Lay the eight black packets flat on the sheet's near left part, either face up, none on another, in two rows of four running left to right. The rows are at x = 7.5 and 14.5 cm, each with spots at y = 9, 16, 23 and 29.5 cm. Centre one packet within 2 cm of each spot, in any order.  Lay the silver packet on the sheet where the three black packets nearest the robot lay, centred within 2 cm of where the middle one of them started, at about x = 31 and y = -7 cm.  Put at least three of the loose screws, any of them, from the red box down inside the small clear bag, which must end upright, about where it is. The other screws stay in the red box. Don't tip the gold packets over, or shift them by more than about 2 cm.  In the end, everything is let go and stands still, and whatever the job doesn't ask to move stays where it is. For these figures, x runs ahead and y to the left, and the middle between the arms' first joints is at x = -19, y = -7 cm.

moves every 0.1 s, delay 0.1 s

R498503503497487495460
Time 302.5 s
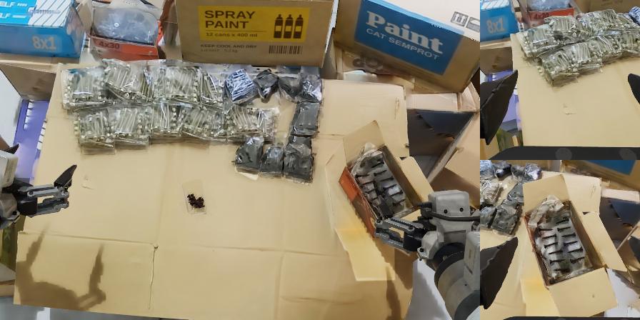C568 R562707323490563577599502511093e629656198 L428702336526559577595500468093e388658189

R496506505493474489460
R505505508493470485460e542439547
R504505508494470486460e533443546
R506506506493470485461
R505506505492470485473
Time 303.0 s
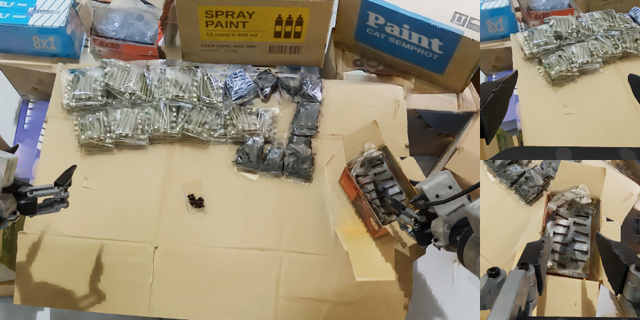C568 R559711324468577556577487563026e641638215 L428702336526559577595500468093e388658189

R504503508493470486488
R506504506492467485500
R507505506492466484500e497497548
R505504508492467484500
R501503508492469486500
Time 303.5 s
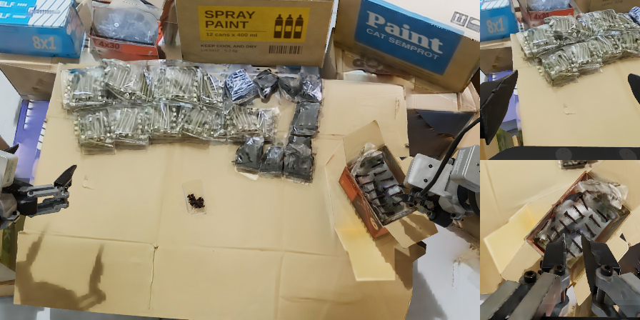C568 R559713325466591523524484596014e641631237 L428702336526559577595500468093e388658189

R500503508492469487500
R501505507493470488500
R500506507493470488500
R500510507494478490500
R498513509496485493500e484490533
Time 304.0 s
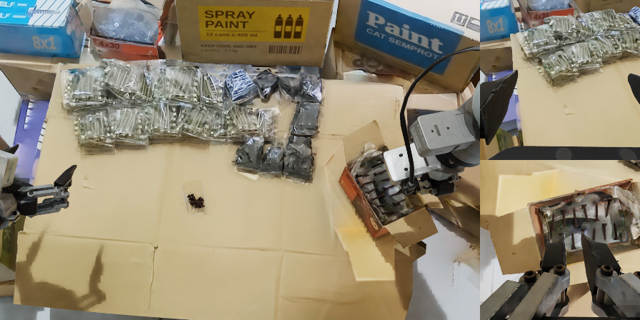C568 R559716327482598497469497595014e633633260 L428702336526559577595500468093e388658189

R500518505498493496500e491490519
R501520505
R501514501
R500506500
hold
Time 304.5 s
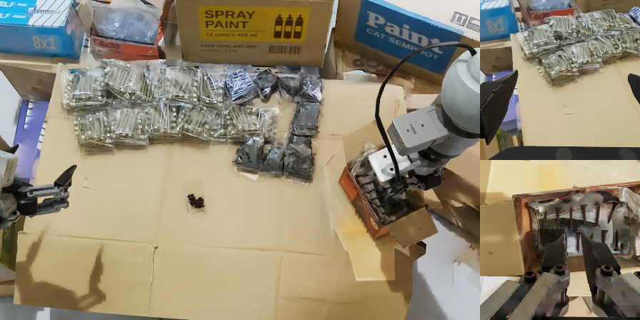C568 R559723329486599494464500593014e629632267 L428702336526559577595500468093e388658189

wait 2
R500503500
R500506499
R500508498
R500508498e500493502
R500508499e500491503
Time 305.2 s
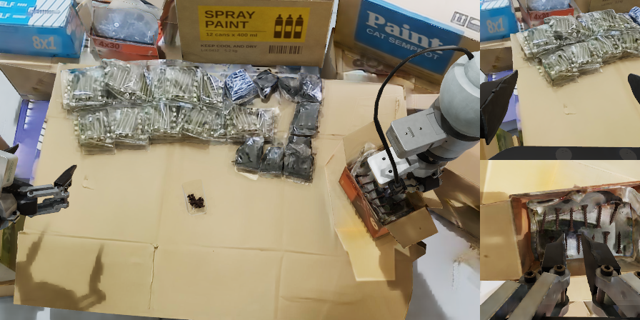C568 R558726328485599494463500593014e629632268 L428702336526559577595500468093e388658189

R502505501
R501505500
R500506500
R499507499
R500507499e499495503
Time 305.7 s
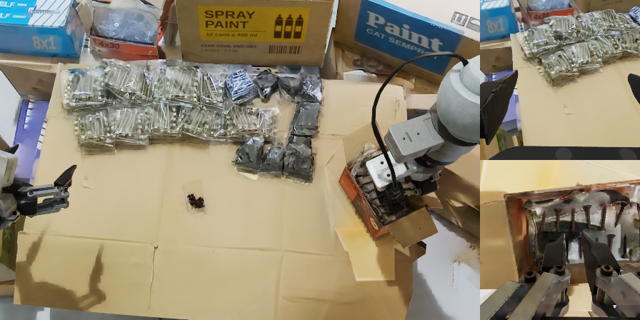C568 R559729328486599494463500593014e628630269 L428702336526559577595500468093e388658189

R500507500e499493504
R501505501
R500505501
R500505501
R500506500
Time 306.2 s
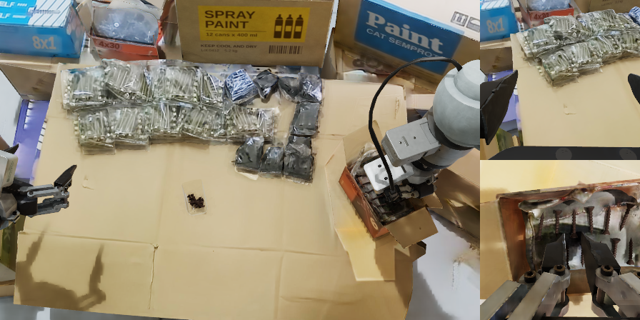C568 R559731328486599494463500593014e628630270 L428702336526559577595500468093e388658189

R500500500
R500500500
R500500499
hold
R500500499500500500486
R500500499500500500486
R500500500500500500492
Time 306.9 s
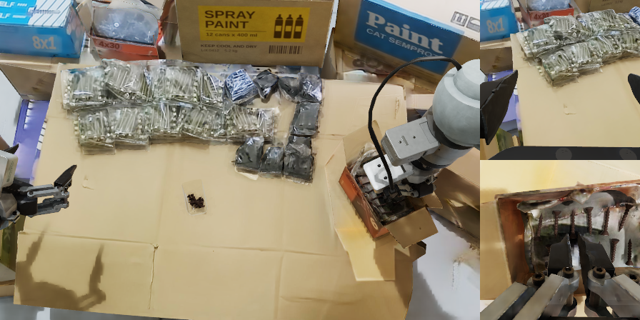C568 R558731328486599494463500593005e628629270 L428702336526559577595500468093e388658189

hold
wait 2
R501489500
R501477500
R488465502501510500496
R476460502501521500496
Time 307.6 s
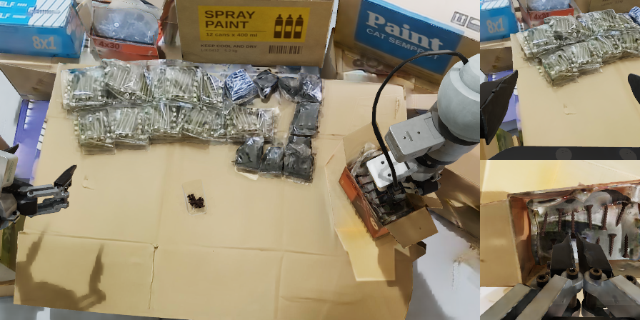C568 R558724328486599495470501596005e627625271 L428702336526559577595500468093e388658189

R454474500500526501496
R437490496499515504496e479467534
R458499497500515501496e459389550
R476501505501528494496e437372552
R473504509501540492496e420390549
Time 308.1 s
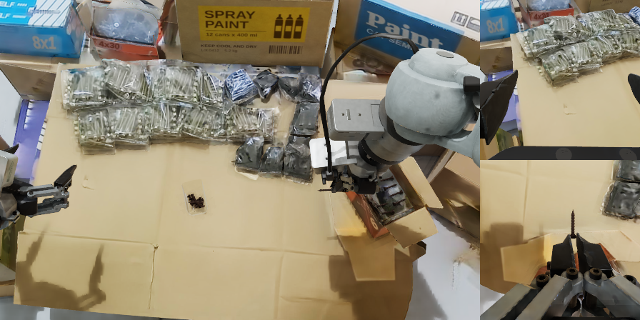C568 R532717326478598498501503600005e617610283 L428702336526559577595500468093e388658189

R463506508500548491496e408411546
R459507509500554489496e410439543
R453509509500559488496e409460540
R446510506499561488496e407477538
R437512502497562488496e404497538
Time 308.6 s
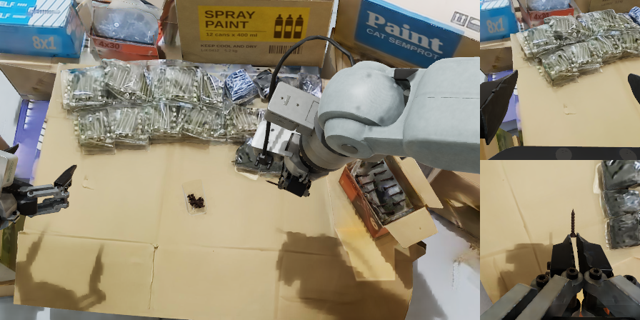C568 R510717328477597507548505588005e594593296 L428702336526559577595500468093e388658189

R428512497496563488496e404517536
R427519491495556489496e411538532
R428526483494548491496e420555526
R448528481494530494496e447556516
R470524488496509499496e480545506
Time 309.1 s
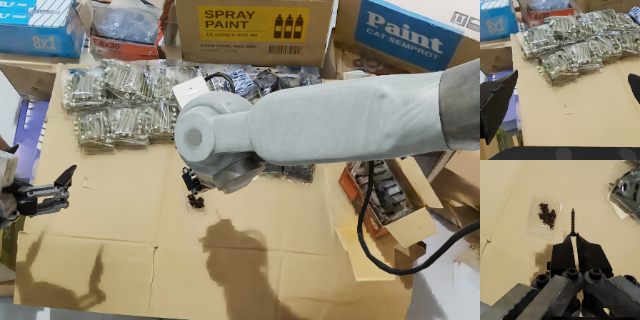C568 R482726327495599513592500539005e568602306 L428702336526559577595500468093e388658189

R494512502
R497504500
hold
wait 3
R499503500
R498505501
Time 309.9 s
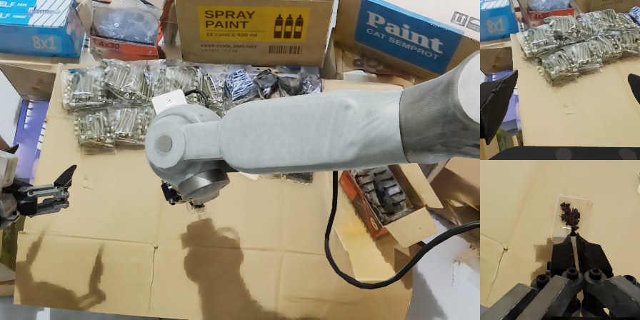C568 R481729327495599513593500536005e564613307 L428702336526559577595500468093e388658189

R498507500e508525499
R498508500e512532498
R498509497499500502496
R498506499
R500506499e507524496
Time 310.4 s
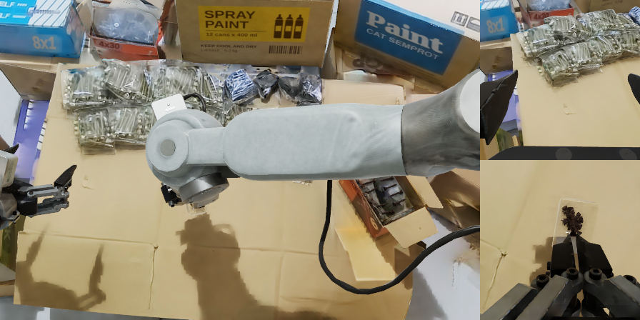C568 R480732328494599513593500537005e566622306 L428702336526559577595500468093e388658189

R500508499e507531495
R499509498
R499507499
R499507500e502518496
R499507499e502521495
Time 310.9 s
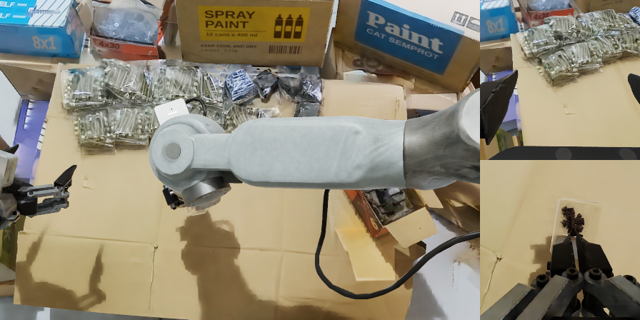C568 R480736328495599514593500537005e568630305 L428702336526559577595500468093e388658189

R499504498499501500514
R500501501500501500505
hold
hold
hold
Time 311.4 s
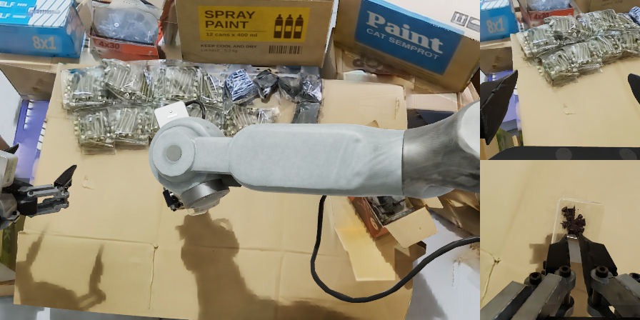C568 R480737328495599513593500537010e570633304 L428702336526559577595500468093e388658189

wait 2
R500488499
R500477499
R512464503501487500500
R526458503501475500500
R546468505501471500505e540430497
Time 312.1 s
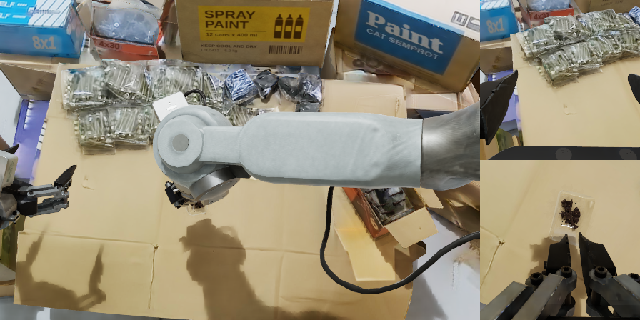C568 R485725328492599511585500553010e575621304 L428702336526559577595500468093e388658189

R557482502501468501505
R570491503502467497500
R573493501501464497500e512418480
R575493500500463497500e522444477
R575493500499463497500e525460476
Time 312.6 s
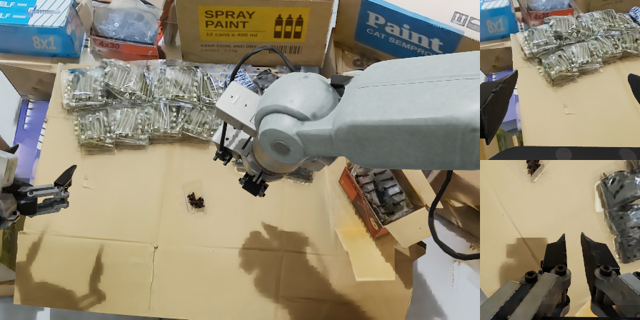C568 R510719330484598507541500591014e586588299 L428702336526559577595500468093e388658189

R573494499499464498500e521466477
R570494500500465498500
R571494502500469498500
R569493504500470499500
R564501505501477499500
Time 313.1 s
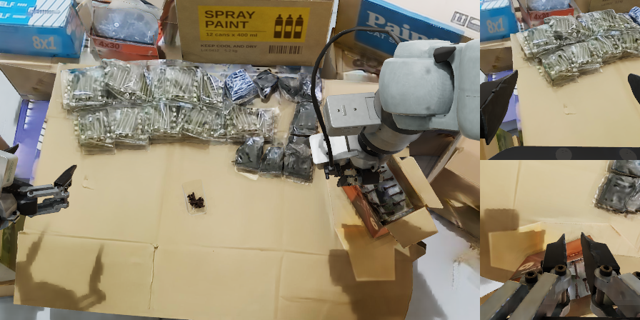C568 R545717330485599496476500597014e596576290 L428702336526559577595500468093e388658189

R555510505501482500500e524509490
R533516501500491500500e517516497
R514519501
R502511500
R501504501
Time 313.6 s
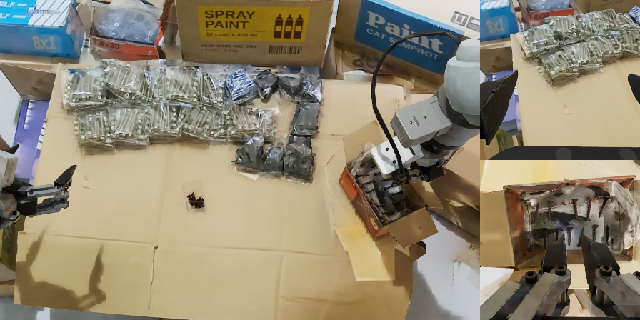C568 R560723331486599494461500592014e603579287 L428702336526559577595500468093e388658189

hold
hold
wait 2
R501506500
R501512500500501500500
R501511499
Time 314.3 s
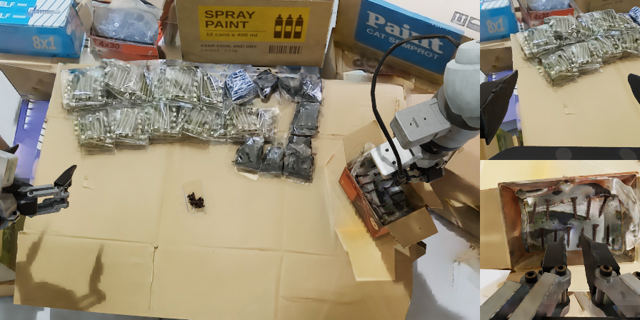C568 R560725332485599495461499592014e603580288 L428702336526559577595500468093e388658189

R501509500
R501508500
R501508500
R501506500
R501506500
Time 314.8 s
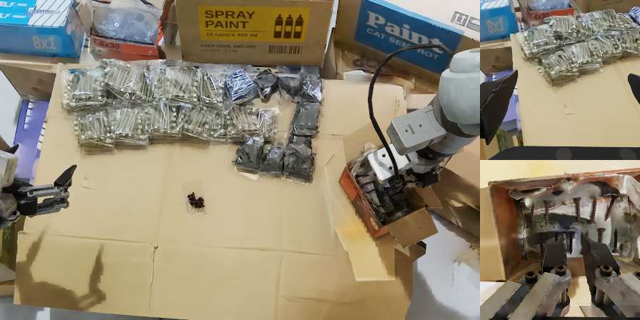C568 R560729331485599494462500592014e602583290 L428702336526559577595500468093e388658189

R501507500
R501506500
R501504500
R501502500500501500486
R501501500500501500486
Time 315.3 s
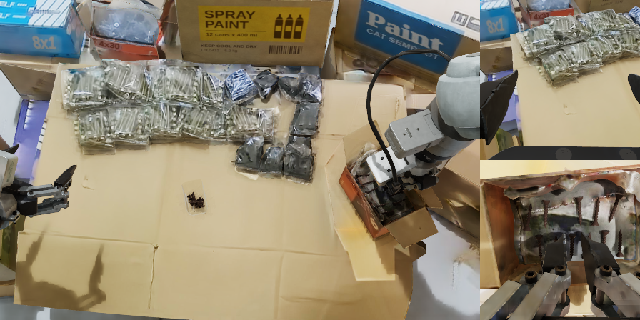C568 R560731331485599494462500592008e602585290 L428702336526559577595500468093e388658189

R501500500500500500493
hold
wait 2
R500489500
R500477500
R488465501500511500496
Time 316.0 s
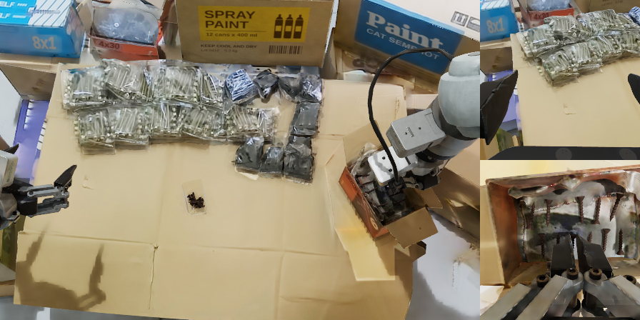C568 R560727331485599494462500592005e602583289 L428702336526559577595500468093e388658189

R476460500500521500496
R453474498500526500496
R439491498500530500496
R435501493499530500496e489518516
R439503493499531500496e489524518
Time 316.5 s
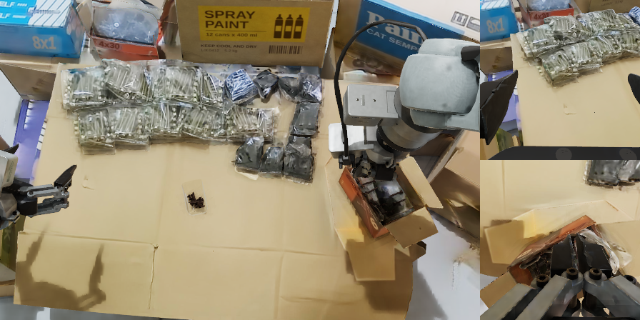C568 R538717332486599502515500599005e599580290 L428702336526559577595500468093e388658189

R441504493499531500496
R442504494500531500496
R442504495500531500496
R442503495500531500496e448504522
R435503497500532500496e442509522
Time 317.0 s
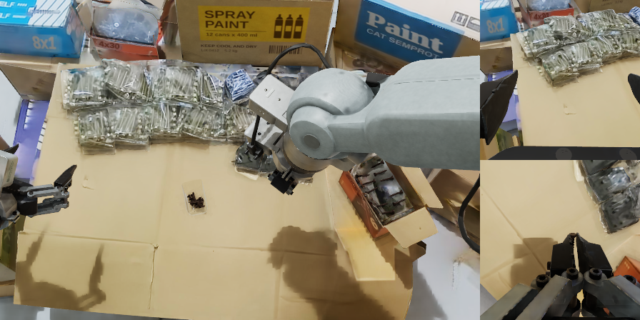C568 R509720328489599509570502571005e585590299 L428702336526559577595500468093e388658189

R434503499500531498496
R438511499500525500496
R446517500501519500496e467552513
R468520500500510500496e490556509
R480521496498503502496
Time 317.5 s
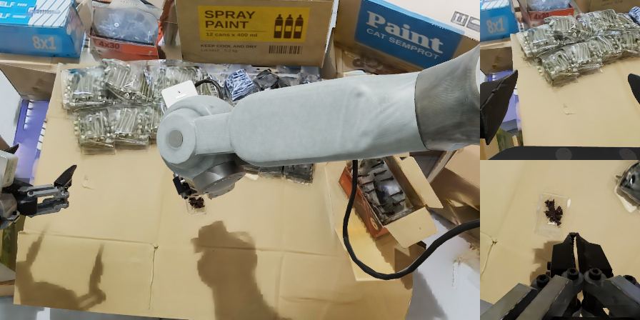C568 R482726327495599513593500537005e564602307 L428702336526559577595500468093e388658189

R494511500
R498503499e503510500
Re505508500
hold
hold
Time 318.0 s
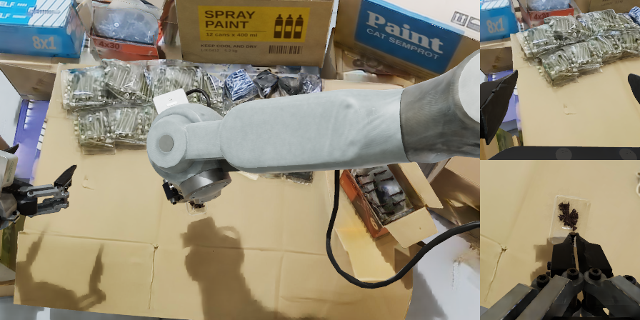C568 R481729327495599512593500536005e564611307 L428702336526559577595500468093e388658189

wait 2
R498501502
R497503504
R497504506e507524499
R497504505e510531498
R496505503
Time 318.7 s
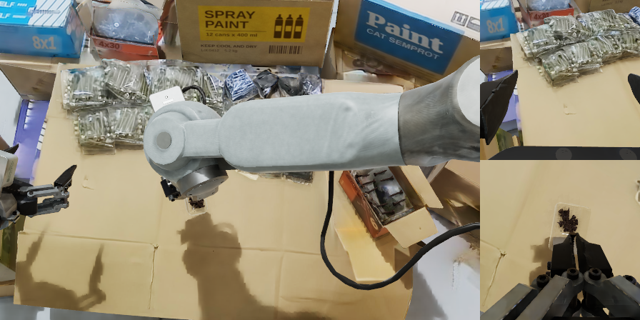C568 R481730329496599513593499537005e564616307 L428702336526559577595500468093e388658189

R496504505
R498505505e506524497
R498507503e508530495
R498508499
R499507501
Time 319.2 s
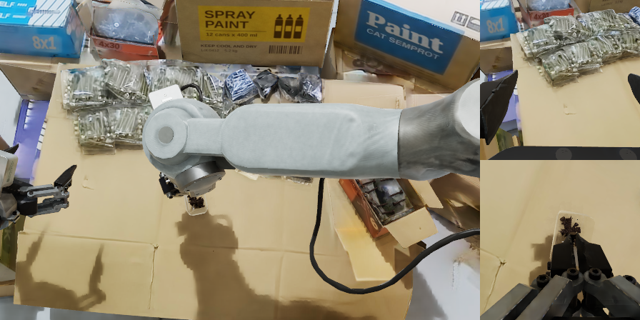C568 R479733331495599512593500537005e566627306 L428702336526559577595500468093e388658189

R500507501e504518496
R500508499e505521495
R500508498
R500507500
R500506501
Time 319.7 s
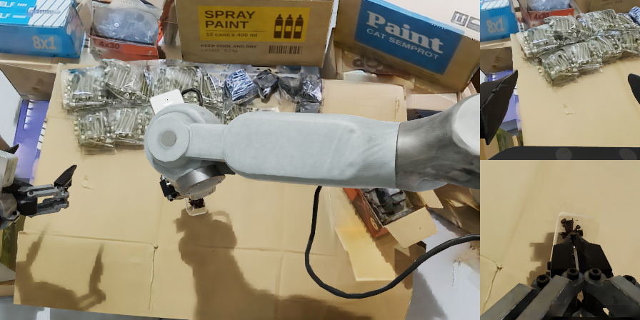C568 R479736331495599513593500537005e567633304 L428702336526559577595500468093e388658189

R500505500500500500514
R500502500500500500505e503509497
R500501499e503508497
hold
hold
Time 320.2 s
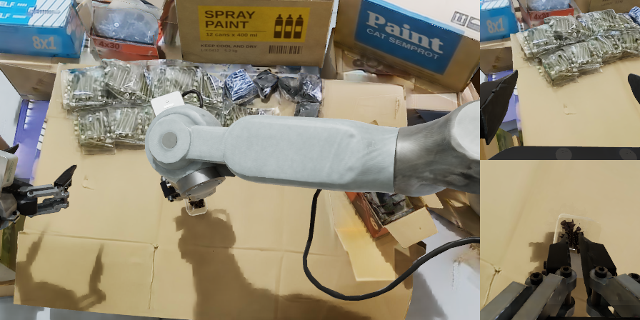C568 R479737331495599512593500537009e568634304 L428702336526559577595500468093e388658189

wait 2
R500489500
R500477500
R513463501501487501500
R528457499501475501500
R549469498501470501505
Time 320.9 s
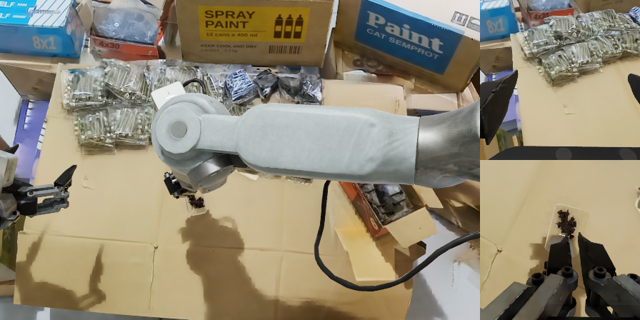C568 R486725331493599511585500553009e574623304 L428702336526559577595500468093e388658189

R559483494501467501505
R578491495502464497500e511380484
R584493493501461496500e522413476
R586492491500459497500e532441472
R584493488499460497500e533457472
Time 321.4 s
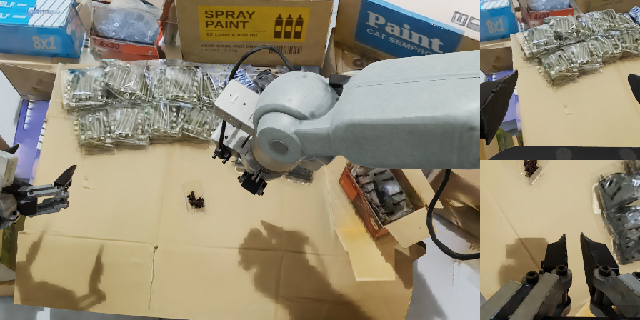C568 R511719330484598508542500591013e587588298 L428702336526559577595500468093e388658189

R579494487498460497500e527463473
R576494489499462498500e523470474
R575493492500466499500
R573494493500469499500
R564502495500476499500
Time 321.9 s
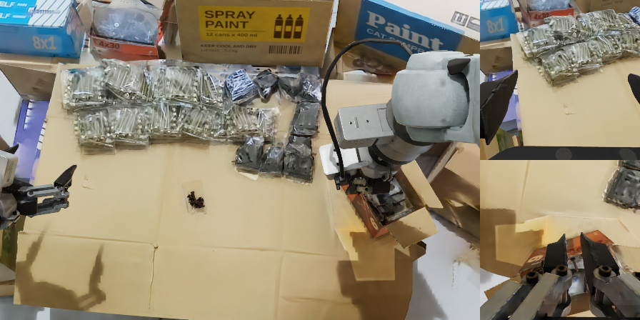C568 R548717325484599496473500596013e600575287 L428702336526559577595500468093e388658189

R557510497500482499500e525507486
R534516498500491500500e518514495
R514520500
R503512500
R503504500
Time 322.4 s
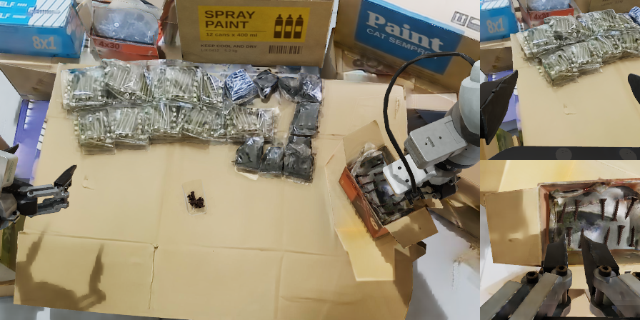C568 R563723324485599493458500591013e607577284 L428702336526559577595500468093e388658189

hold
hold
R501506501500499499500
R501512501500497499500
R500510500
R500508501
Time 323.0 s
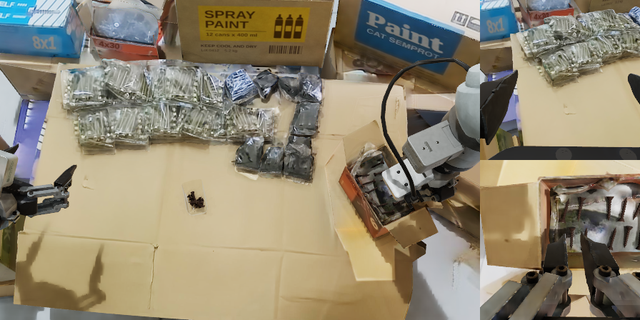C568 R563726324486599493456500590013e606579285 L428702336526559577595500468093e388658189

R500508501
R500509500
R500507500
R500506501
R499507501
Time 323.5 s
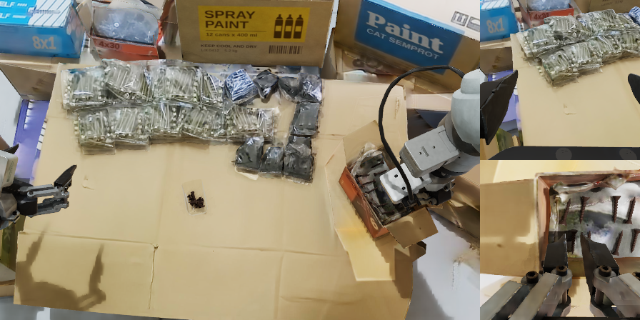C568 R563730325486599493456500590013e605582287 L428702336526559577595500468093e388658189

R499506501
R499504500
R500501501500500500487
R499501501500500500487
R499500501500500500493
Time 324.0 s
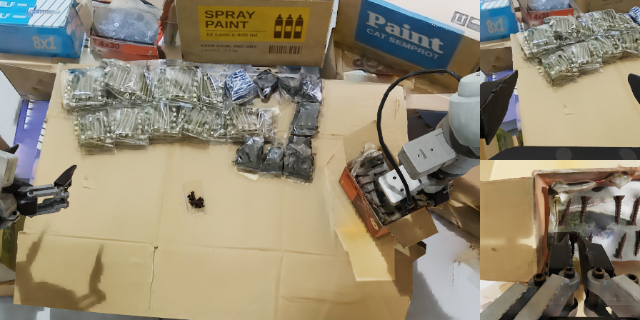C568 R564732325486599493456500590004e605582287 L428702336526559577595500468093e388658189

hold
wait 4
R500488499
R500476500
R487465503501511500497
R474461502501523500497
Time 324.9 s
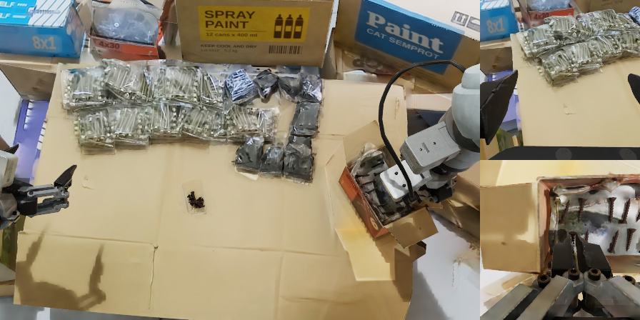C568 R562724325486599494464501593004e605580286 L428702336526559577595500468093e388658189

R452475501500528500497
R438492503500531500497
R435501500500531500497e490521518
R440503499500532500497e490526519
R442504499500532501497
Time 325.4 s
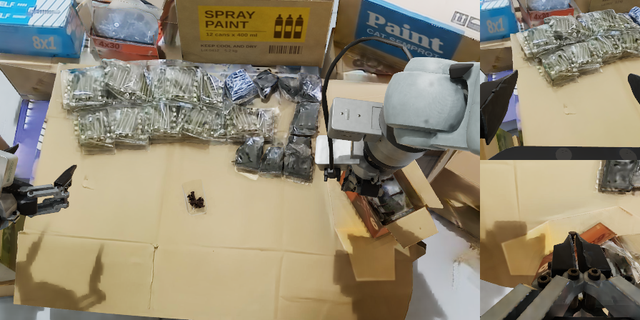C568 R534718326486599503524500597004e599581290 L428702336526559577595500468093e388658189

R443504500500532500497
R442504500500532500497e455507526
R441503503500533499497e444504526
R436504505500535498497e441514525
R431504506501535499497e443529524
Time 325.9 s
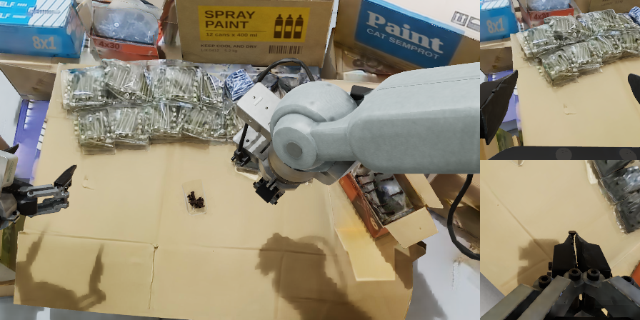C568 R504720326491599510577501564003e582591300 L428702336526559577595500468093e388658189

R434510504501528500498
R443517503500521500498
R467520505500511500498e481548508
R486520505e503550504
R498514500
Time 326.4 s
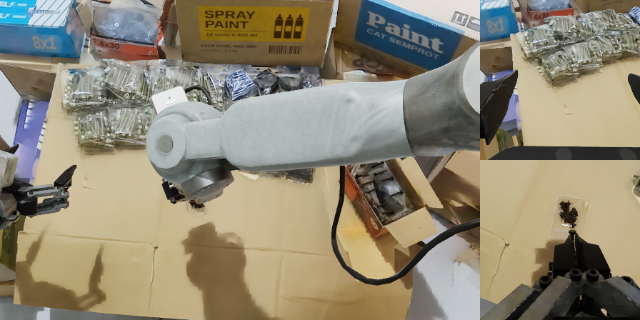C568 R481728327495599513593500537003e563606307 L428702336526559577595500468093e388658189

R499503499
R500499502
R501499502
R502499502
hold
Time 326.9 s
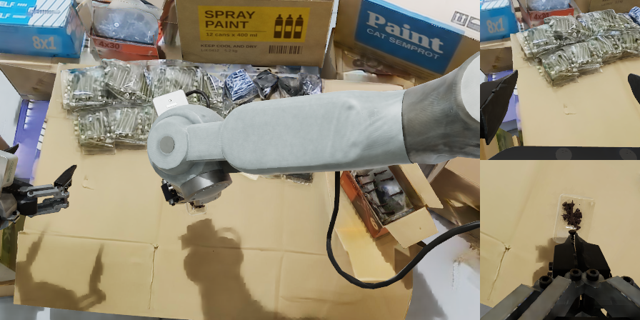C568 R481729327494599512593501537003e564612307 L428702336526559577595500468093e388658189

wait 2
R500501503
R499503505
R498504506e505523499
R497506504e507531498
R496506503
R497504505
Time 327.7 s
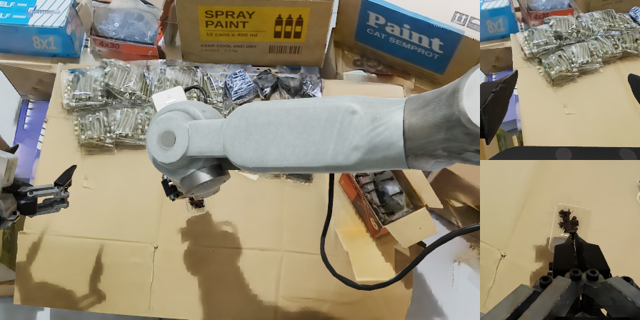C568 R480730330495599513593500537003e566619307 L428702336526559577595500468093e388658189

R498506504501500499498e503525497
R497508502e505532496
R496509497
R499507501
R500507500e504517496
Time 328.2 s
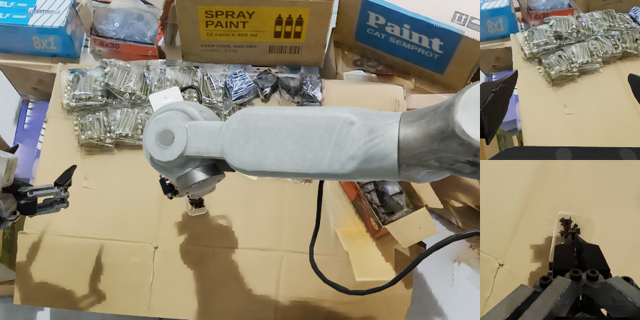C568 R480733332496599514593499537003e567628306 L428702336526559577595500468093e388658189

R500508499e504520495
R499509497
R500508499
R500507500
R499505499499501501514
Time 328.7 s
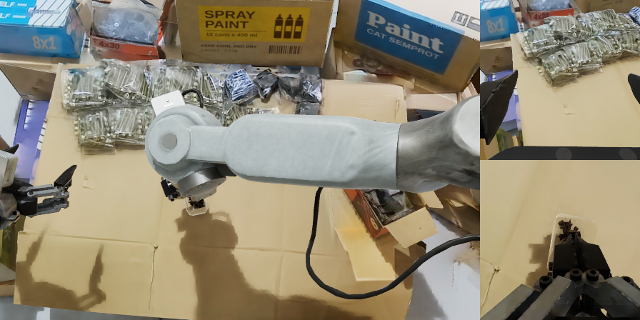C568 R480736332495599514593499537003e567633304 L428702336526559577595500468093e388658189

R499503499499500500507e502509497
R499502499e501508498
hold
hold
hold
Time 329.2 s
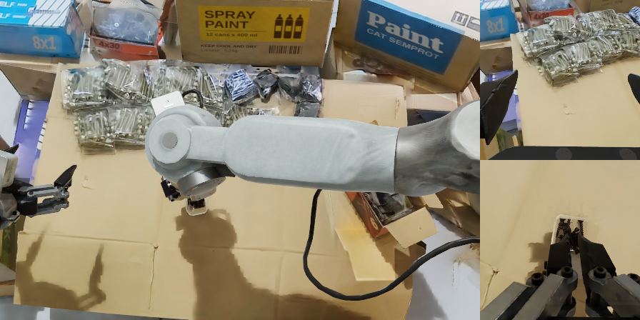C568 R480737332496599513593499537009e568635304 L428702336526559577595500468093e388658189

hold
R500489499
R500478499
R503460502503502501500 Le486482504
R507449500505503501500 Le482476506
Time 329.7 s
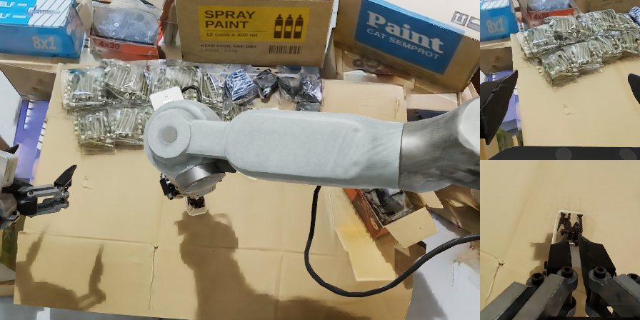C568 R480729331496599513594499535009e572631304 L428701336526558577595500469093e387657191

R526452494508504502500 L510505501498500501500
R544459489510506502500 L520506504497499501500
R560475484511507501500 L539509507494499501460e480495542
R561485482511506502500 L549513510491499502460e480501561
R565493478510507501540 L559517510487499503467
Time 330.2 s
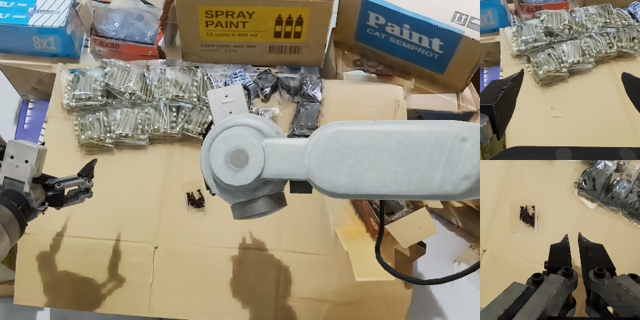C568 R504712328495595532597498522009e595622297 L441707340522566572596500471065e382656209

R565492479511508501540 L562518511484497504485
R565492478510507501540 L559520511482497506495e505497615
R565492477510507501523e556488450 L555527509479496508500e522494619
R564492478510508502511e553489442 L557529510478495509500e546507610
R564492478510507502500 L556528512478494509500e564514596
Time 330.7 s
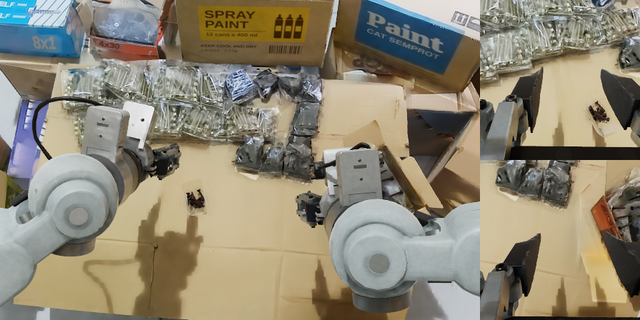C568 R538708321499586552600497506059e625619273 L475715346515586549597497476051e389661255

R565493478509507501500 L552527513482494507500
R565495476507507501500 L541531511483493507500
R557496480505506502500 L531538505485493505500e547498537
R551497482503505501500 L519541505489493504500e532493526
R537496489503504500500 L499539501493494504500
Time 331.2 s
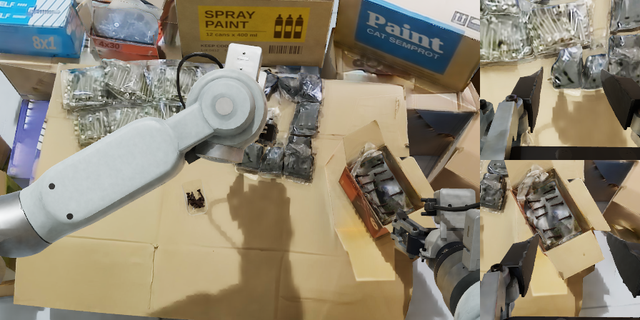C568 R569704313503578563600500496059e644614236 L505726354508595529598498480051e418665287

R525497492502503500500 L490534496495495503500
R510498496 L483524494496495503500e492495500
R503499498 L485516491496496502500e490493501
R499499500 L482510495497496502500
L482511494497496502500
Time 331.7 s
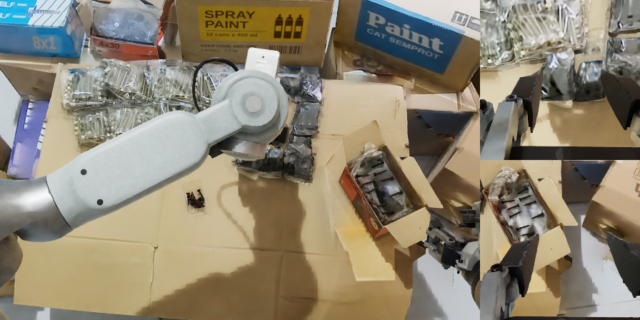C568 R576704311504577564600500493059e645613221 L507731355507596528598499480051e422663291

L483511493497496502500
L482511493497496501500
L489508495498497501500
L495504497
L498502498
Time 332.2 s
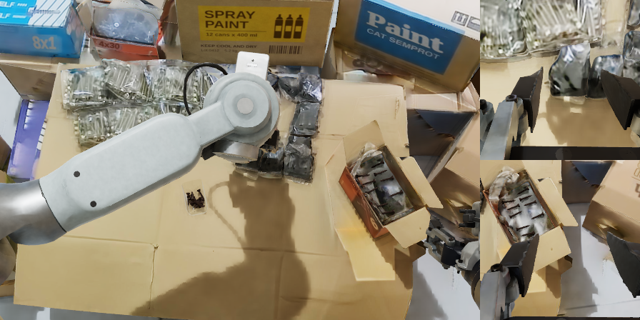C568 R575703311504577564600500493059e645613221 L503734353505596526599500483051e420663290

L498501499
L498501499
hold
hold
hold
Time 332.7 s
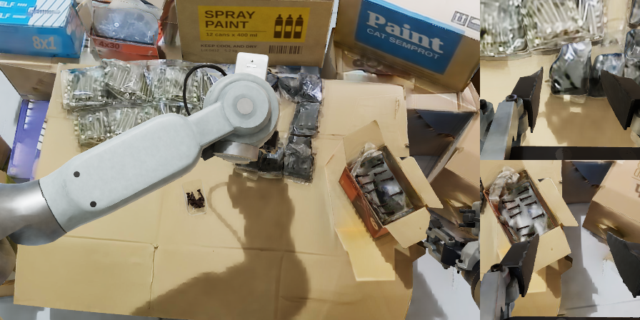C568 R575703311504577564600500493059e645613221 L503734353504596526599500483051e420663290

hold
L499504500
L498508499
L497510499e494488506
L497511500e493482510
L496505503
L498506502
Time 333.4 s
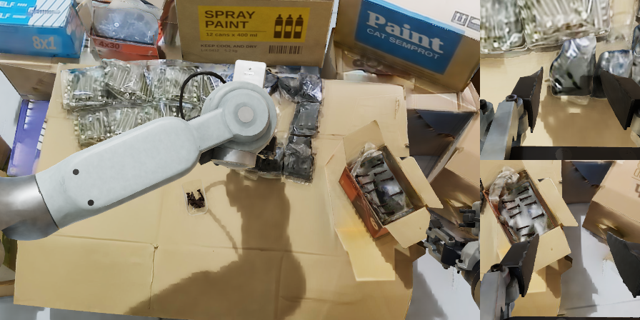C568 R575703311504577564600500493059e645613221 L502738352504597526599500483051e418659292

L499507502e498487508
L499510501e498483510
L497509503
L498506502
L499506502e500489507
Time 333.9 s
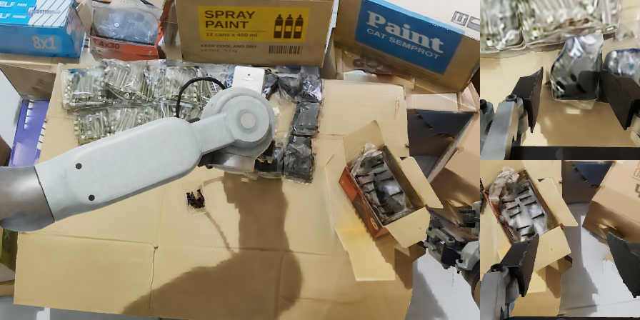C568 R575703311504577564600500493059e645613221 L501742352504597526599500483051e418655294

L501508501e501487508
L498506503
L499503502500500500460
L501500502500500499460
L501500502500500500460e501491505
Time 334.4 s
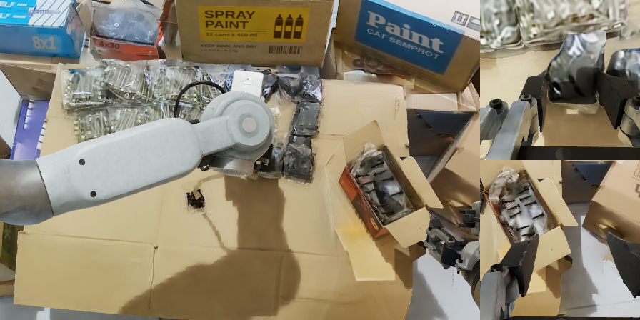C568 R575703311504577564600500493059e645613221 L502745352505597525599499483035e418652296

L500500502500500500466e501491505
L499500502500500500466
L500500501500500500466
hold
hold
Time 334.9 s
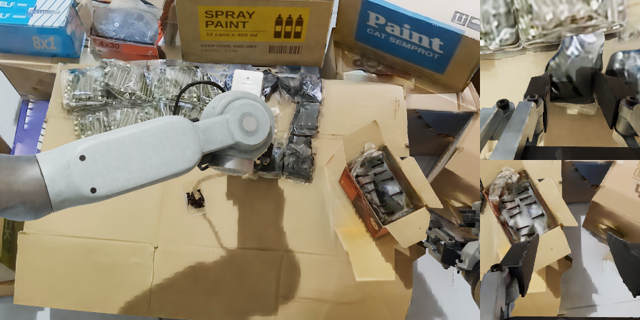C568 R575703311504577564600500493059e645613221 L502745353505597525599499483035e417649297

L499488501
L500476500
L495457497
L489446491501500499490
L469459478501499499490e461469490
L454477465501499499490e449472477
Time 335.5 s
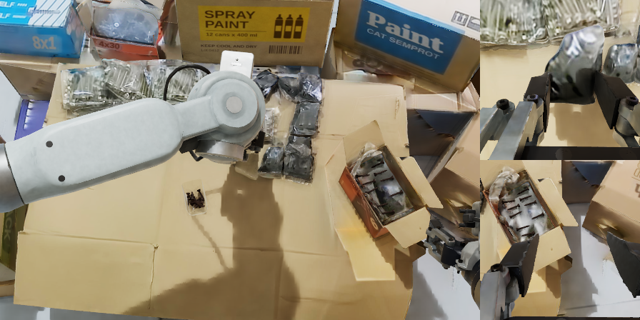C568 R575703311504577564600500493059e645613221 L494726349505596526599499486035e407642293

L443494457500499501490
L447497456
L447499455499499499490
L446499455
L446499456500499500490
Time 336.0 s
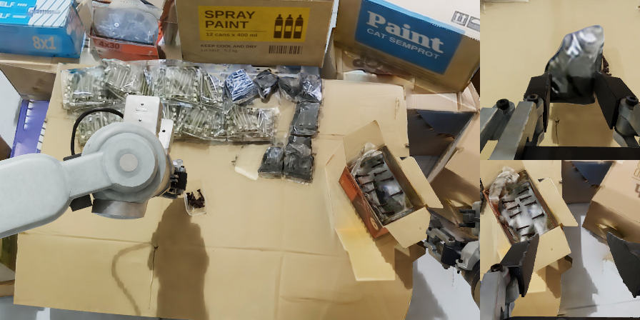C568 R575703311504577564600500493059e645613221 L463725328503596526599500489035e382630271

L445500455500498500490
L446500454
L445499455499499499490
L445501456
L444503457499498500490
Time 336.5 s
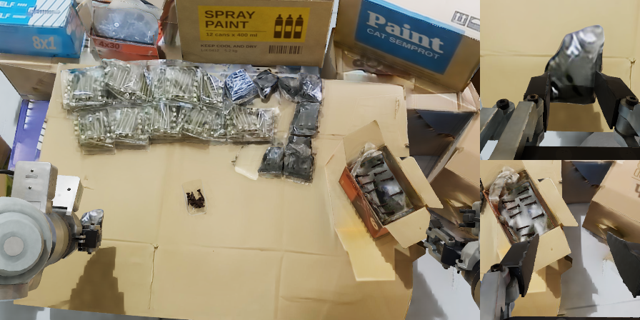C568 R575703311504577564600500493059e645613221 L433725307503596527600500492035e367616239

L455520464
L467536472
L482540483
L490536492
L500525499500500500524
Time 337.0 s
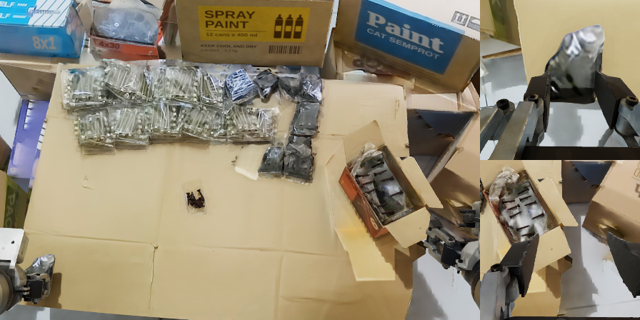C568 R575703311504577564600500493059e645613221 L418740295502596526600500493035e365608226

L499517498499500500524
L501508500500500500521
L500503500500500500508
hold
hold
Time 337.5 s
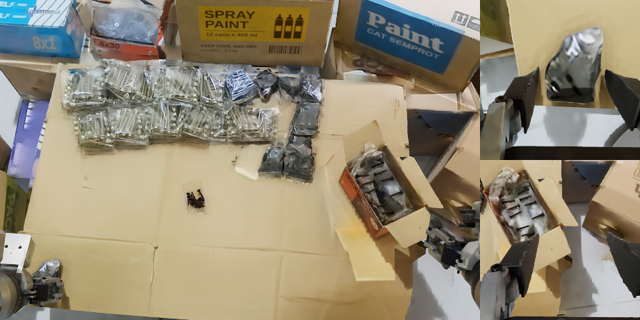C568 R575703311504577564600500493059e645613221 L418744295502597526600500494058e365610229

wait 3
L501488499
L501475499
L513459509502508499500
L526451515502516498500
L547465527503520498506
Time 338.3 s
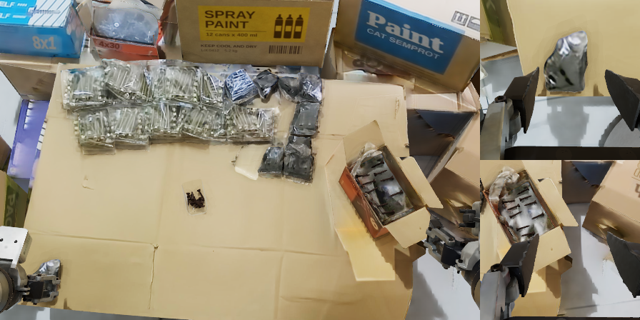C568 R575703311504577564600500493059e645613221 L422730297506597525598499482058e366609229

L561484535503522498506
L568495536502525497500
L562497538503526498500
L561498538503526498500
L562499539503529499500e530485584
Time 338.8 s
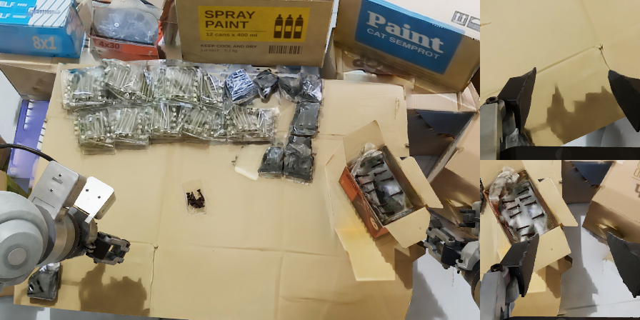C568 R575703311504577564600500493060e645613221 L456726314522595522580496440063e371617252

L559499540504528500500
L557501539503526500500
L560501538502525499500
L559499541503524499500e554487559
L560499542503522498500e560485553
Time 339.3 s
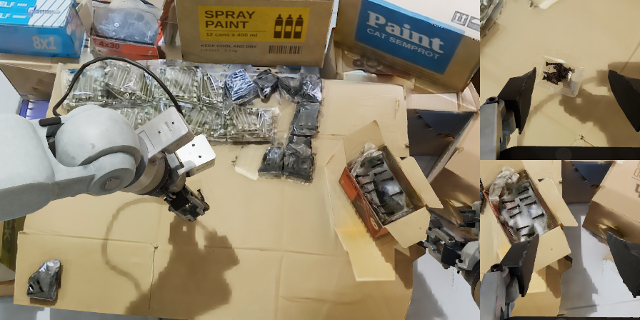C568 R575703311504577564600500493060e645613221 L490726332534593512540497408063e392613288

L558500542503520499500
L551508538502515500500
L545514534502511500500
L525520522501505500500
L509521512e524503509
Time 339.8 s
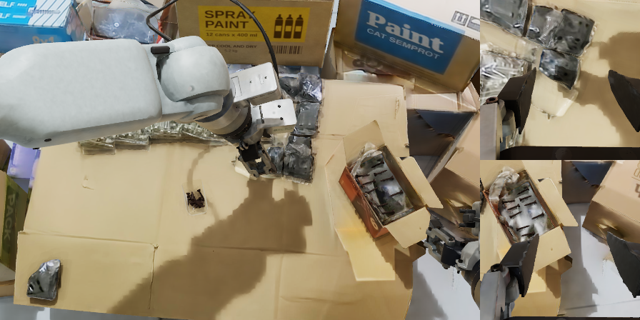C568 R575703311504577564600500493060e645613221 L515730348537593505514500401063e418611306

L500514505e512497505
L499504502
L500498503
hold
hold
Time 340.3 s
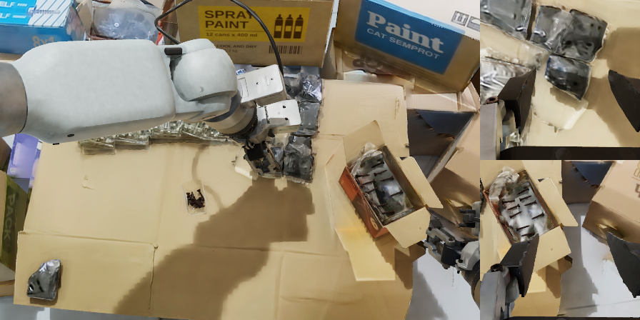C568 R575703311504577564600500493060e645613221 L515734349537593505515499401063e423612309

L501508501500505499500
L502516501500510499500
L498522502500506501500
L498521502
L499517501
L500514500
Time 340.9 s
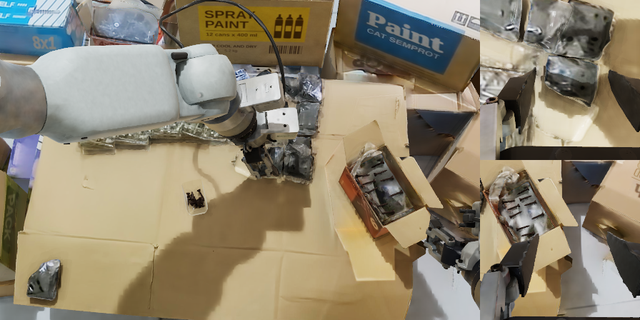C568 R575703311504577564600500493060e645613221 L515743349538593502506499400063e427615310

L500507501501500500460
L500503500500500500460
L501501499500500500460e504496501
L501500500500500500462e504496501
L500501499500500500464
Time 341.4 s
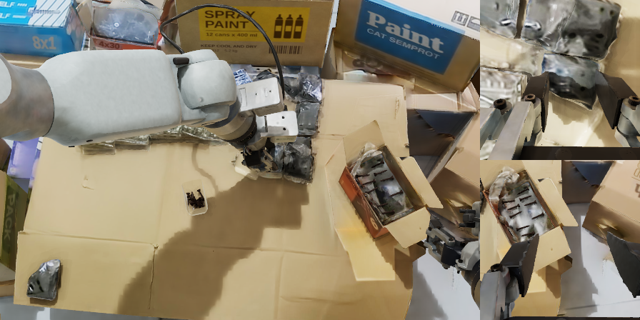C568 R575703311504577564600500493060e645613221 L515744350538593502506500400037e428616310

L500501499500500500464
L500501499500500500464
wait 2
L499489499
L499478499
L495460498500497500490
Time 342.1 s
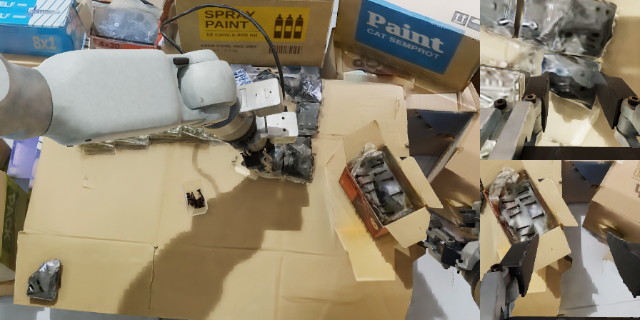C568 R575703311504577564600500493060e645613221 L514741349537593502506500400037e424613308

L490448493500494499490
L473459480501491499490
L457476466500489499490
L447492454498489500490
L448496455499489499490e448487463
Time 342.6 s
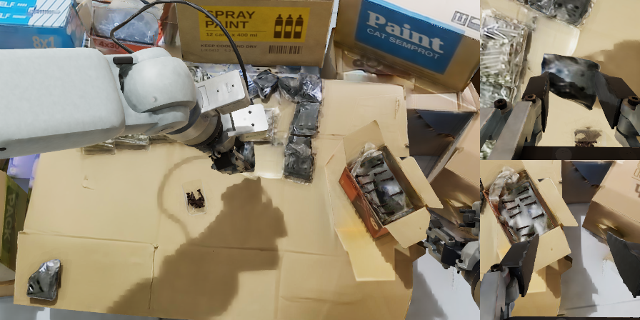C568 R575703311504577564600500493060e645613221 L496725339536593510525501403037e403603296

L448498455499488499490e452489458
L447498456499488500490
L448498457499488499490
L448498458500488499490
L447499458500488500490
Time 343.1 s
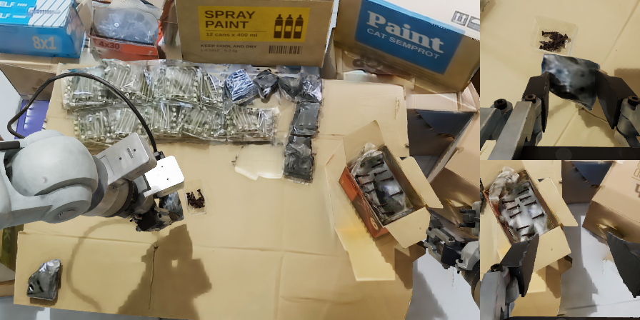C568 R575703311504577564600500493060e645613221 L467725318533593518547500412037e379604266

L449498459499489499490
L449500461499490499490
L449502462500490499490
L463519471500493498490
L473534481500495499490
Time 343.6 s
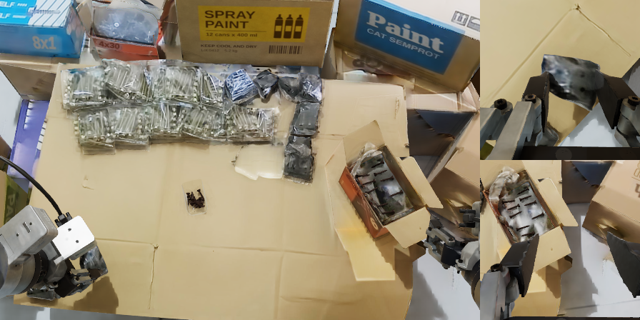C568 R575703311504577564600500493060e645613221 L441729297530592523561499421037e365616225

L482537490
L491534495e498484536
L496523501500500500524e499484538
L496517499500500501524
L497508501500500501521
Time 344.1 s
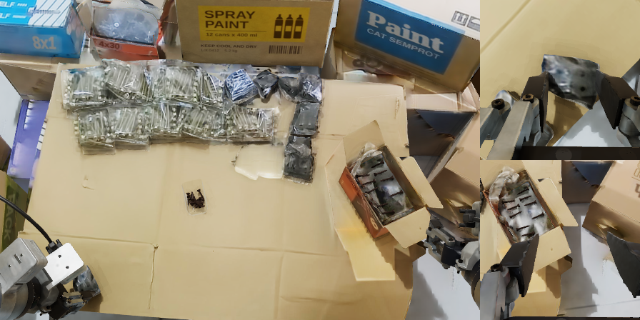C568 R575703311504577564600500493060e645613221 L437743295530593523562500422052e365614228

L499502500500500500508
hold
hold
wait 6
L499489501
L500477501
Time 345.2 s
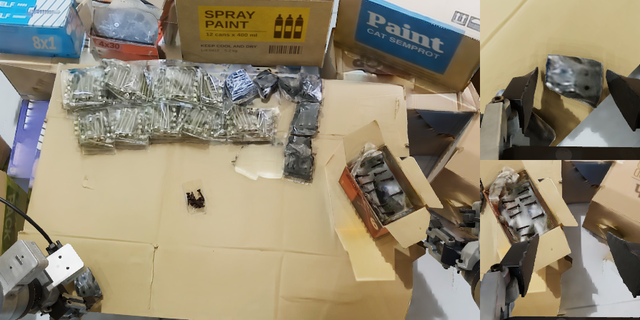C568 R575703311504577564600500493060e645613221 L436743294529593523562499422060e365613229

L513461508501496499500
L523451514501492499500
L544463525501490499500e500487546
L559481533501489499500e507469604
L565494532500489501500e524470628
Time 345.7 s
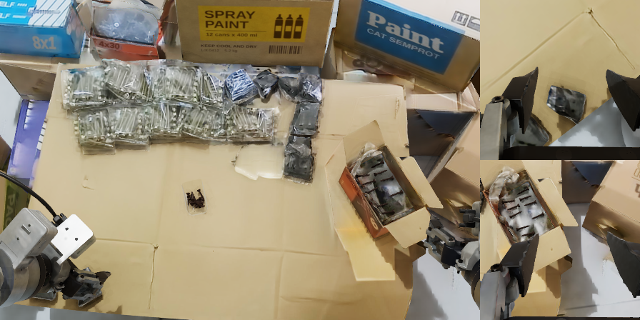C568 R575703311504577564600500493060e645613221 L450726305526592528575499434060e369613236

L564499531500488501500e541484620
L565500531500488500500
L561501533500487501500
L561500535500487501500
L562500536500486500500e556527553
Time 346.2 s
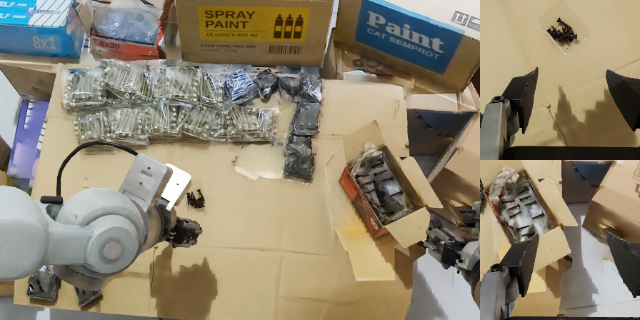C568 R575703311504577564600500493060e645613221 L482726322517593533589500455060e391611286

L561499538501486500500e555532542
L562500537501487499500
L562499538501488499500
L560500539500489500500
L551508535500491500500e554527515
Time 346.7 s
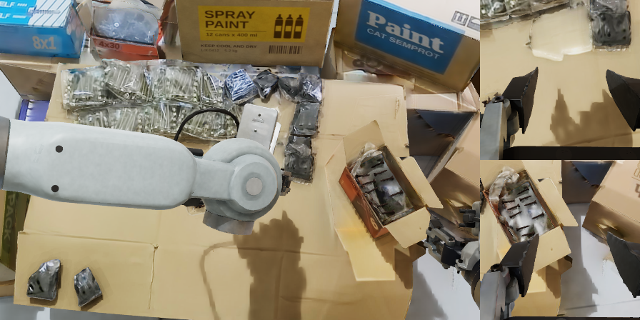C568 R575703311504577564600500493060e645613221 L513726340509593536597500476060e420622306

L543515530501492500500e545531507
L523522515500495500500
L511519508
L501512504
L501504500
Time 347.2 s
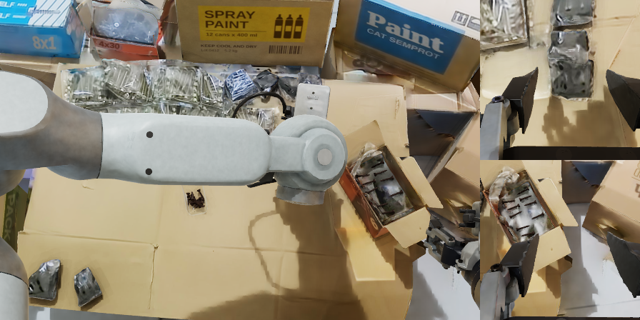C568 R575703311504577564600500493060e645613221 L524735349506593537599500484060e435632310

hold
L502499499
L502499499
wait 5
L500508499
L499516499
L497522499
L497522500
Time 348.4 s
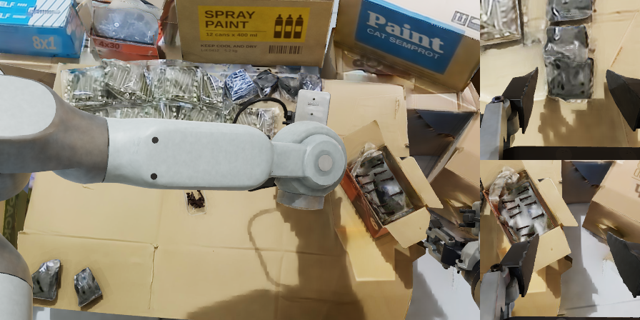C568 R575703311504577564600500493060e645613221 L525739348507593537599499483060e436634309

L498518501e501518495
L498515500e499518494
L498509500499500501460
L497503501499500501460
L499500501500500500460
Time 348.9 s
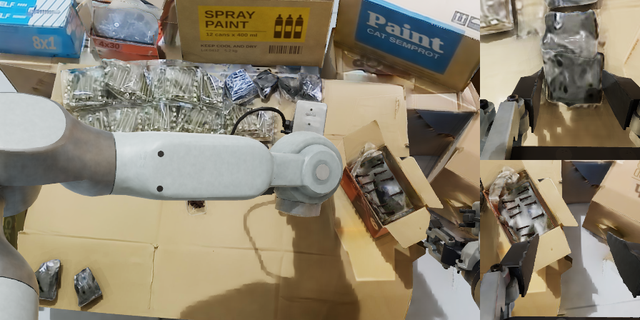C568 R575703311504577564600500493060e645613221 L525745348507593537599500483041e437640308

L499500501500500500460
L499500501500500500460
L499501501500499500460
L499488501
L499476500
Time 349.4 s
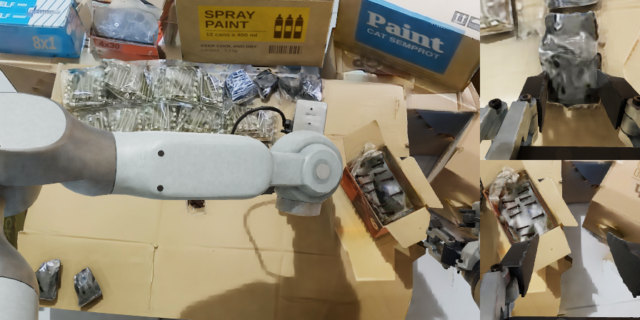C568 R575703311504577564600500493060e645613221 L524744348506593537599500484041e434638308

L494457495500501500490
L486448488500502500490e470482498
L467461474501503499490e453488489
L453481459500504499490
L443496451499504500490
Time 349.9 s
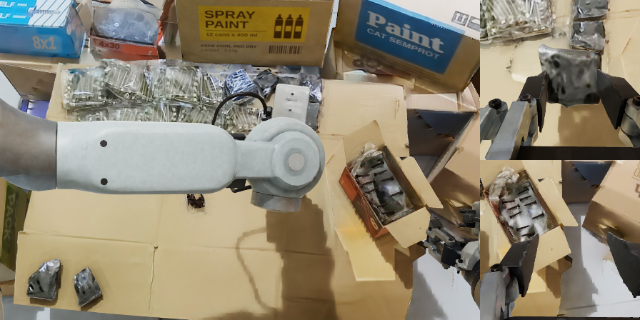C568 R575703311504577564600500493060e645613221 L510725340507593537598500482041e418631303

L445498452499504499490
L444500451499503500490
L445500451499503500490
L446500450499504499490e442494446
L444500451499504500490e443493435
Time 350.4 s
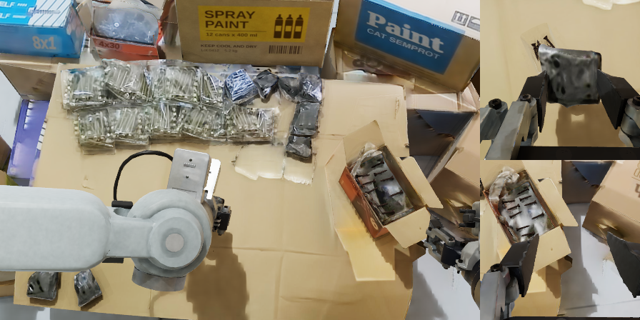C568 R575703311504577564600500493060e645613221 L480725318509592538597500477041e389625282

L444502449498503500490
L444502450
L454519458
L465535466499501500490
L478540479
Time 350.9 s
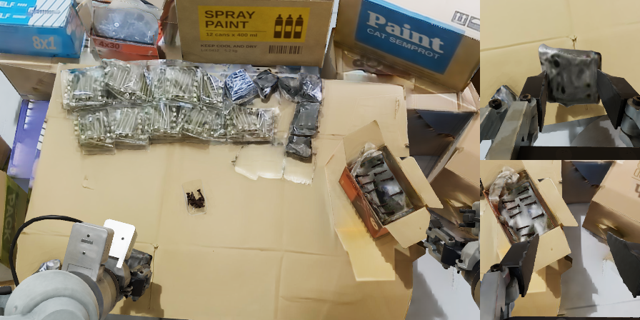C568 R575703311504577564600500493060e645613221 L455731297511592537596500473041e370621253

L488539490
L498528498499500500524e504514508
L497519498499500500524e502512503
L499509501500500500521
L499503500500500500508
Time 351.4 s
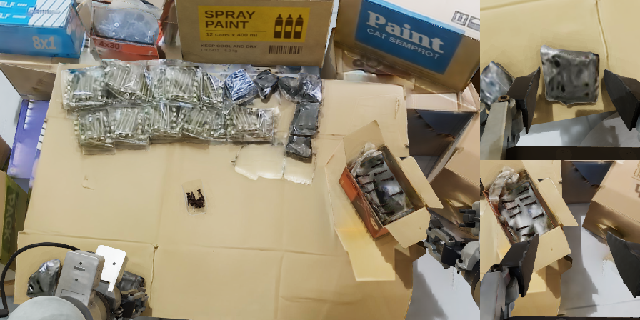C568 R575703311504577564600500493060e645613221 L452743295511593536596499473062e370624251

L500501499
hold
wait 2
L500488500
L500476500
L513460510501499500500
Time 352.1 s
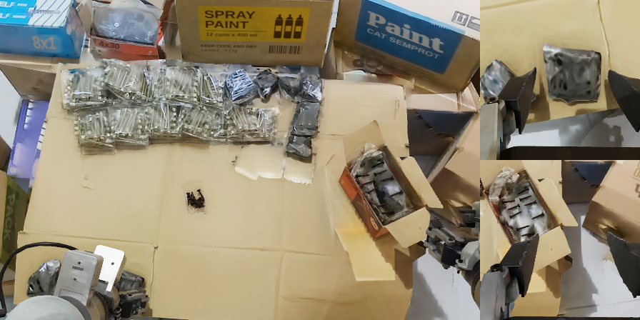C568 R575703311504577564600500493060e645613221 L452739294510593536596500473063e371624254

L524451518
L545464534501500499491
L556484545501499499491
L558495551502498499493e542534566
L555498552502497500500e546533556
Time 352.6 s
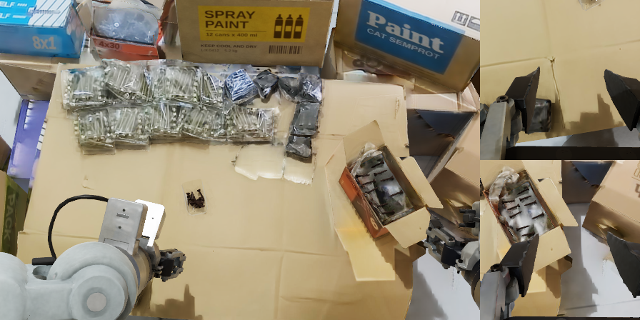C568 R575703311504577564600500493060e645613221 L473726311509593536597500476055e381628271

L555501549
L555500552501497500500
L554500553501496500500
L554499553501497500500
L553499552500497501500
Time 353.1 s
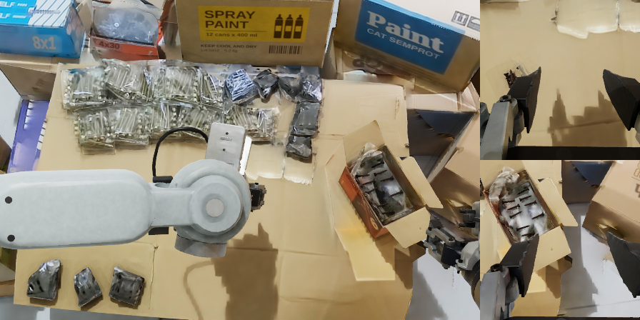C568 R575703311504577564600500493060e645613221 L503726336508593536598499480055e408639296

L553499552500497501500
L546507547
L539515542501497500500
L521521526
L508522511
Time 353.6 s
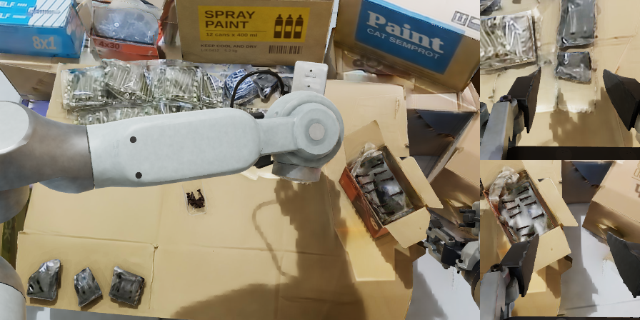C568 R575703311504577564600500493060e645613221 L525730356507592538599499483055e432642306

L499515503
L500505500
hold
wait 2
L500508501
L500516501
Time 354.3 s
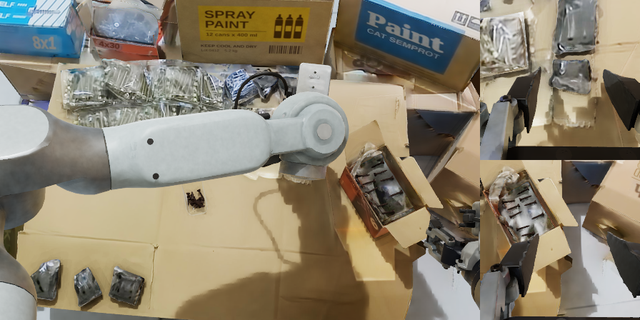C568 R575703311504577564600500493060e645613221 L525735358507592538599499484055e435645306

L498522498
L498521498
L499517500
L499514500
L499507500500500500460
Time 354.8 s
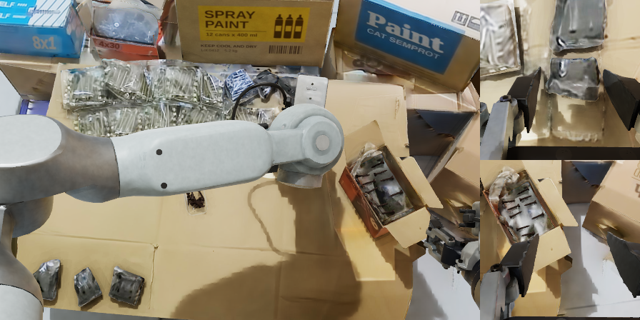C568 R575703311504577564600500493060e645613221 L525744358507593537599500483055e437648305

L499503499499500500460
L499501500500500500460e499505497
L499501500500500500468e499505497
L499501499499500500468
L498501499499500500468
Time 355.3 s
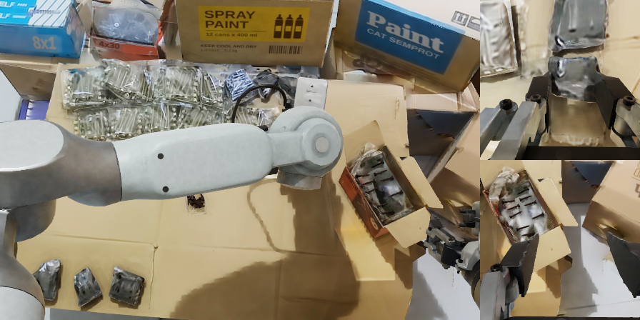C568 R575703311504577564600500493060e645613221 L525745357507593537599500483033e437649304

hold
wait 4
L499489500
L500477500
L499457496
L495445489501502499490
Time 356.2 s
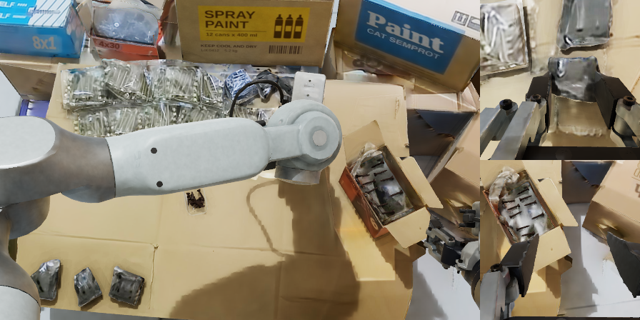C568 R575703311504577564600500493060e645613221 L523737356505593536599501484033e431647304

L480458471501503499490
L468475455501504499490
L460491444500504499490
L461495443500504499490
L460498442499504499490
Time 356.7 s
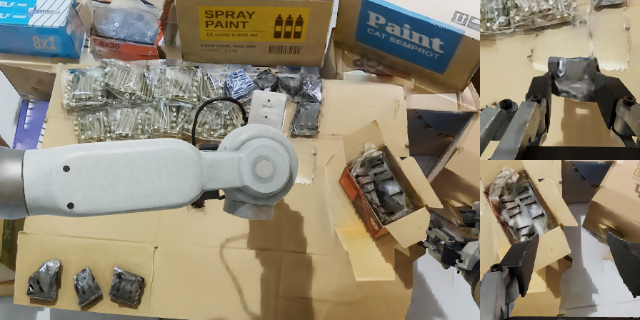C568 R575703311504577564600500493060e645613221 L504725336506593537598501480033e410640296

L460497443500504499490
L459497443500504499490
L460498442499504499490
L460500443499504499490
L460501443499503498490
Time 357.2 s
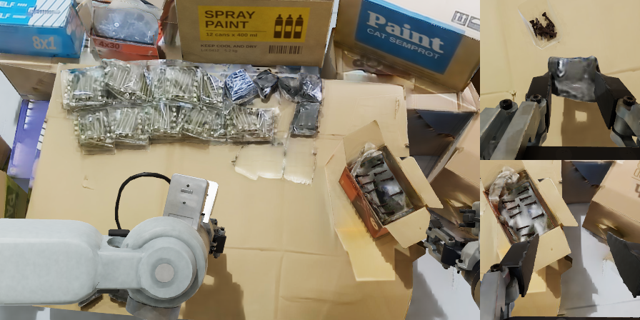C568 R575703311504577564600500493060e645613221 L480726309508592537597501475033e388637278

L468518454
L477535465
L487538480
L494534492e502517494
L501523501500501500524e504516497
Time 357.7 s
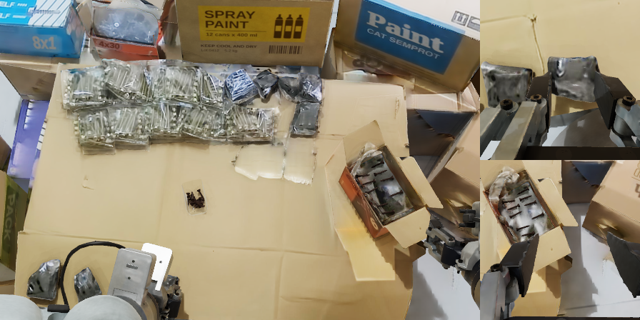C568 R575703311504577564600500493060e645613221 L469740294510593536596500474033e377636264

L501517501500500500524
L502507503501500500521
L502502502500500500508
L503499501
L503499502
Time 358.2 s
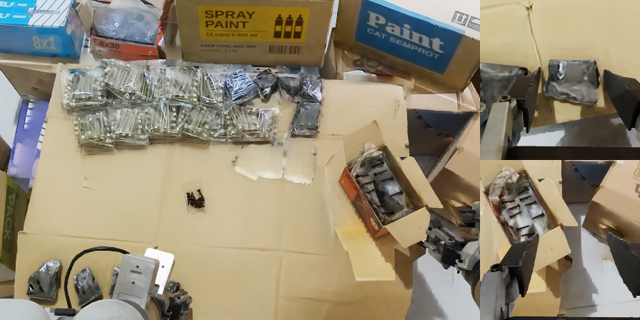C568 R575703311504577564600500493060e645613221 L469744293509593535596501474055e378639263

L503499502
L502499502
L502499502
L501499502
hold
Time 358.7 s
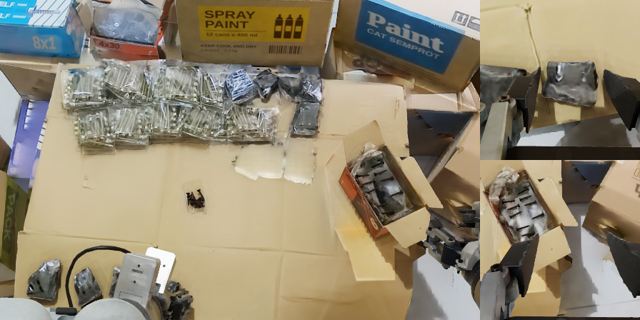C568 R575703311504577564600500493060e645613221 L470744294510593536596500473056e378639263

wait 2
L500490500
L500479500
L507463507
L513453513
L528463532
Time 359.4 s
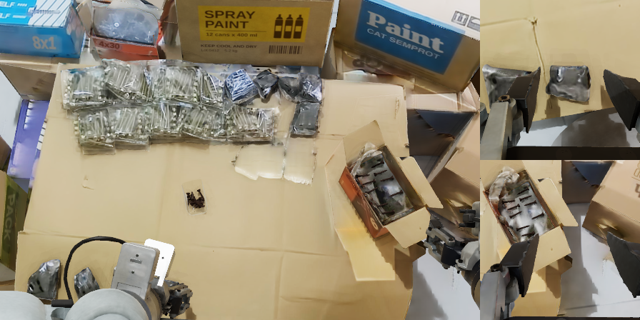C568 R575703311504577564600500493060e645613221 L471731297509593535597501474056e380638267

L540479545e527517535
L542492555e535521538
L540498556
L539500557
L538500558
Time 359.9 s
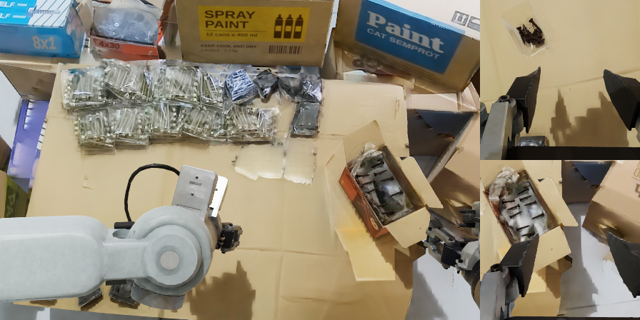C568 R575703311504577564600500493060e645613221 L493726321511593535596499472056e396643284

L538501557
L539501556
L539500556
L538500556
L537501556
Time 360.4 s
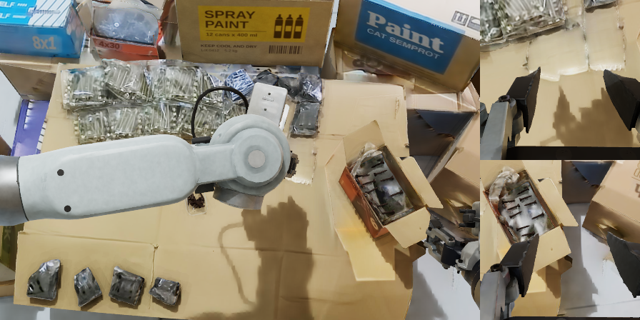C568 R575703311504577564600500493060e645613221 L514726349511593535596500472056e419645300

L537502556
L530510548e544492516
L523517541e539493511
L509522524
L501521511
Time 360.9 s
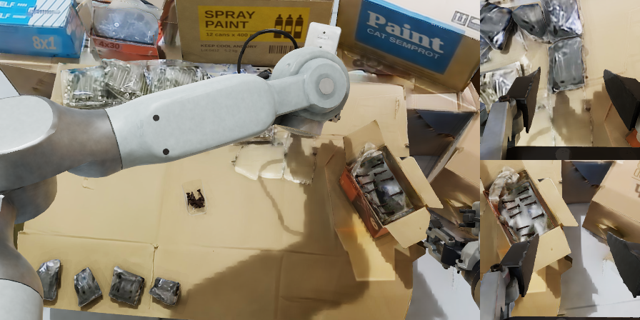C568 R575703311504577564600500493060e645613221 L530731371511593536596499473056e439643307

L498514503
L499506499e500497501
Le499496502
hold
hold
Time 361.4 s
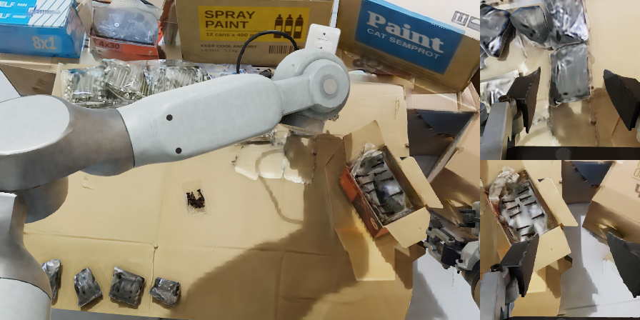C568 R575703311504577564600500493060e645613221 L529734371510593536596500474056e441644307

hold
L501508500501501499500
L501517500
L497523498
L497522500
L499517500e506500501
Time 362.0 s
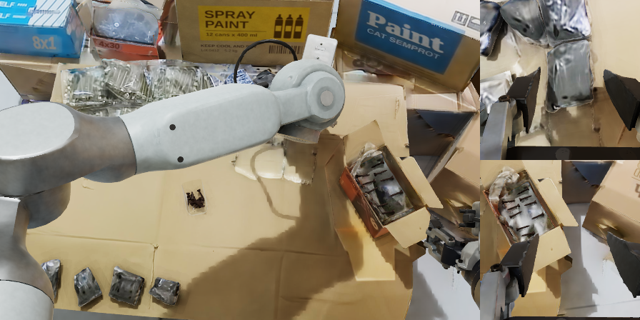C568 R575703311504577564600500493060e645613221 L529741371511592537596499472056e442645307

L499514500e506498502
L498506502500500501460
L499502502500499500460
L499500501500499500460
L500500500500500500466
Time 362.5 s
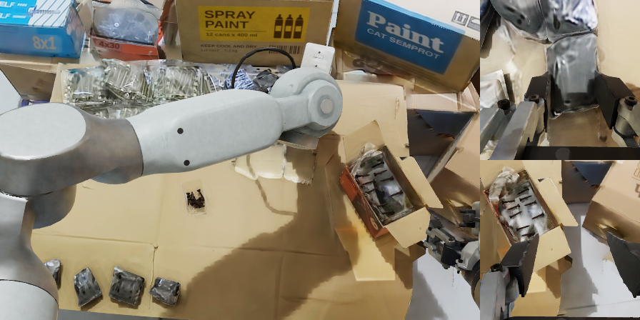C568 R575703311504577564600500493060e645613221 L529745371511593536596500473035e443645307

L500500500500500500466
L500500500500500500466
L500489500
L500478500
L495459499
L488449495
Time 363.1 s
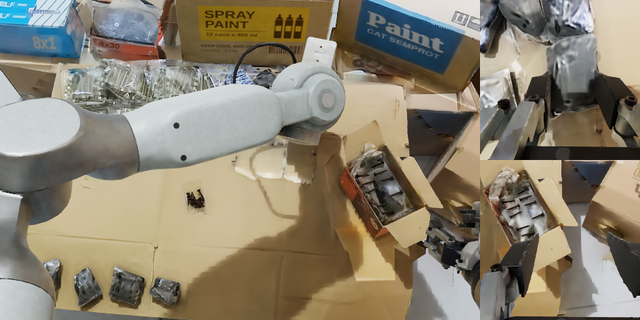C568 R575703311504577564600500493060e645613221 L528737370510593536596500474035e438643307

L469459485500499500490
L454475473
L443492467500499500490
L444496466
L443500464500500500490
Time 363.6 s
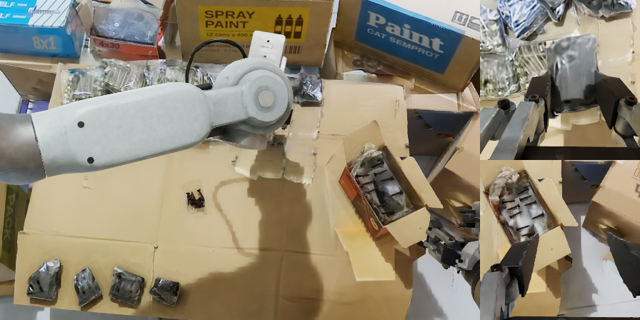C568 R575703311504577564600500493060e645613221 L503725360509593537597500477035e414635300

L443500464
L443500464499499499490
L442500465
L442500465500499500490
L443500465e454490445
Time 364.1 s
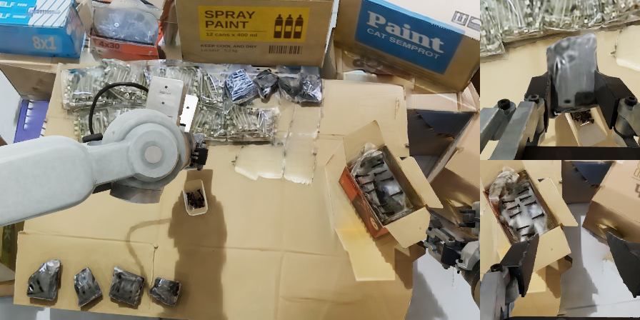C568 R575703311504577564600500493060e645613221 L471725343508592538598500480035e386630279

L443500464499499500490e458488441
L442499466
L442499467500499499490
L441501466
L441504465499498500490
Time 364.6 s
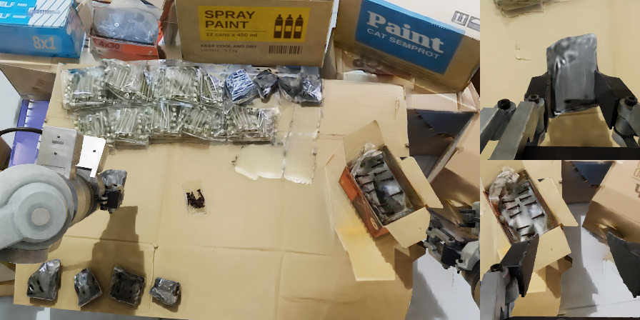C568 R575703311504577564600500493060e645613221 L440725326508592538598499481035e369620249

L441505467
L454522473
L467539481
L482540488
L490534495
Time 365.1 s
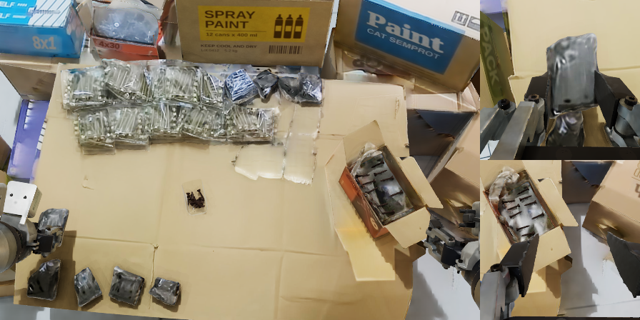C568 R575703311504577564600500493060e645613221 L420737314507593537599499483035e366613232

L499523499500500500524
L497517498499499501524
L498508500500500501521
L499502500500500500508
hold
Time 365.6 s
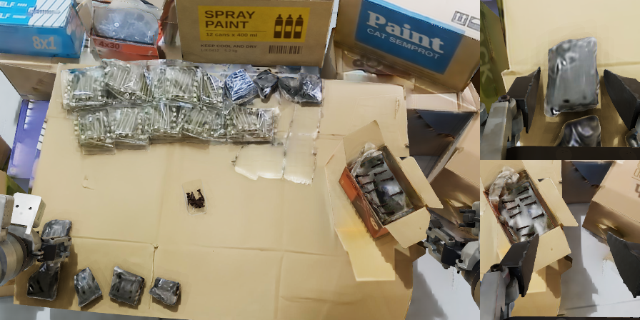C568 R575703311504577564600500493060e645613221 L420744315507593537599500483057e366616237

hold
L498501499
L498501499
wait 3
L500488500
L500477500
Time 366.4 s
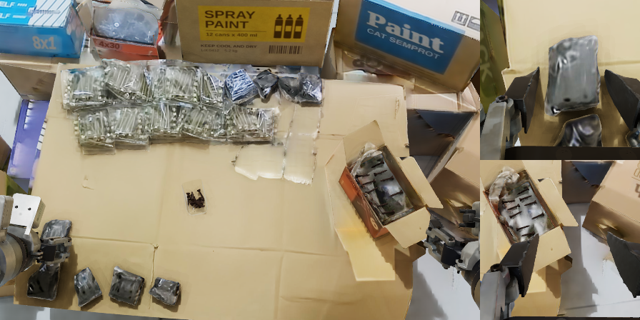C568 R575703311504577564600500493060e645613221 L419743314506593536599500484057e366615236

L512460509
L523451514502500500500
L544463528505500499500
L559482534504500499500
L566493537504500498490
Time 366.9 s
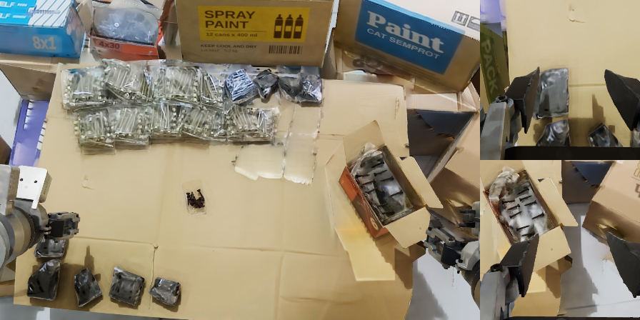C568 R575703311504577564600500493060e645613221 L433727323505592539599500486057e368618241

L563496540505500499490
L560499538504499500492e528539557
L561498540504499499500e533541552
L561499539503498498500
L559499539504498499500
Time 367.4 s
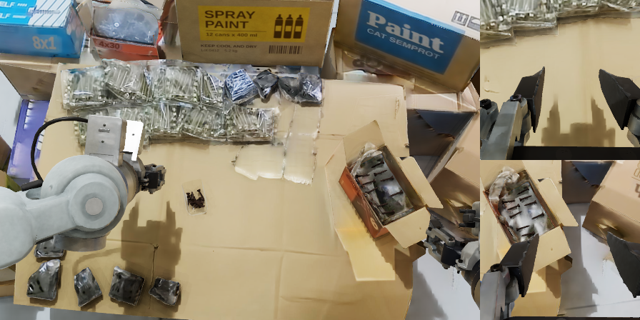C568 R575703311504577564600500493060e645613221 L465726343506589546599500488047e382635271

L559498540505498500500
L558499540504498500500
L558499540504498499500e554528533
L557498541504498500500e556526528
L557501538503498500500
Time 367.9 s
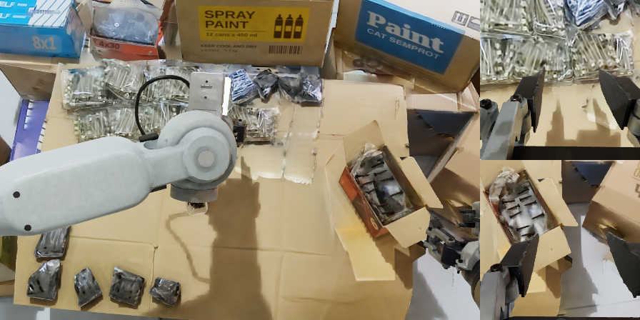C568 R575703311504577564600500493060e645613221 L496726363505585552600500490047e409648292

L558500540503498500500
L556499542503497500500
L556498542503497500500
L547507536503498500500
L539515531e553508502
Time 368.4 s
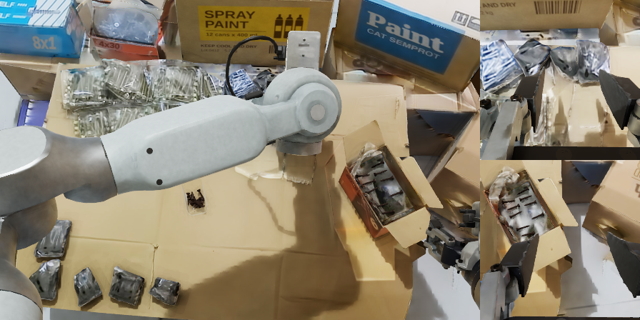C568 R575703311504577564600500493060e645613221 L527726383505582557600499492047e438653302

L518522519e534510497
L506522508
L498513504
L501504500
L503499500
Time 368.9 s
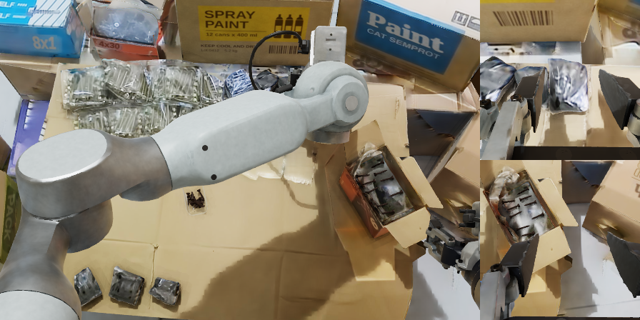C568 R575703311504577564600500493060e645613221 L532734388504582557600500494047e451655303

L503498500
L502499500
hold
hold
L500503500
L500507500
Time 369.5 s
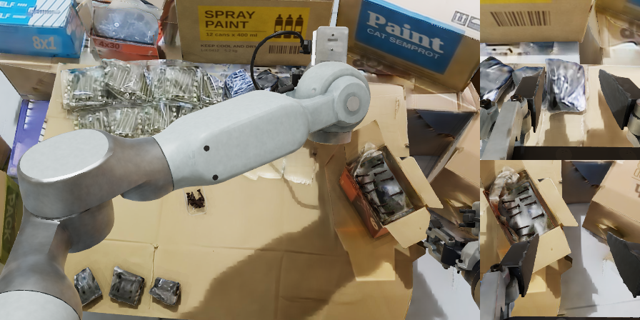C568 R575703311504577564600500493060e645613221 L533734388504582557600500493047e451656302

L499511499
L499512499
L499508499
L499508499
L500509499
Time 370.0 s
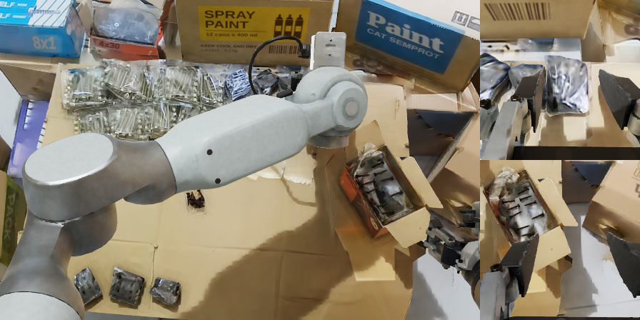C568 R575703311504577564600500493060e645613221 L532738388504582557600500493047e452657302

L499512499
L499511499
L499511499
L500511499
L500509499
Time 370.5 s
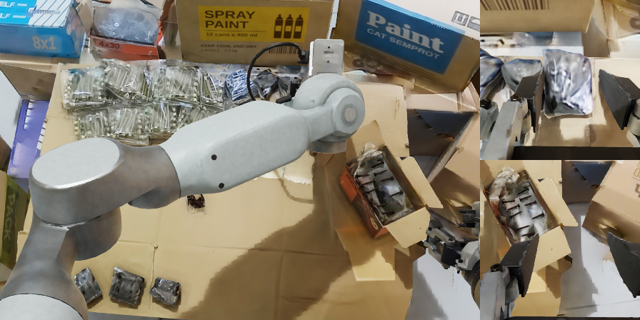C568 R575703311504577564600500493060e645613221 L533743388504582557600500493047e453658301

L499505500500500500460
L499502500500500500460
L499502499500500500464
L499501499500500500472
L499501499500500500473
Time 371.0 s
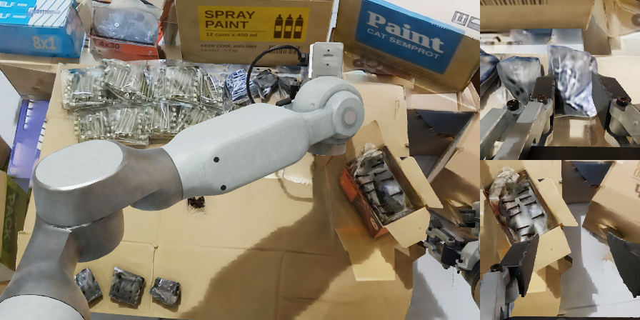C568 R575703311504577564600500493060e645613221 L533744388504582557600499494028e453658301

L499501499500500500473
L499501499500500500473
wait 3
L500489500
L500476500
L494455496
L488442490
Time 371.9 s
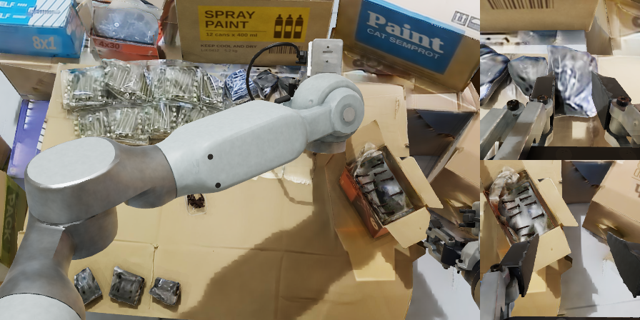C568 R575703311504577564600500493060e645613221 L530736386503582557600500494028e446657300

L470458476501503499490
L458476462501504499490
L447493454e432509475
L452494452500504498490e436507469
L450495453500504498490
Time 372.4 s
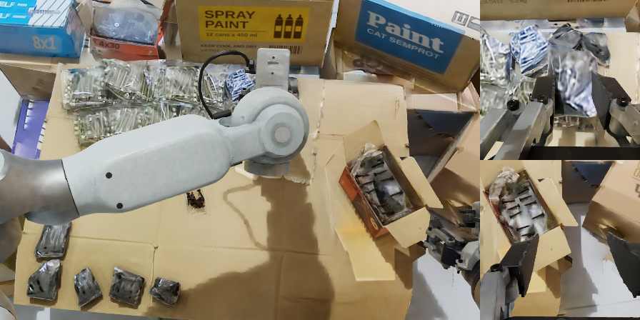C568 R575703311504577564600500493060e645613221 L505726369504582557600500492028e418655293

L448494456500503499490
L450495455500503499490
L448496455500503499490
L447497454500503499490e445481448
L447496455501503499490e449476443
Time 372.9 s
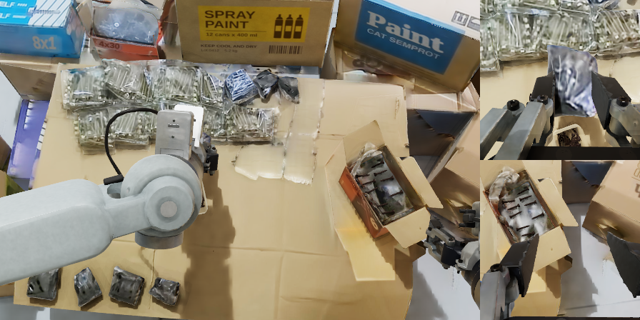C568 R575703311504577564600500493060e645613221 L475725346507582557599500488028e387646271

L447497455
L446496456500502500490
L446498456
L446499456500502500490
L454516463
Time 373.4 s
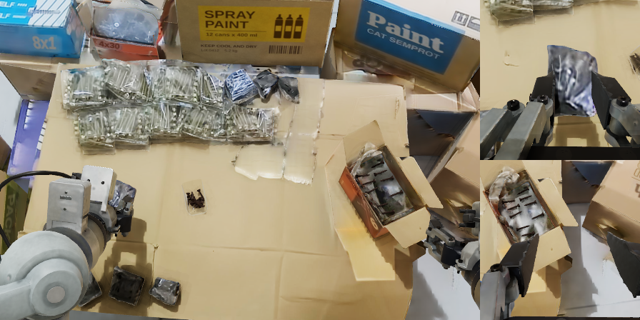C568 R575703311504577564600500493060e645613221 L445725323509582557599500484028e369628244

L463534470
L478540482
L488538494
L499525502500500500524
L498517502500500500524
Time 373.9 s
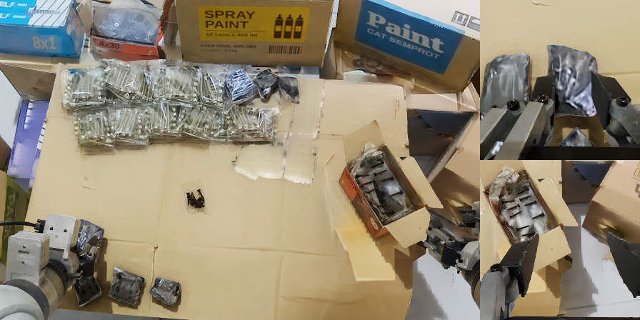C568 R575703311504577564600500493060e645613221 L436742314509582556599500484030e367622237

L499507504501500500520
L499503501500500500508
L500500502
L500500502
L500500502
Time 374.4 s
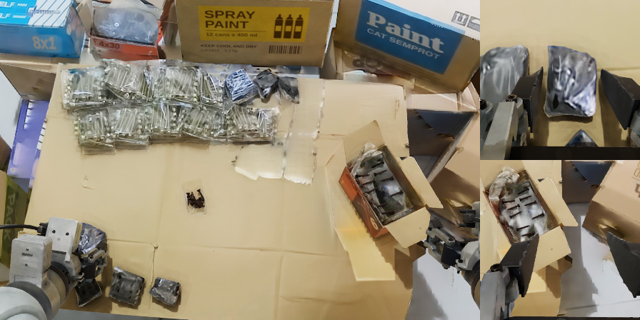C568 R575703311504577564600500493060e645613221 L436743314509582557599500484051e367623238

L500499502
L501499502
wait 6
L499489500
L499479500
L508463506500499500500
L517453511500497500500
L537462527502496499493
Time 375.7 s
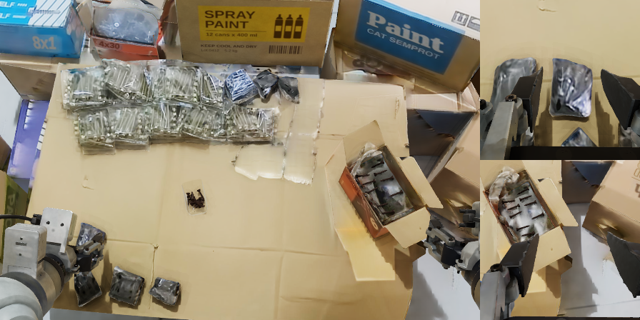C568 R575703311504577564600500493060e645613221 L437731317507583556599501487051e368624241

L551480537501495499493
L558492542501494498495
L553496545501493499500
L551500543500493500500e544560546
L550499545501493500500e551555543
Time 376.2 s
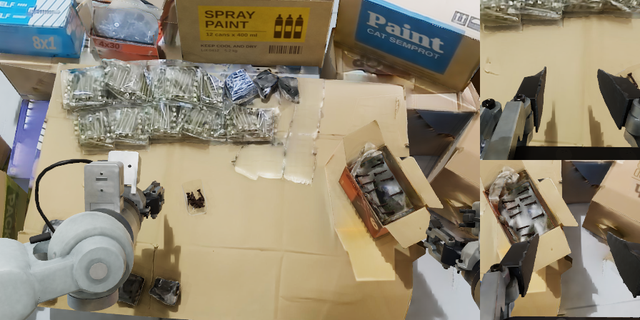C568 R575703311504577564600500493060e645613221 L464725338501582557600500498045e382645261

L550502543500492499500
L549501544500492500500
L549500545501491500500
L548501545500491500500
L548502544500492501500
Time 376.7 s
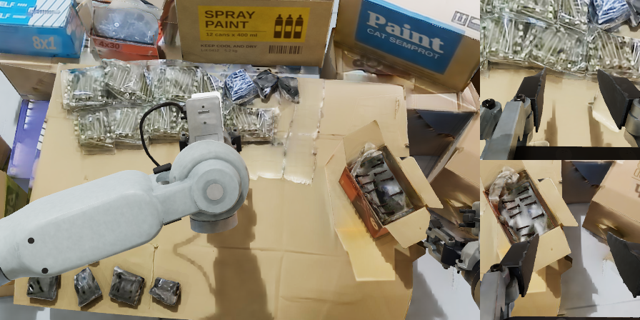C568 R575703311504577564600500493060e645613221 L492726360494582557599499512045e413663283

L546501546500492501500
L546503544500493501500
L545503545500493501500
L538511538500494501500
L529518533500495501500
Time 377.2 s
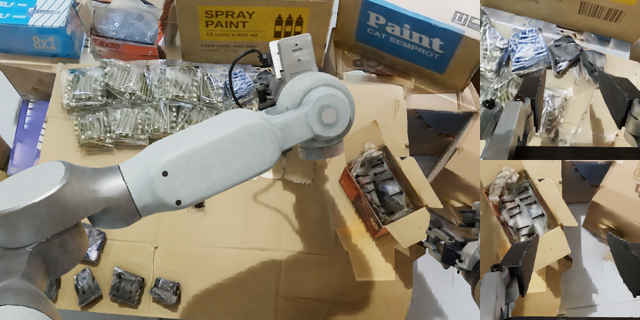C568 R575703311504577564600500493060e645613221 L519726382488582556598499522045e444664297

L511524519499497501500e528491507
L500522508e511494504
L495512504
L499504501
hold
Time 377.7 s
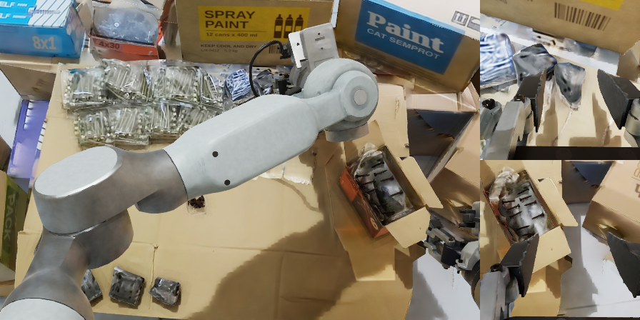C568 R575703311504577564600500493060e645613221 L522734387486582555597500525045e455661299

hold
hold
L500509500
L500517499
L499522498
L498522499
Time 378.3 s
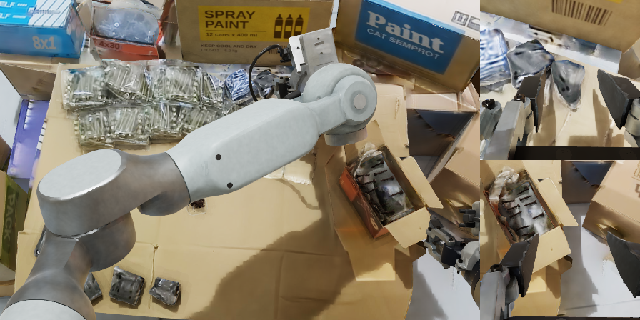C568 R575703311504577564600500493060e645613221 L522739387487582556597499524045e456662298

L498517499
L498515499
L500508499501500500460e502496503
L499503499501499501460e500494504
L499499501501500501467
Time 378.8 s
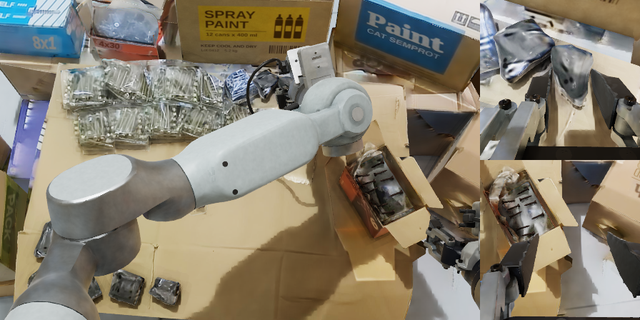C568 R575703311504577564600500493060e645613221 L522745387486582556597500525022e457663298

L500499501500500500478
L500500500500500500478
L500500500500500500478
hold
L500488500
L500476500
L496458496500502499490
L491448488500504499490
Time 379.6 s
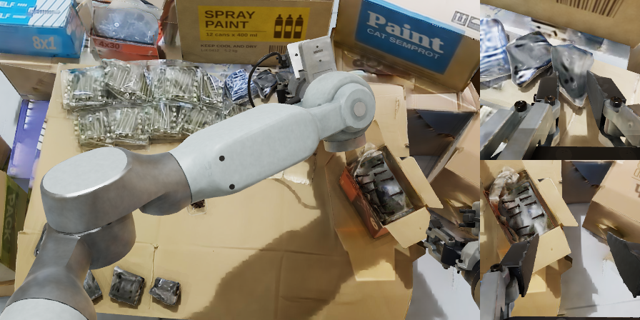C568 R575703311504577564600500493060e645613221 L520736386485582555597501525022e451661298

L476460471501506499490
L467476454501508499490
L458494444499508500490
L461497443499508499490e433496479
L458499443500508499490e434492474
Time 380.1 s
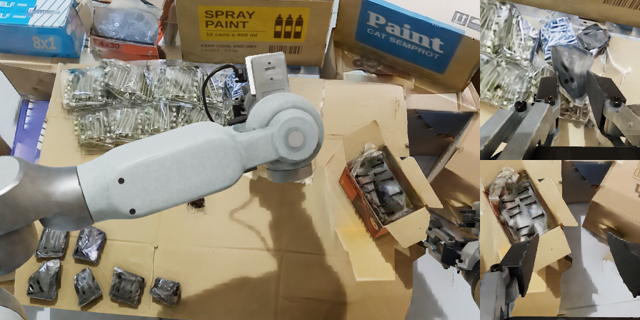C568 R575703311504577564600500493060e645613221 L500725366491582557599501515022e421658293

L457499444500508499490
L458499443499508499490
L458498444500508499490
L457499443500508499490
L456500442499507499490
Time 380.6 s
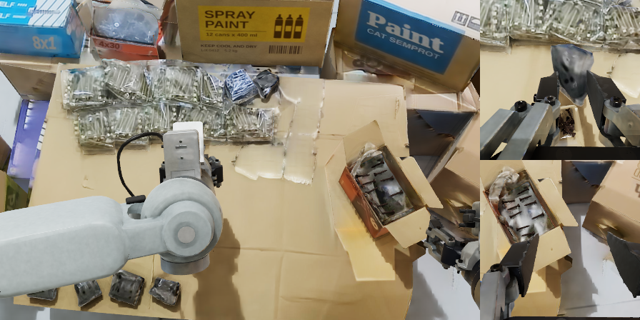C568 R575703311504577564600500493060e645613221 L475725338499581558600500502022e391649273

L456500443499506500490
L456502443499506500490
L465520453499504499490e472475452
L473537464499502500490e486490467
L484541479
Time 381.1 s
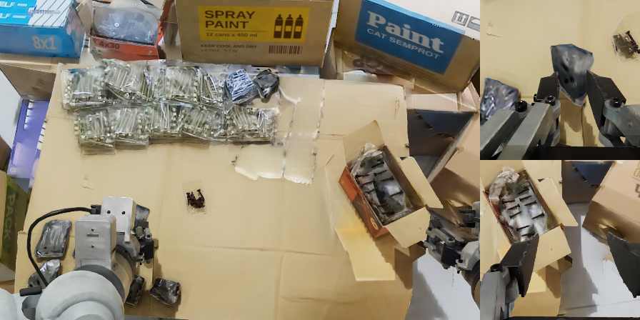C568 R575703311504577564600500493060e645613221 L456732315505581558600499493022e373637251

L490537492
L498525499499500500524
L498518499499500500524
L499509500500500500520
L499505498500500500507
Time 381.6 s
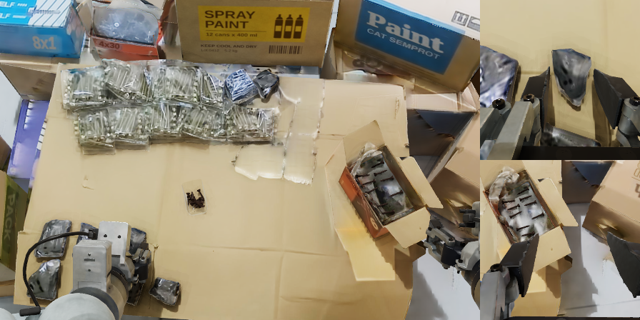C568 R575703311504577564600500493060e645613221 L454743313504582557600500493043e373639249

hold
hold
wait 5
L500489500
L500478500
L506461510500496500500
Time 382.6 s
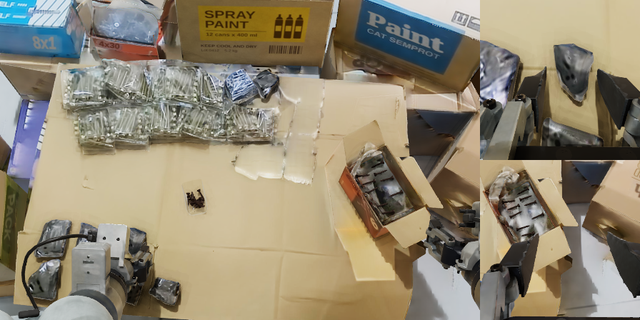C568 R575703311504577564600500493060e645613221 L453740312504582557600500494044e374640251

L512452517499493500500
L529461538500492498507
L537478553499490498507
L536491562499489500505e545546547
L533496564499488500500e551541545
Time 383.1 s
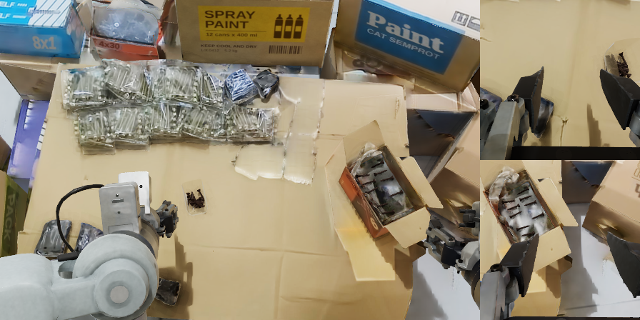C568 R575703311504577564600500493060e645613221 L466726331495584554599499510051e385648265

L533500560498487499500
L531498562498486500500
L531499562498486501500
L531500562498487500500
L530501561498488500500
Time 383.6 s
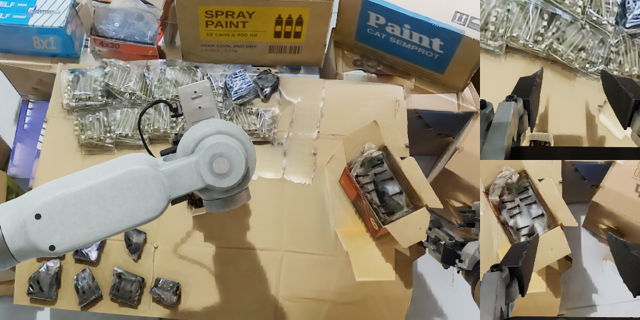C568 R575703311504577564600500493060e645613221 L485726361485587548595499532051e414660287

L529500561498489501500e561488536
L524509551498491501500e554486528
L517516544499493501500
L505523524499495501500
L499520511
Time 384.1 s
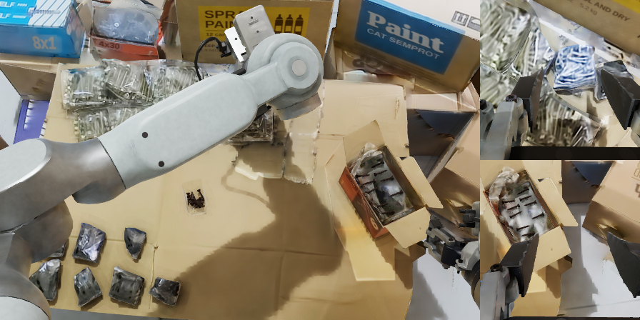C568 R575703311504577564600500493060e645613221 L498731385479587544590499544051e438657300

L497512503e503496503
L499504500e500494504
L499497503
L498498502
L498500500
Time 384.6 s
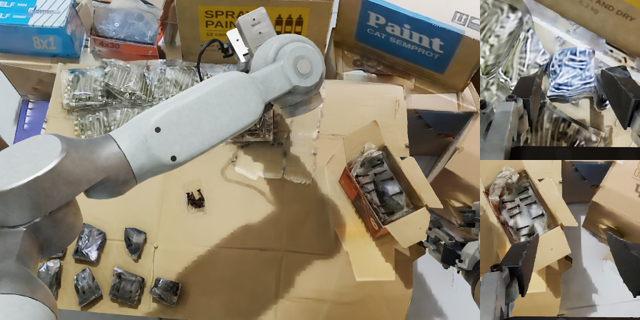C568 R575703311504577564600500493060e645613221 L498734385479587543589500545051e441657301

L499499501
L500499500
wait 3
L500504500
L500508500
L500511499
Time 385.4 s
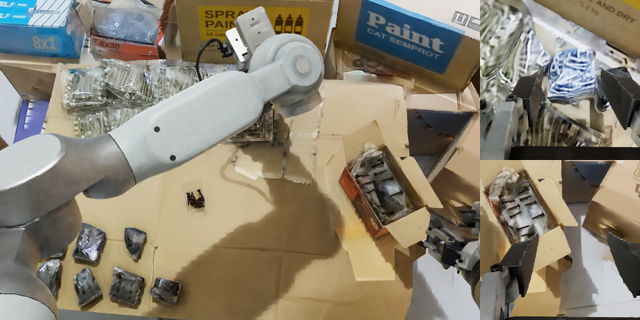C568 R575703311504577564600500493060e645613221 L497735386479587544589500545051e441656301

L501512499e502496503
L500507500e501492505
L498505502
L499507502
L499511500
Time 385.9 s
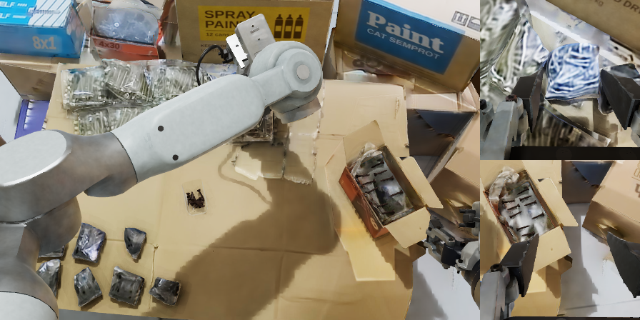C568 R575703311504577564600500493060e645613221 L497739386479587543589500545051e441655302

L501511499
L500511499e503497502
L500511500e503496503
L499507501
L500503501500500501460
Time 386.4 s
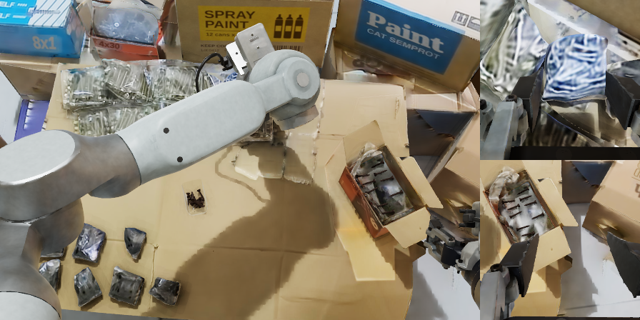C568 R575703311504577564600500493060e645613221 L497744385478587543589500545051e442655302

L500501500500501500460
L500501500500501500460
L500501500500500500460e500496502
L500501499500500500460
L500500500500500500460
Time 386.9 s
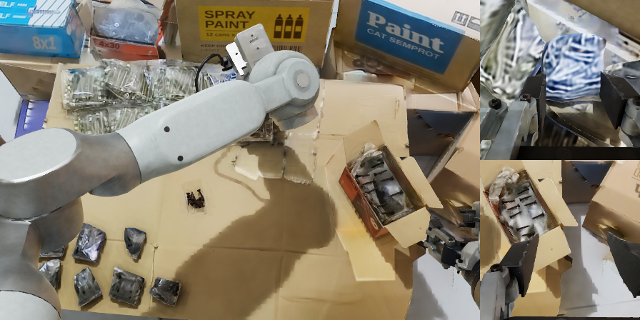C568 R575703311504577564600500493060e645613221 L497745386479587544590500545041e442654302

hold
hold
L500489499
L500478500
L505459495501506500490
L508446488501512500490
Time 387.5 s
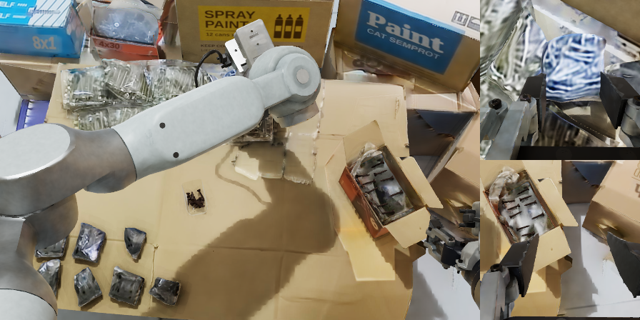C568 R575703311504577564600500493060e645613221 L497737384479587544591501542041e438652303

L519458466501518499490
L528474447500522499490
L531494432499522500490
L530501432500519499490e485497497
L523521444500513499490e496503497
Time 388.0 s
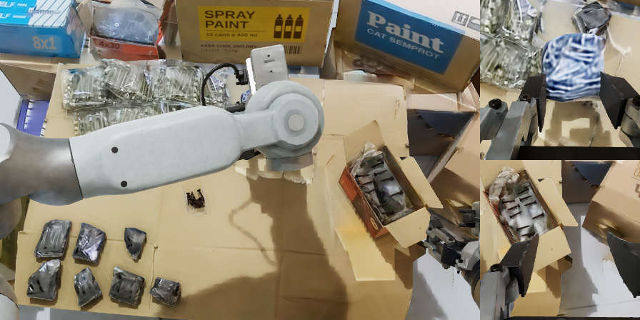C568 R575703311504577564600500493060e645613221 L508726359495587548599500511041e427649301

L516535461500507500490
L506538479
L503533492
L498522502500500500524
L499516500500500500524
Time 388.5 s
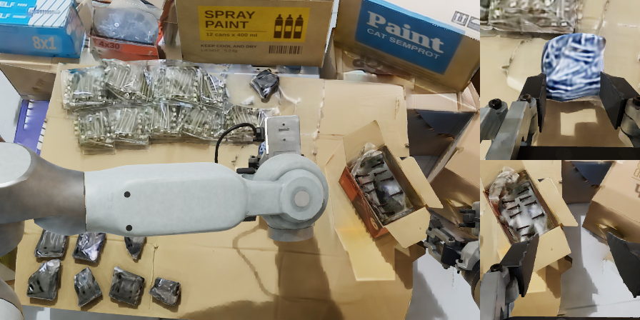C568 R575703311504577564600500493060e645613221 L513742349498588548600500504042e427653300

L499507501500500500521
L500503500500500500508e502495503
Le502495504
hold
hold
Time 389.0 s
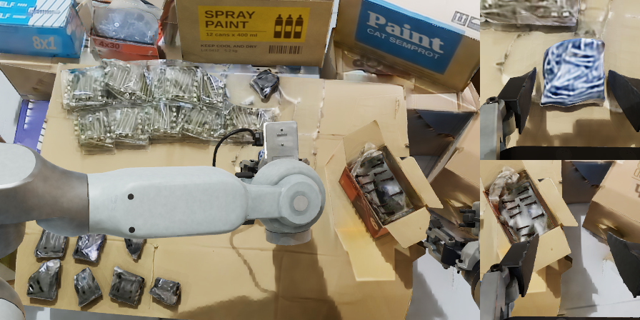C568 R575703311504577564600500493060e645613221 L513744349498588548600500504063e428653300

hold
L500489501
L500479501
L500463509502501500500
L500454516503502500500
L499464539504504499500
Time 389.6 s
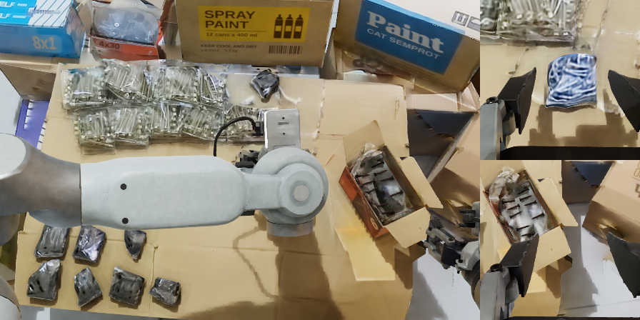C568 R575703311504577564600500493060e645613221 L512731352498587550600500503063e427648302

L498479557505505499500e497481507
L490493567505503501500
L491499569505502501500
L492510558503501501500
L492518548502501501500e513510500
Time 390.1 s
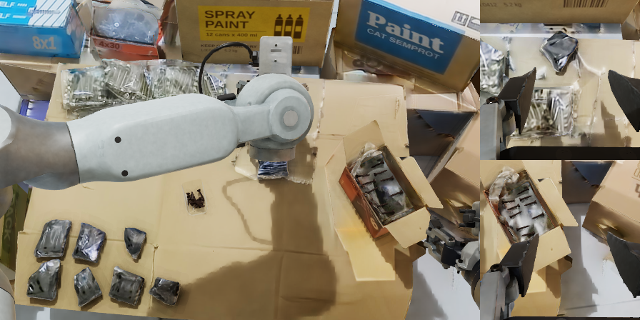C568 R575703311504577564600500493060e645613221 L512727382504582556600499494063e428642305

L493521528e510514497
L494521511
L499512502
L499504500
hold
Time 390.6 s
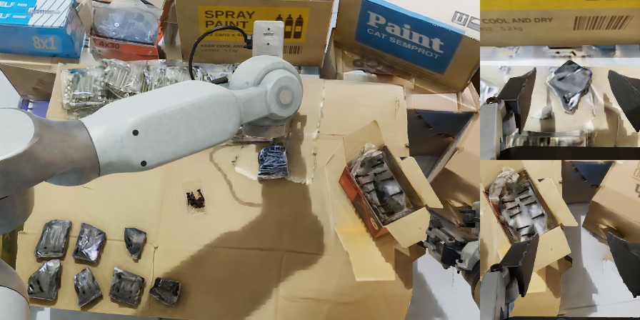C568 R575703311504577564600500493060e645613221 L510734390504582557600500494063e432646304

hold
L499508500
L499517500
L498522499
L498521500
L498517501
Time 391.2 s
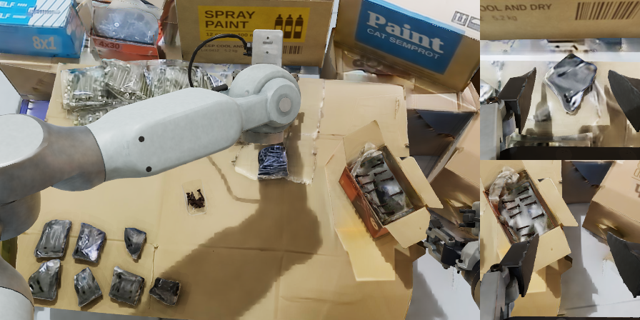C568 R575703311504577564600500493060e645613221 L510741390504582557600500494063e433648304

L498514500
L499508500500500500460e501508496
L500503500500500500460e500506497
L500501499500499500460
L499500500500500500460
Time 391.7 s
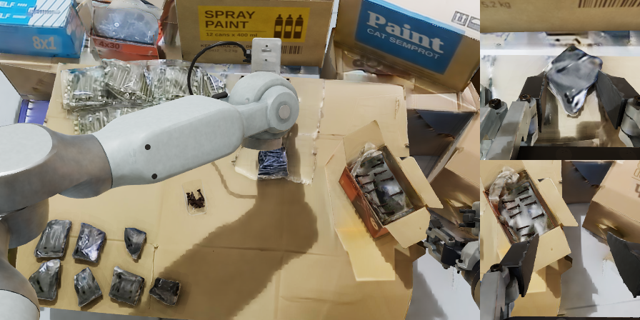C568 R575703311504577564600500493060e645613221 L510744390503582557600500494041e434651303

L500500500500500500460
L499500500500500500460
hold
L499488500
L500476500
L498457493
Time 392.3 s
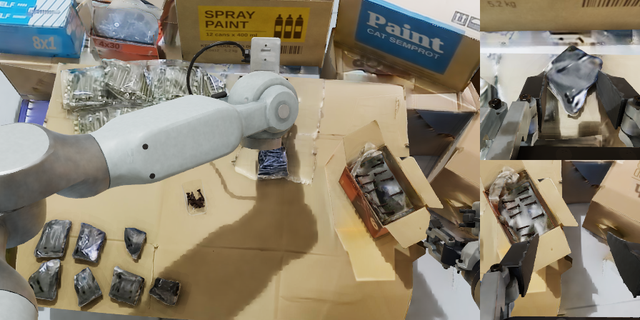C568 R575703311504577564600500493060e645613221 L509741390503582557600501494041e430650302

L495446484501502499490
L486459463501504499490e457496487
L480477444500504499490e451506477
L475497429498504499490
L477496431500504499490
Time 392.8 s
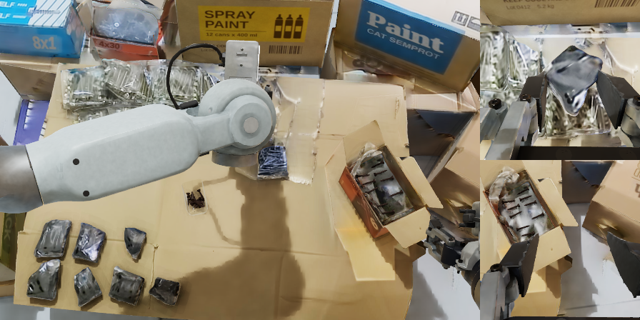C568 R575703311504577564600500493060e645613221 L498725370504582557600500492041e412647294

L474498432500504499490
L474500430499505499490e457503463
L472499431500504500490e458503459
L474498431500504499490
L474500431499503499490
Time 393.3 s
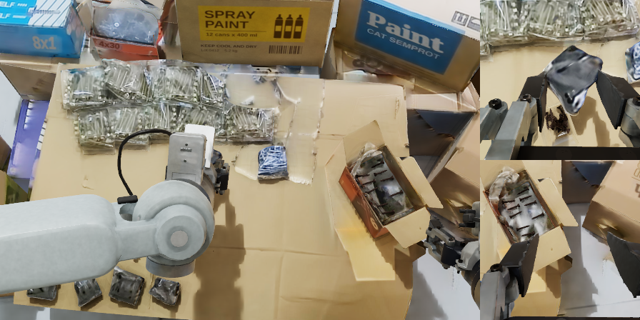C568 R575703311504577564600500493060e645613221 L482725336507581558599501486040e390647276

L472502431499503499490
L478519443499503499490e475497460
L484536454e486506468
L490540474
L494537490
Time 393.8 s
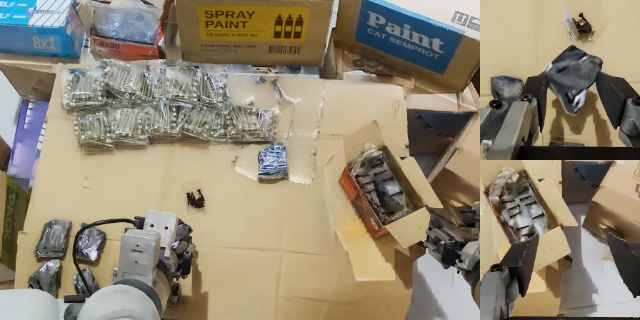C568 R575703311504577564600500493060e645613221 L472736311510582557599500483040e379646260

L498525500500500500525
L499519499499500500525
L500509501500500500522
L500503500500500500508
hold
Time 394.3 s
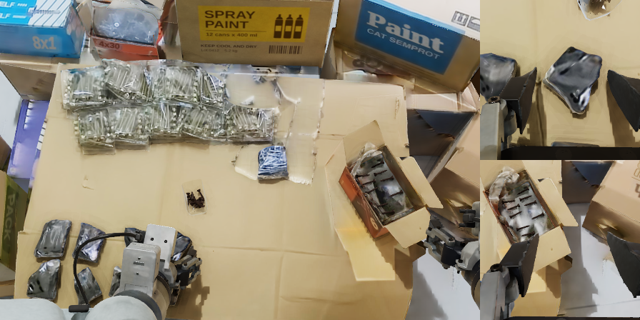C568 R575703311504577564600500493060e645613221 L471743312510582557599500483063e380648259

hold
hold
L501489499
L500477499
L499456503502501500500
L497443505503501499500
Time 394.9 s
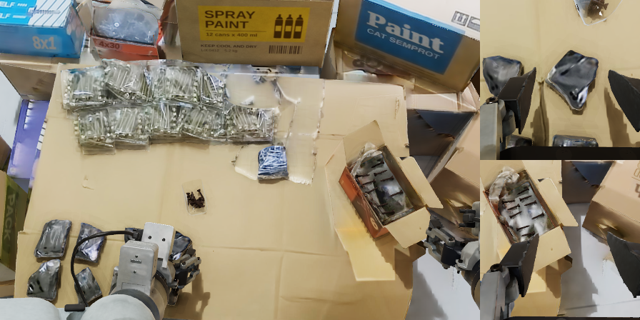C568 R575703311504577564600500493060e645613221 L470735311509582557599501483063e377642256

L485441516504502498507
L471444526506504498507e472451461
L456455536507503499505e475448452
L450467537505502499500
L451475537504501500500
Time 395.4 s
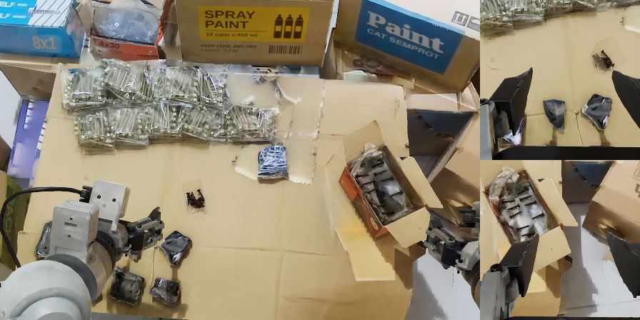C568 R575703311504577564600500493060e645613221 L455711324516577562597498477070e368622242

L454477536504500501500
L467484525
L476489518
L489495508
L494497504
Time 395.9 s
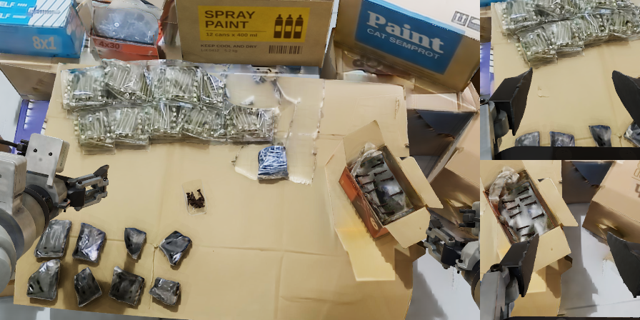C568 R575703311504577564600500493060e645613221 L440703335515575565597500477070e365612231

hold
hold
hold
hold
hold
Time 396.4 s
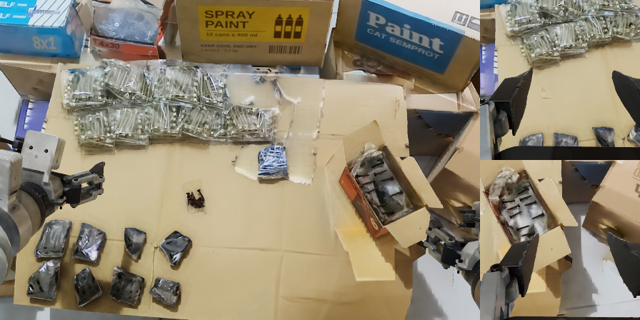C568 R575703311504577564600500493060e645613221 L440703335515575565597500477070e365611230

hold
hold
hold
hold
hold
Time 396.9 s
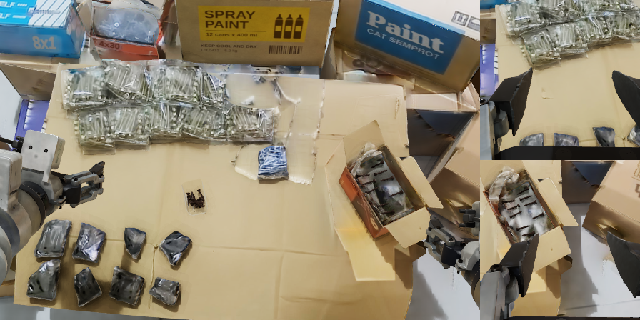C568 R575703311504577564600500493060e645613221 L440703335515575565597500477070e365611230

hold
hold
hold
hold
hold
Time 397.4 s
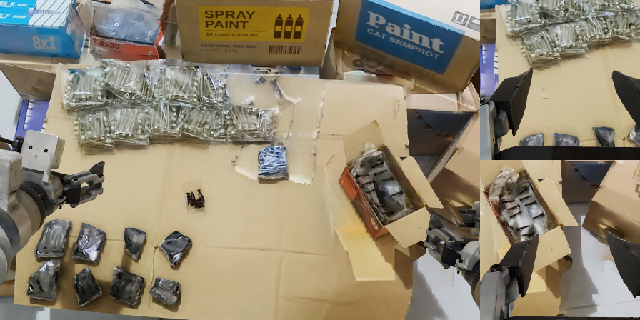C568 R575703311504577564600500493060e645613221 L440703335515575565597500477070e365611230

done
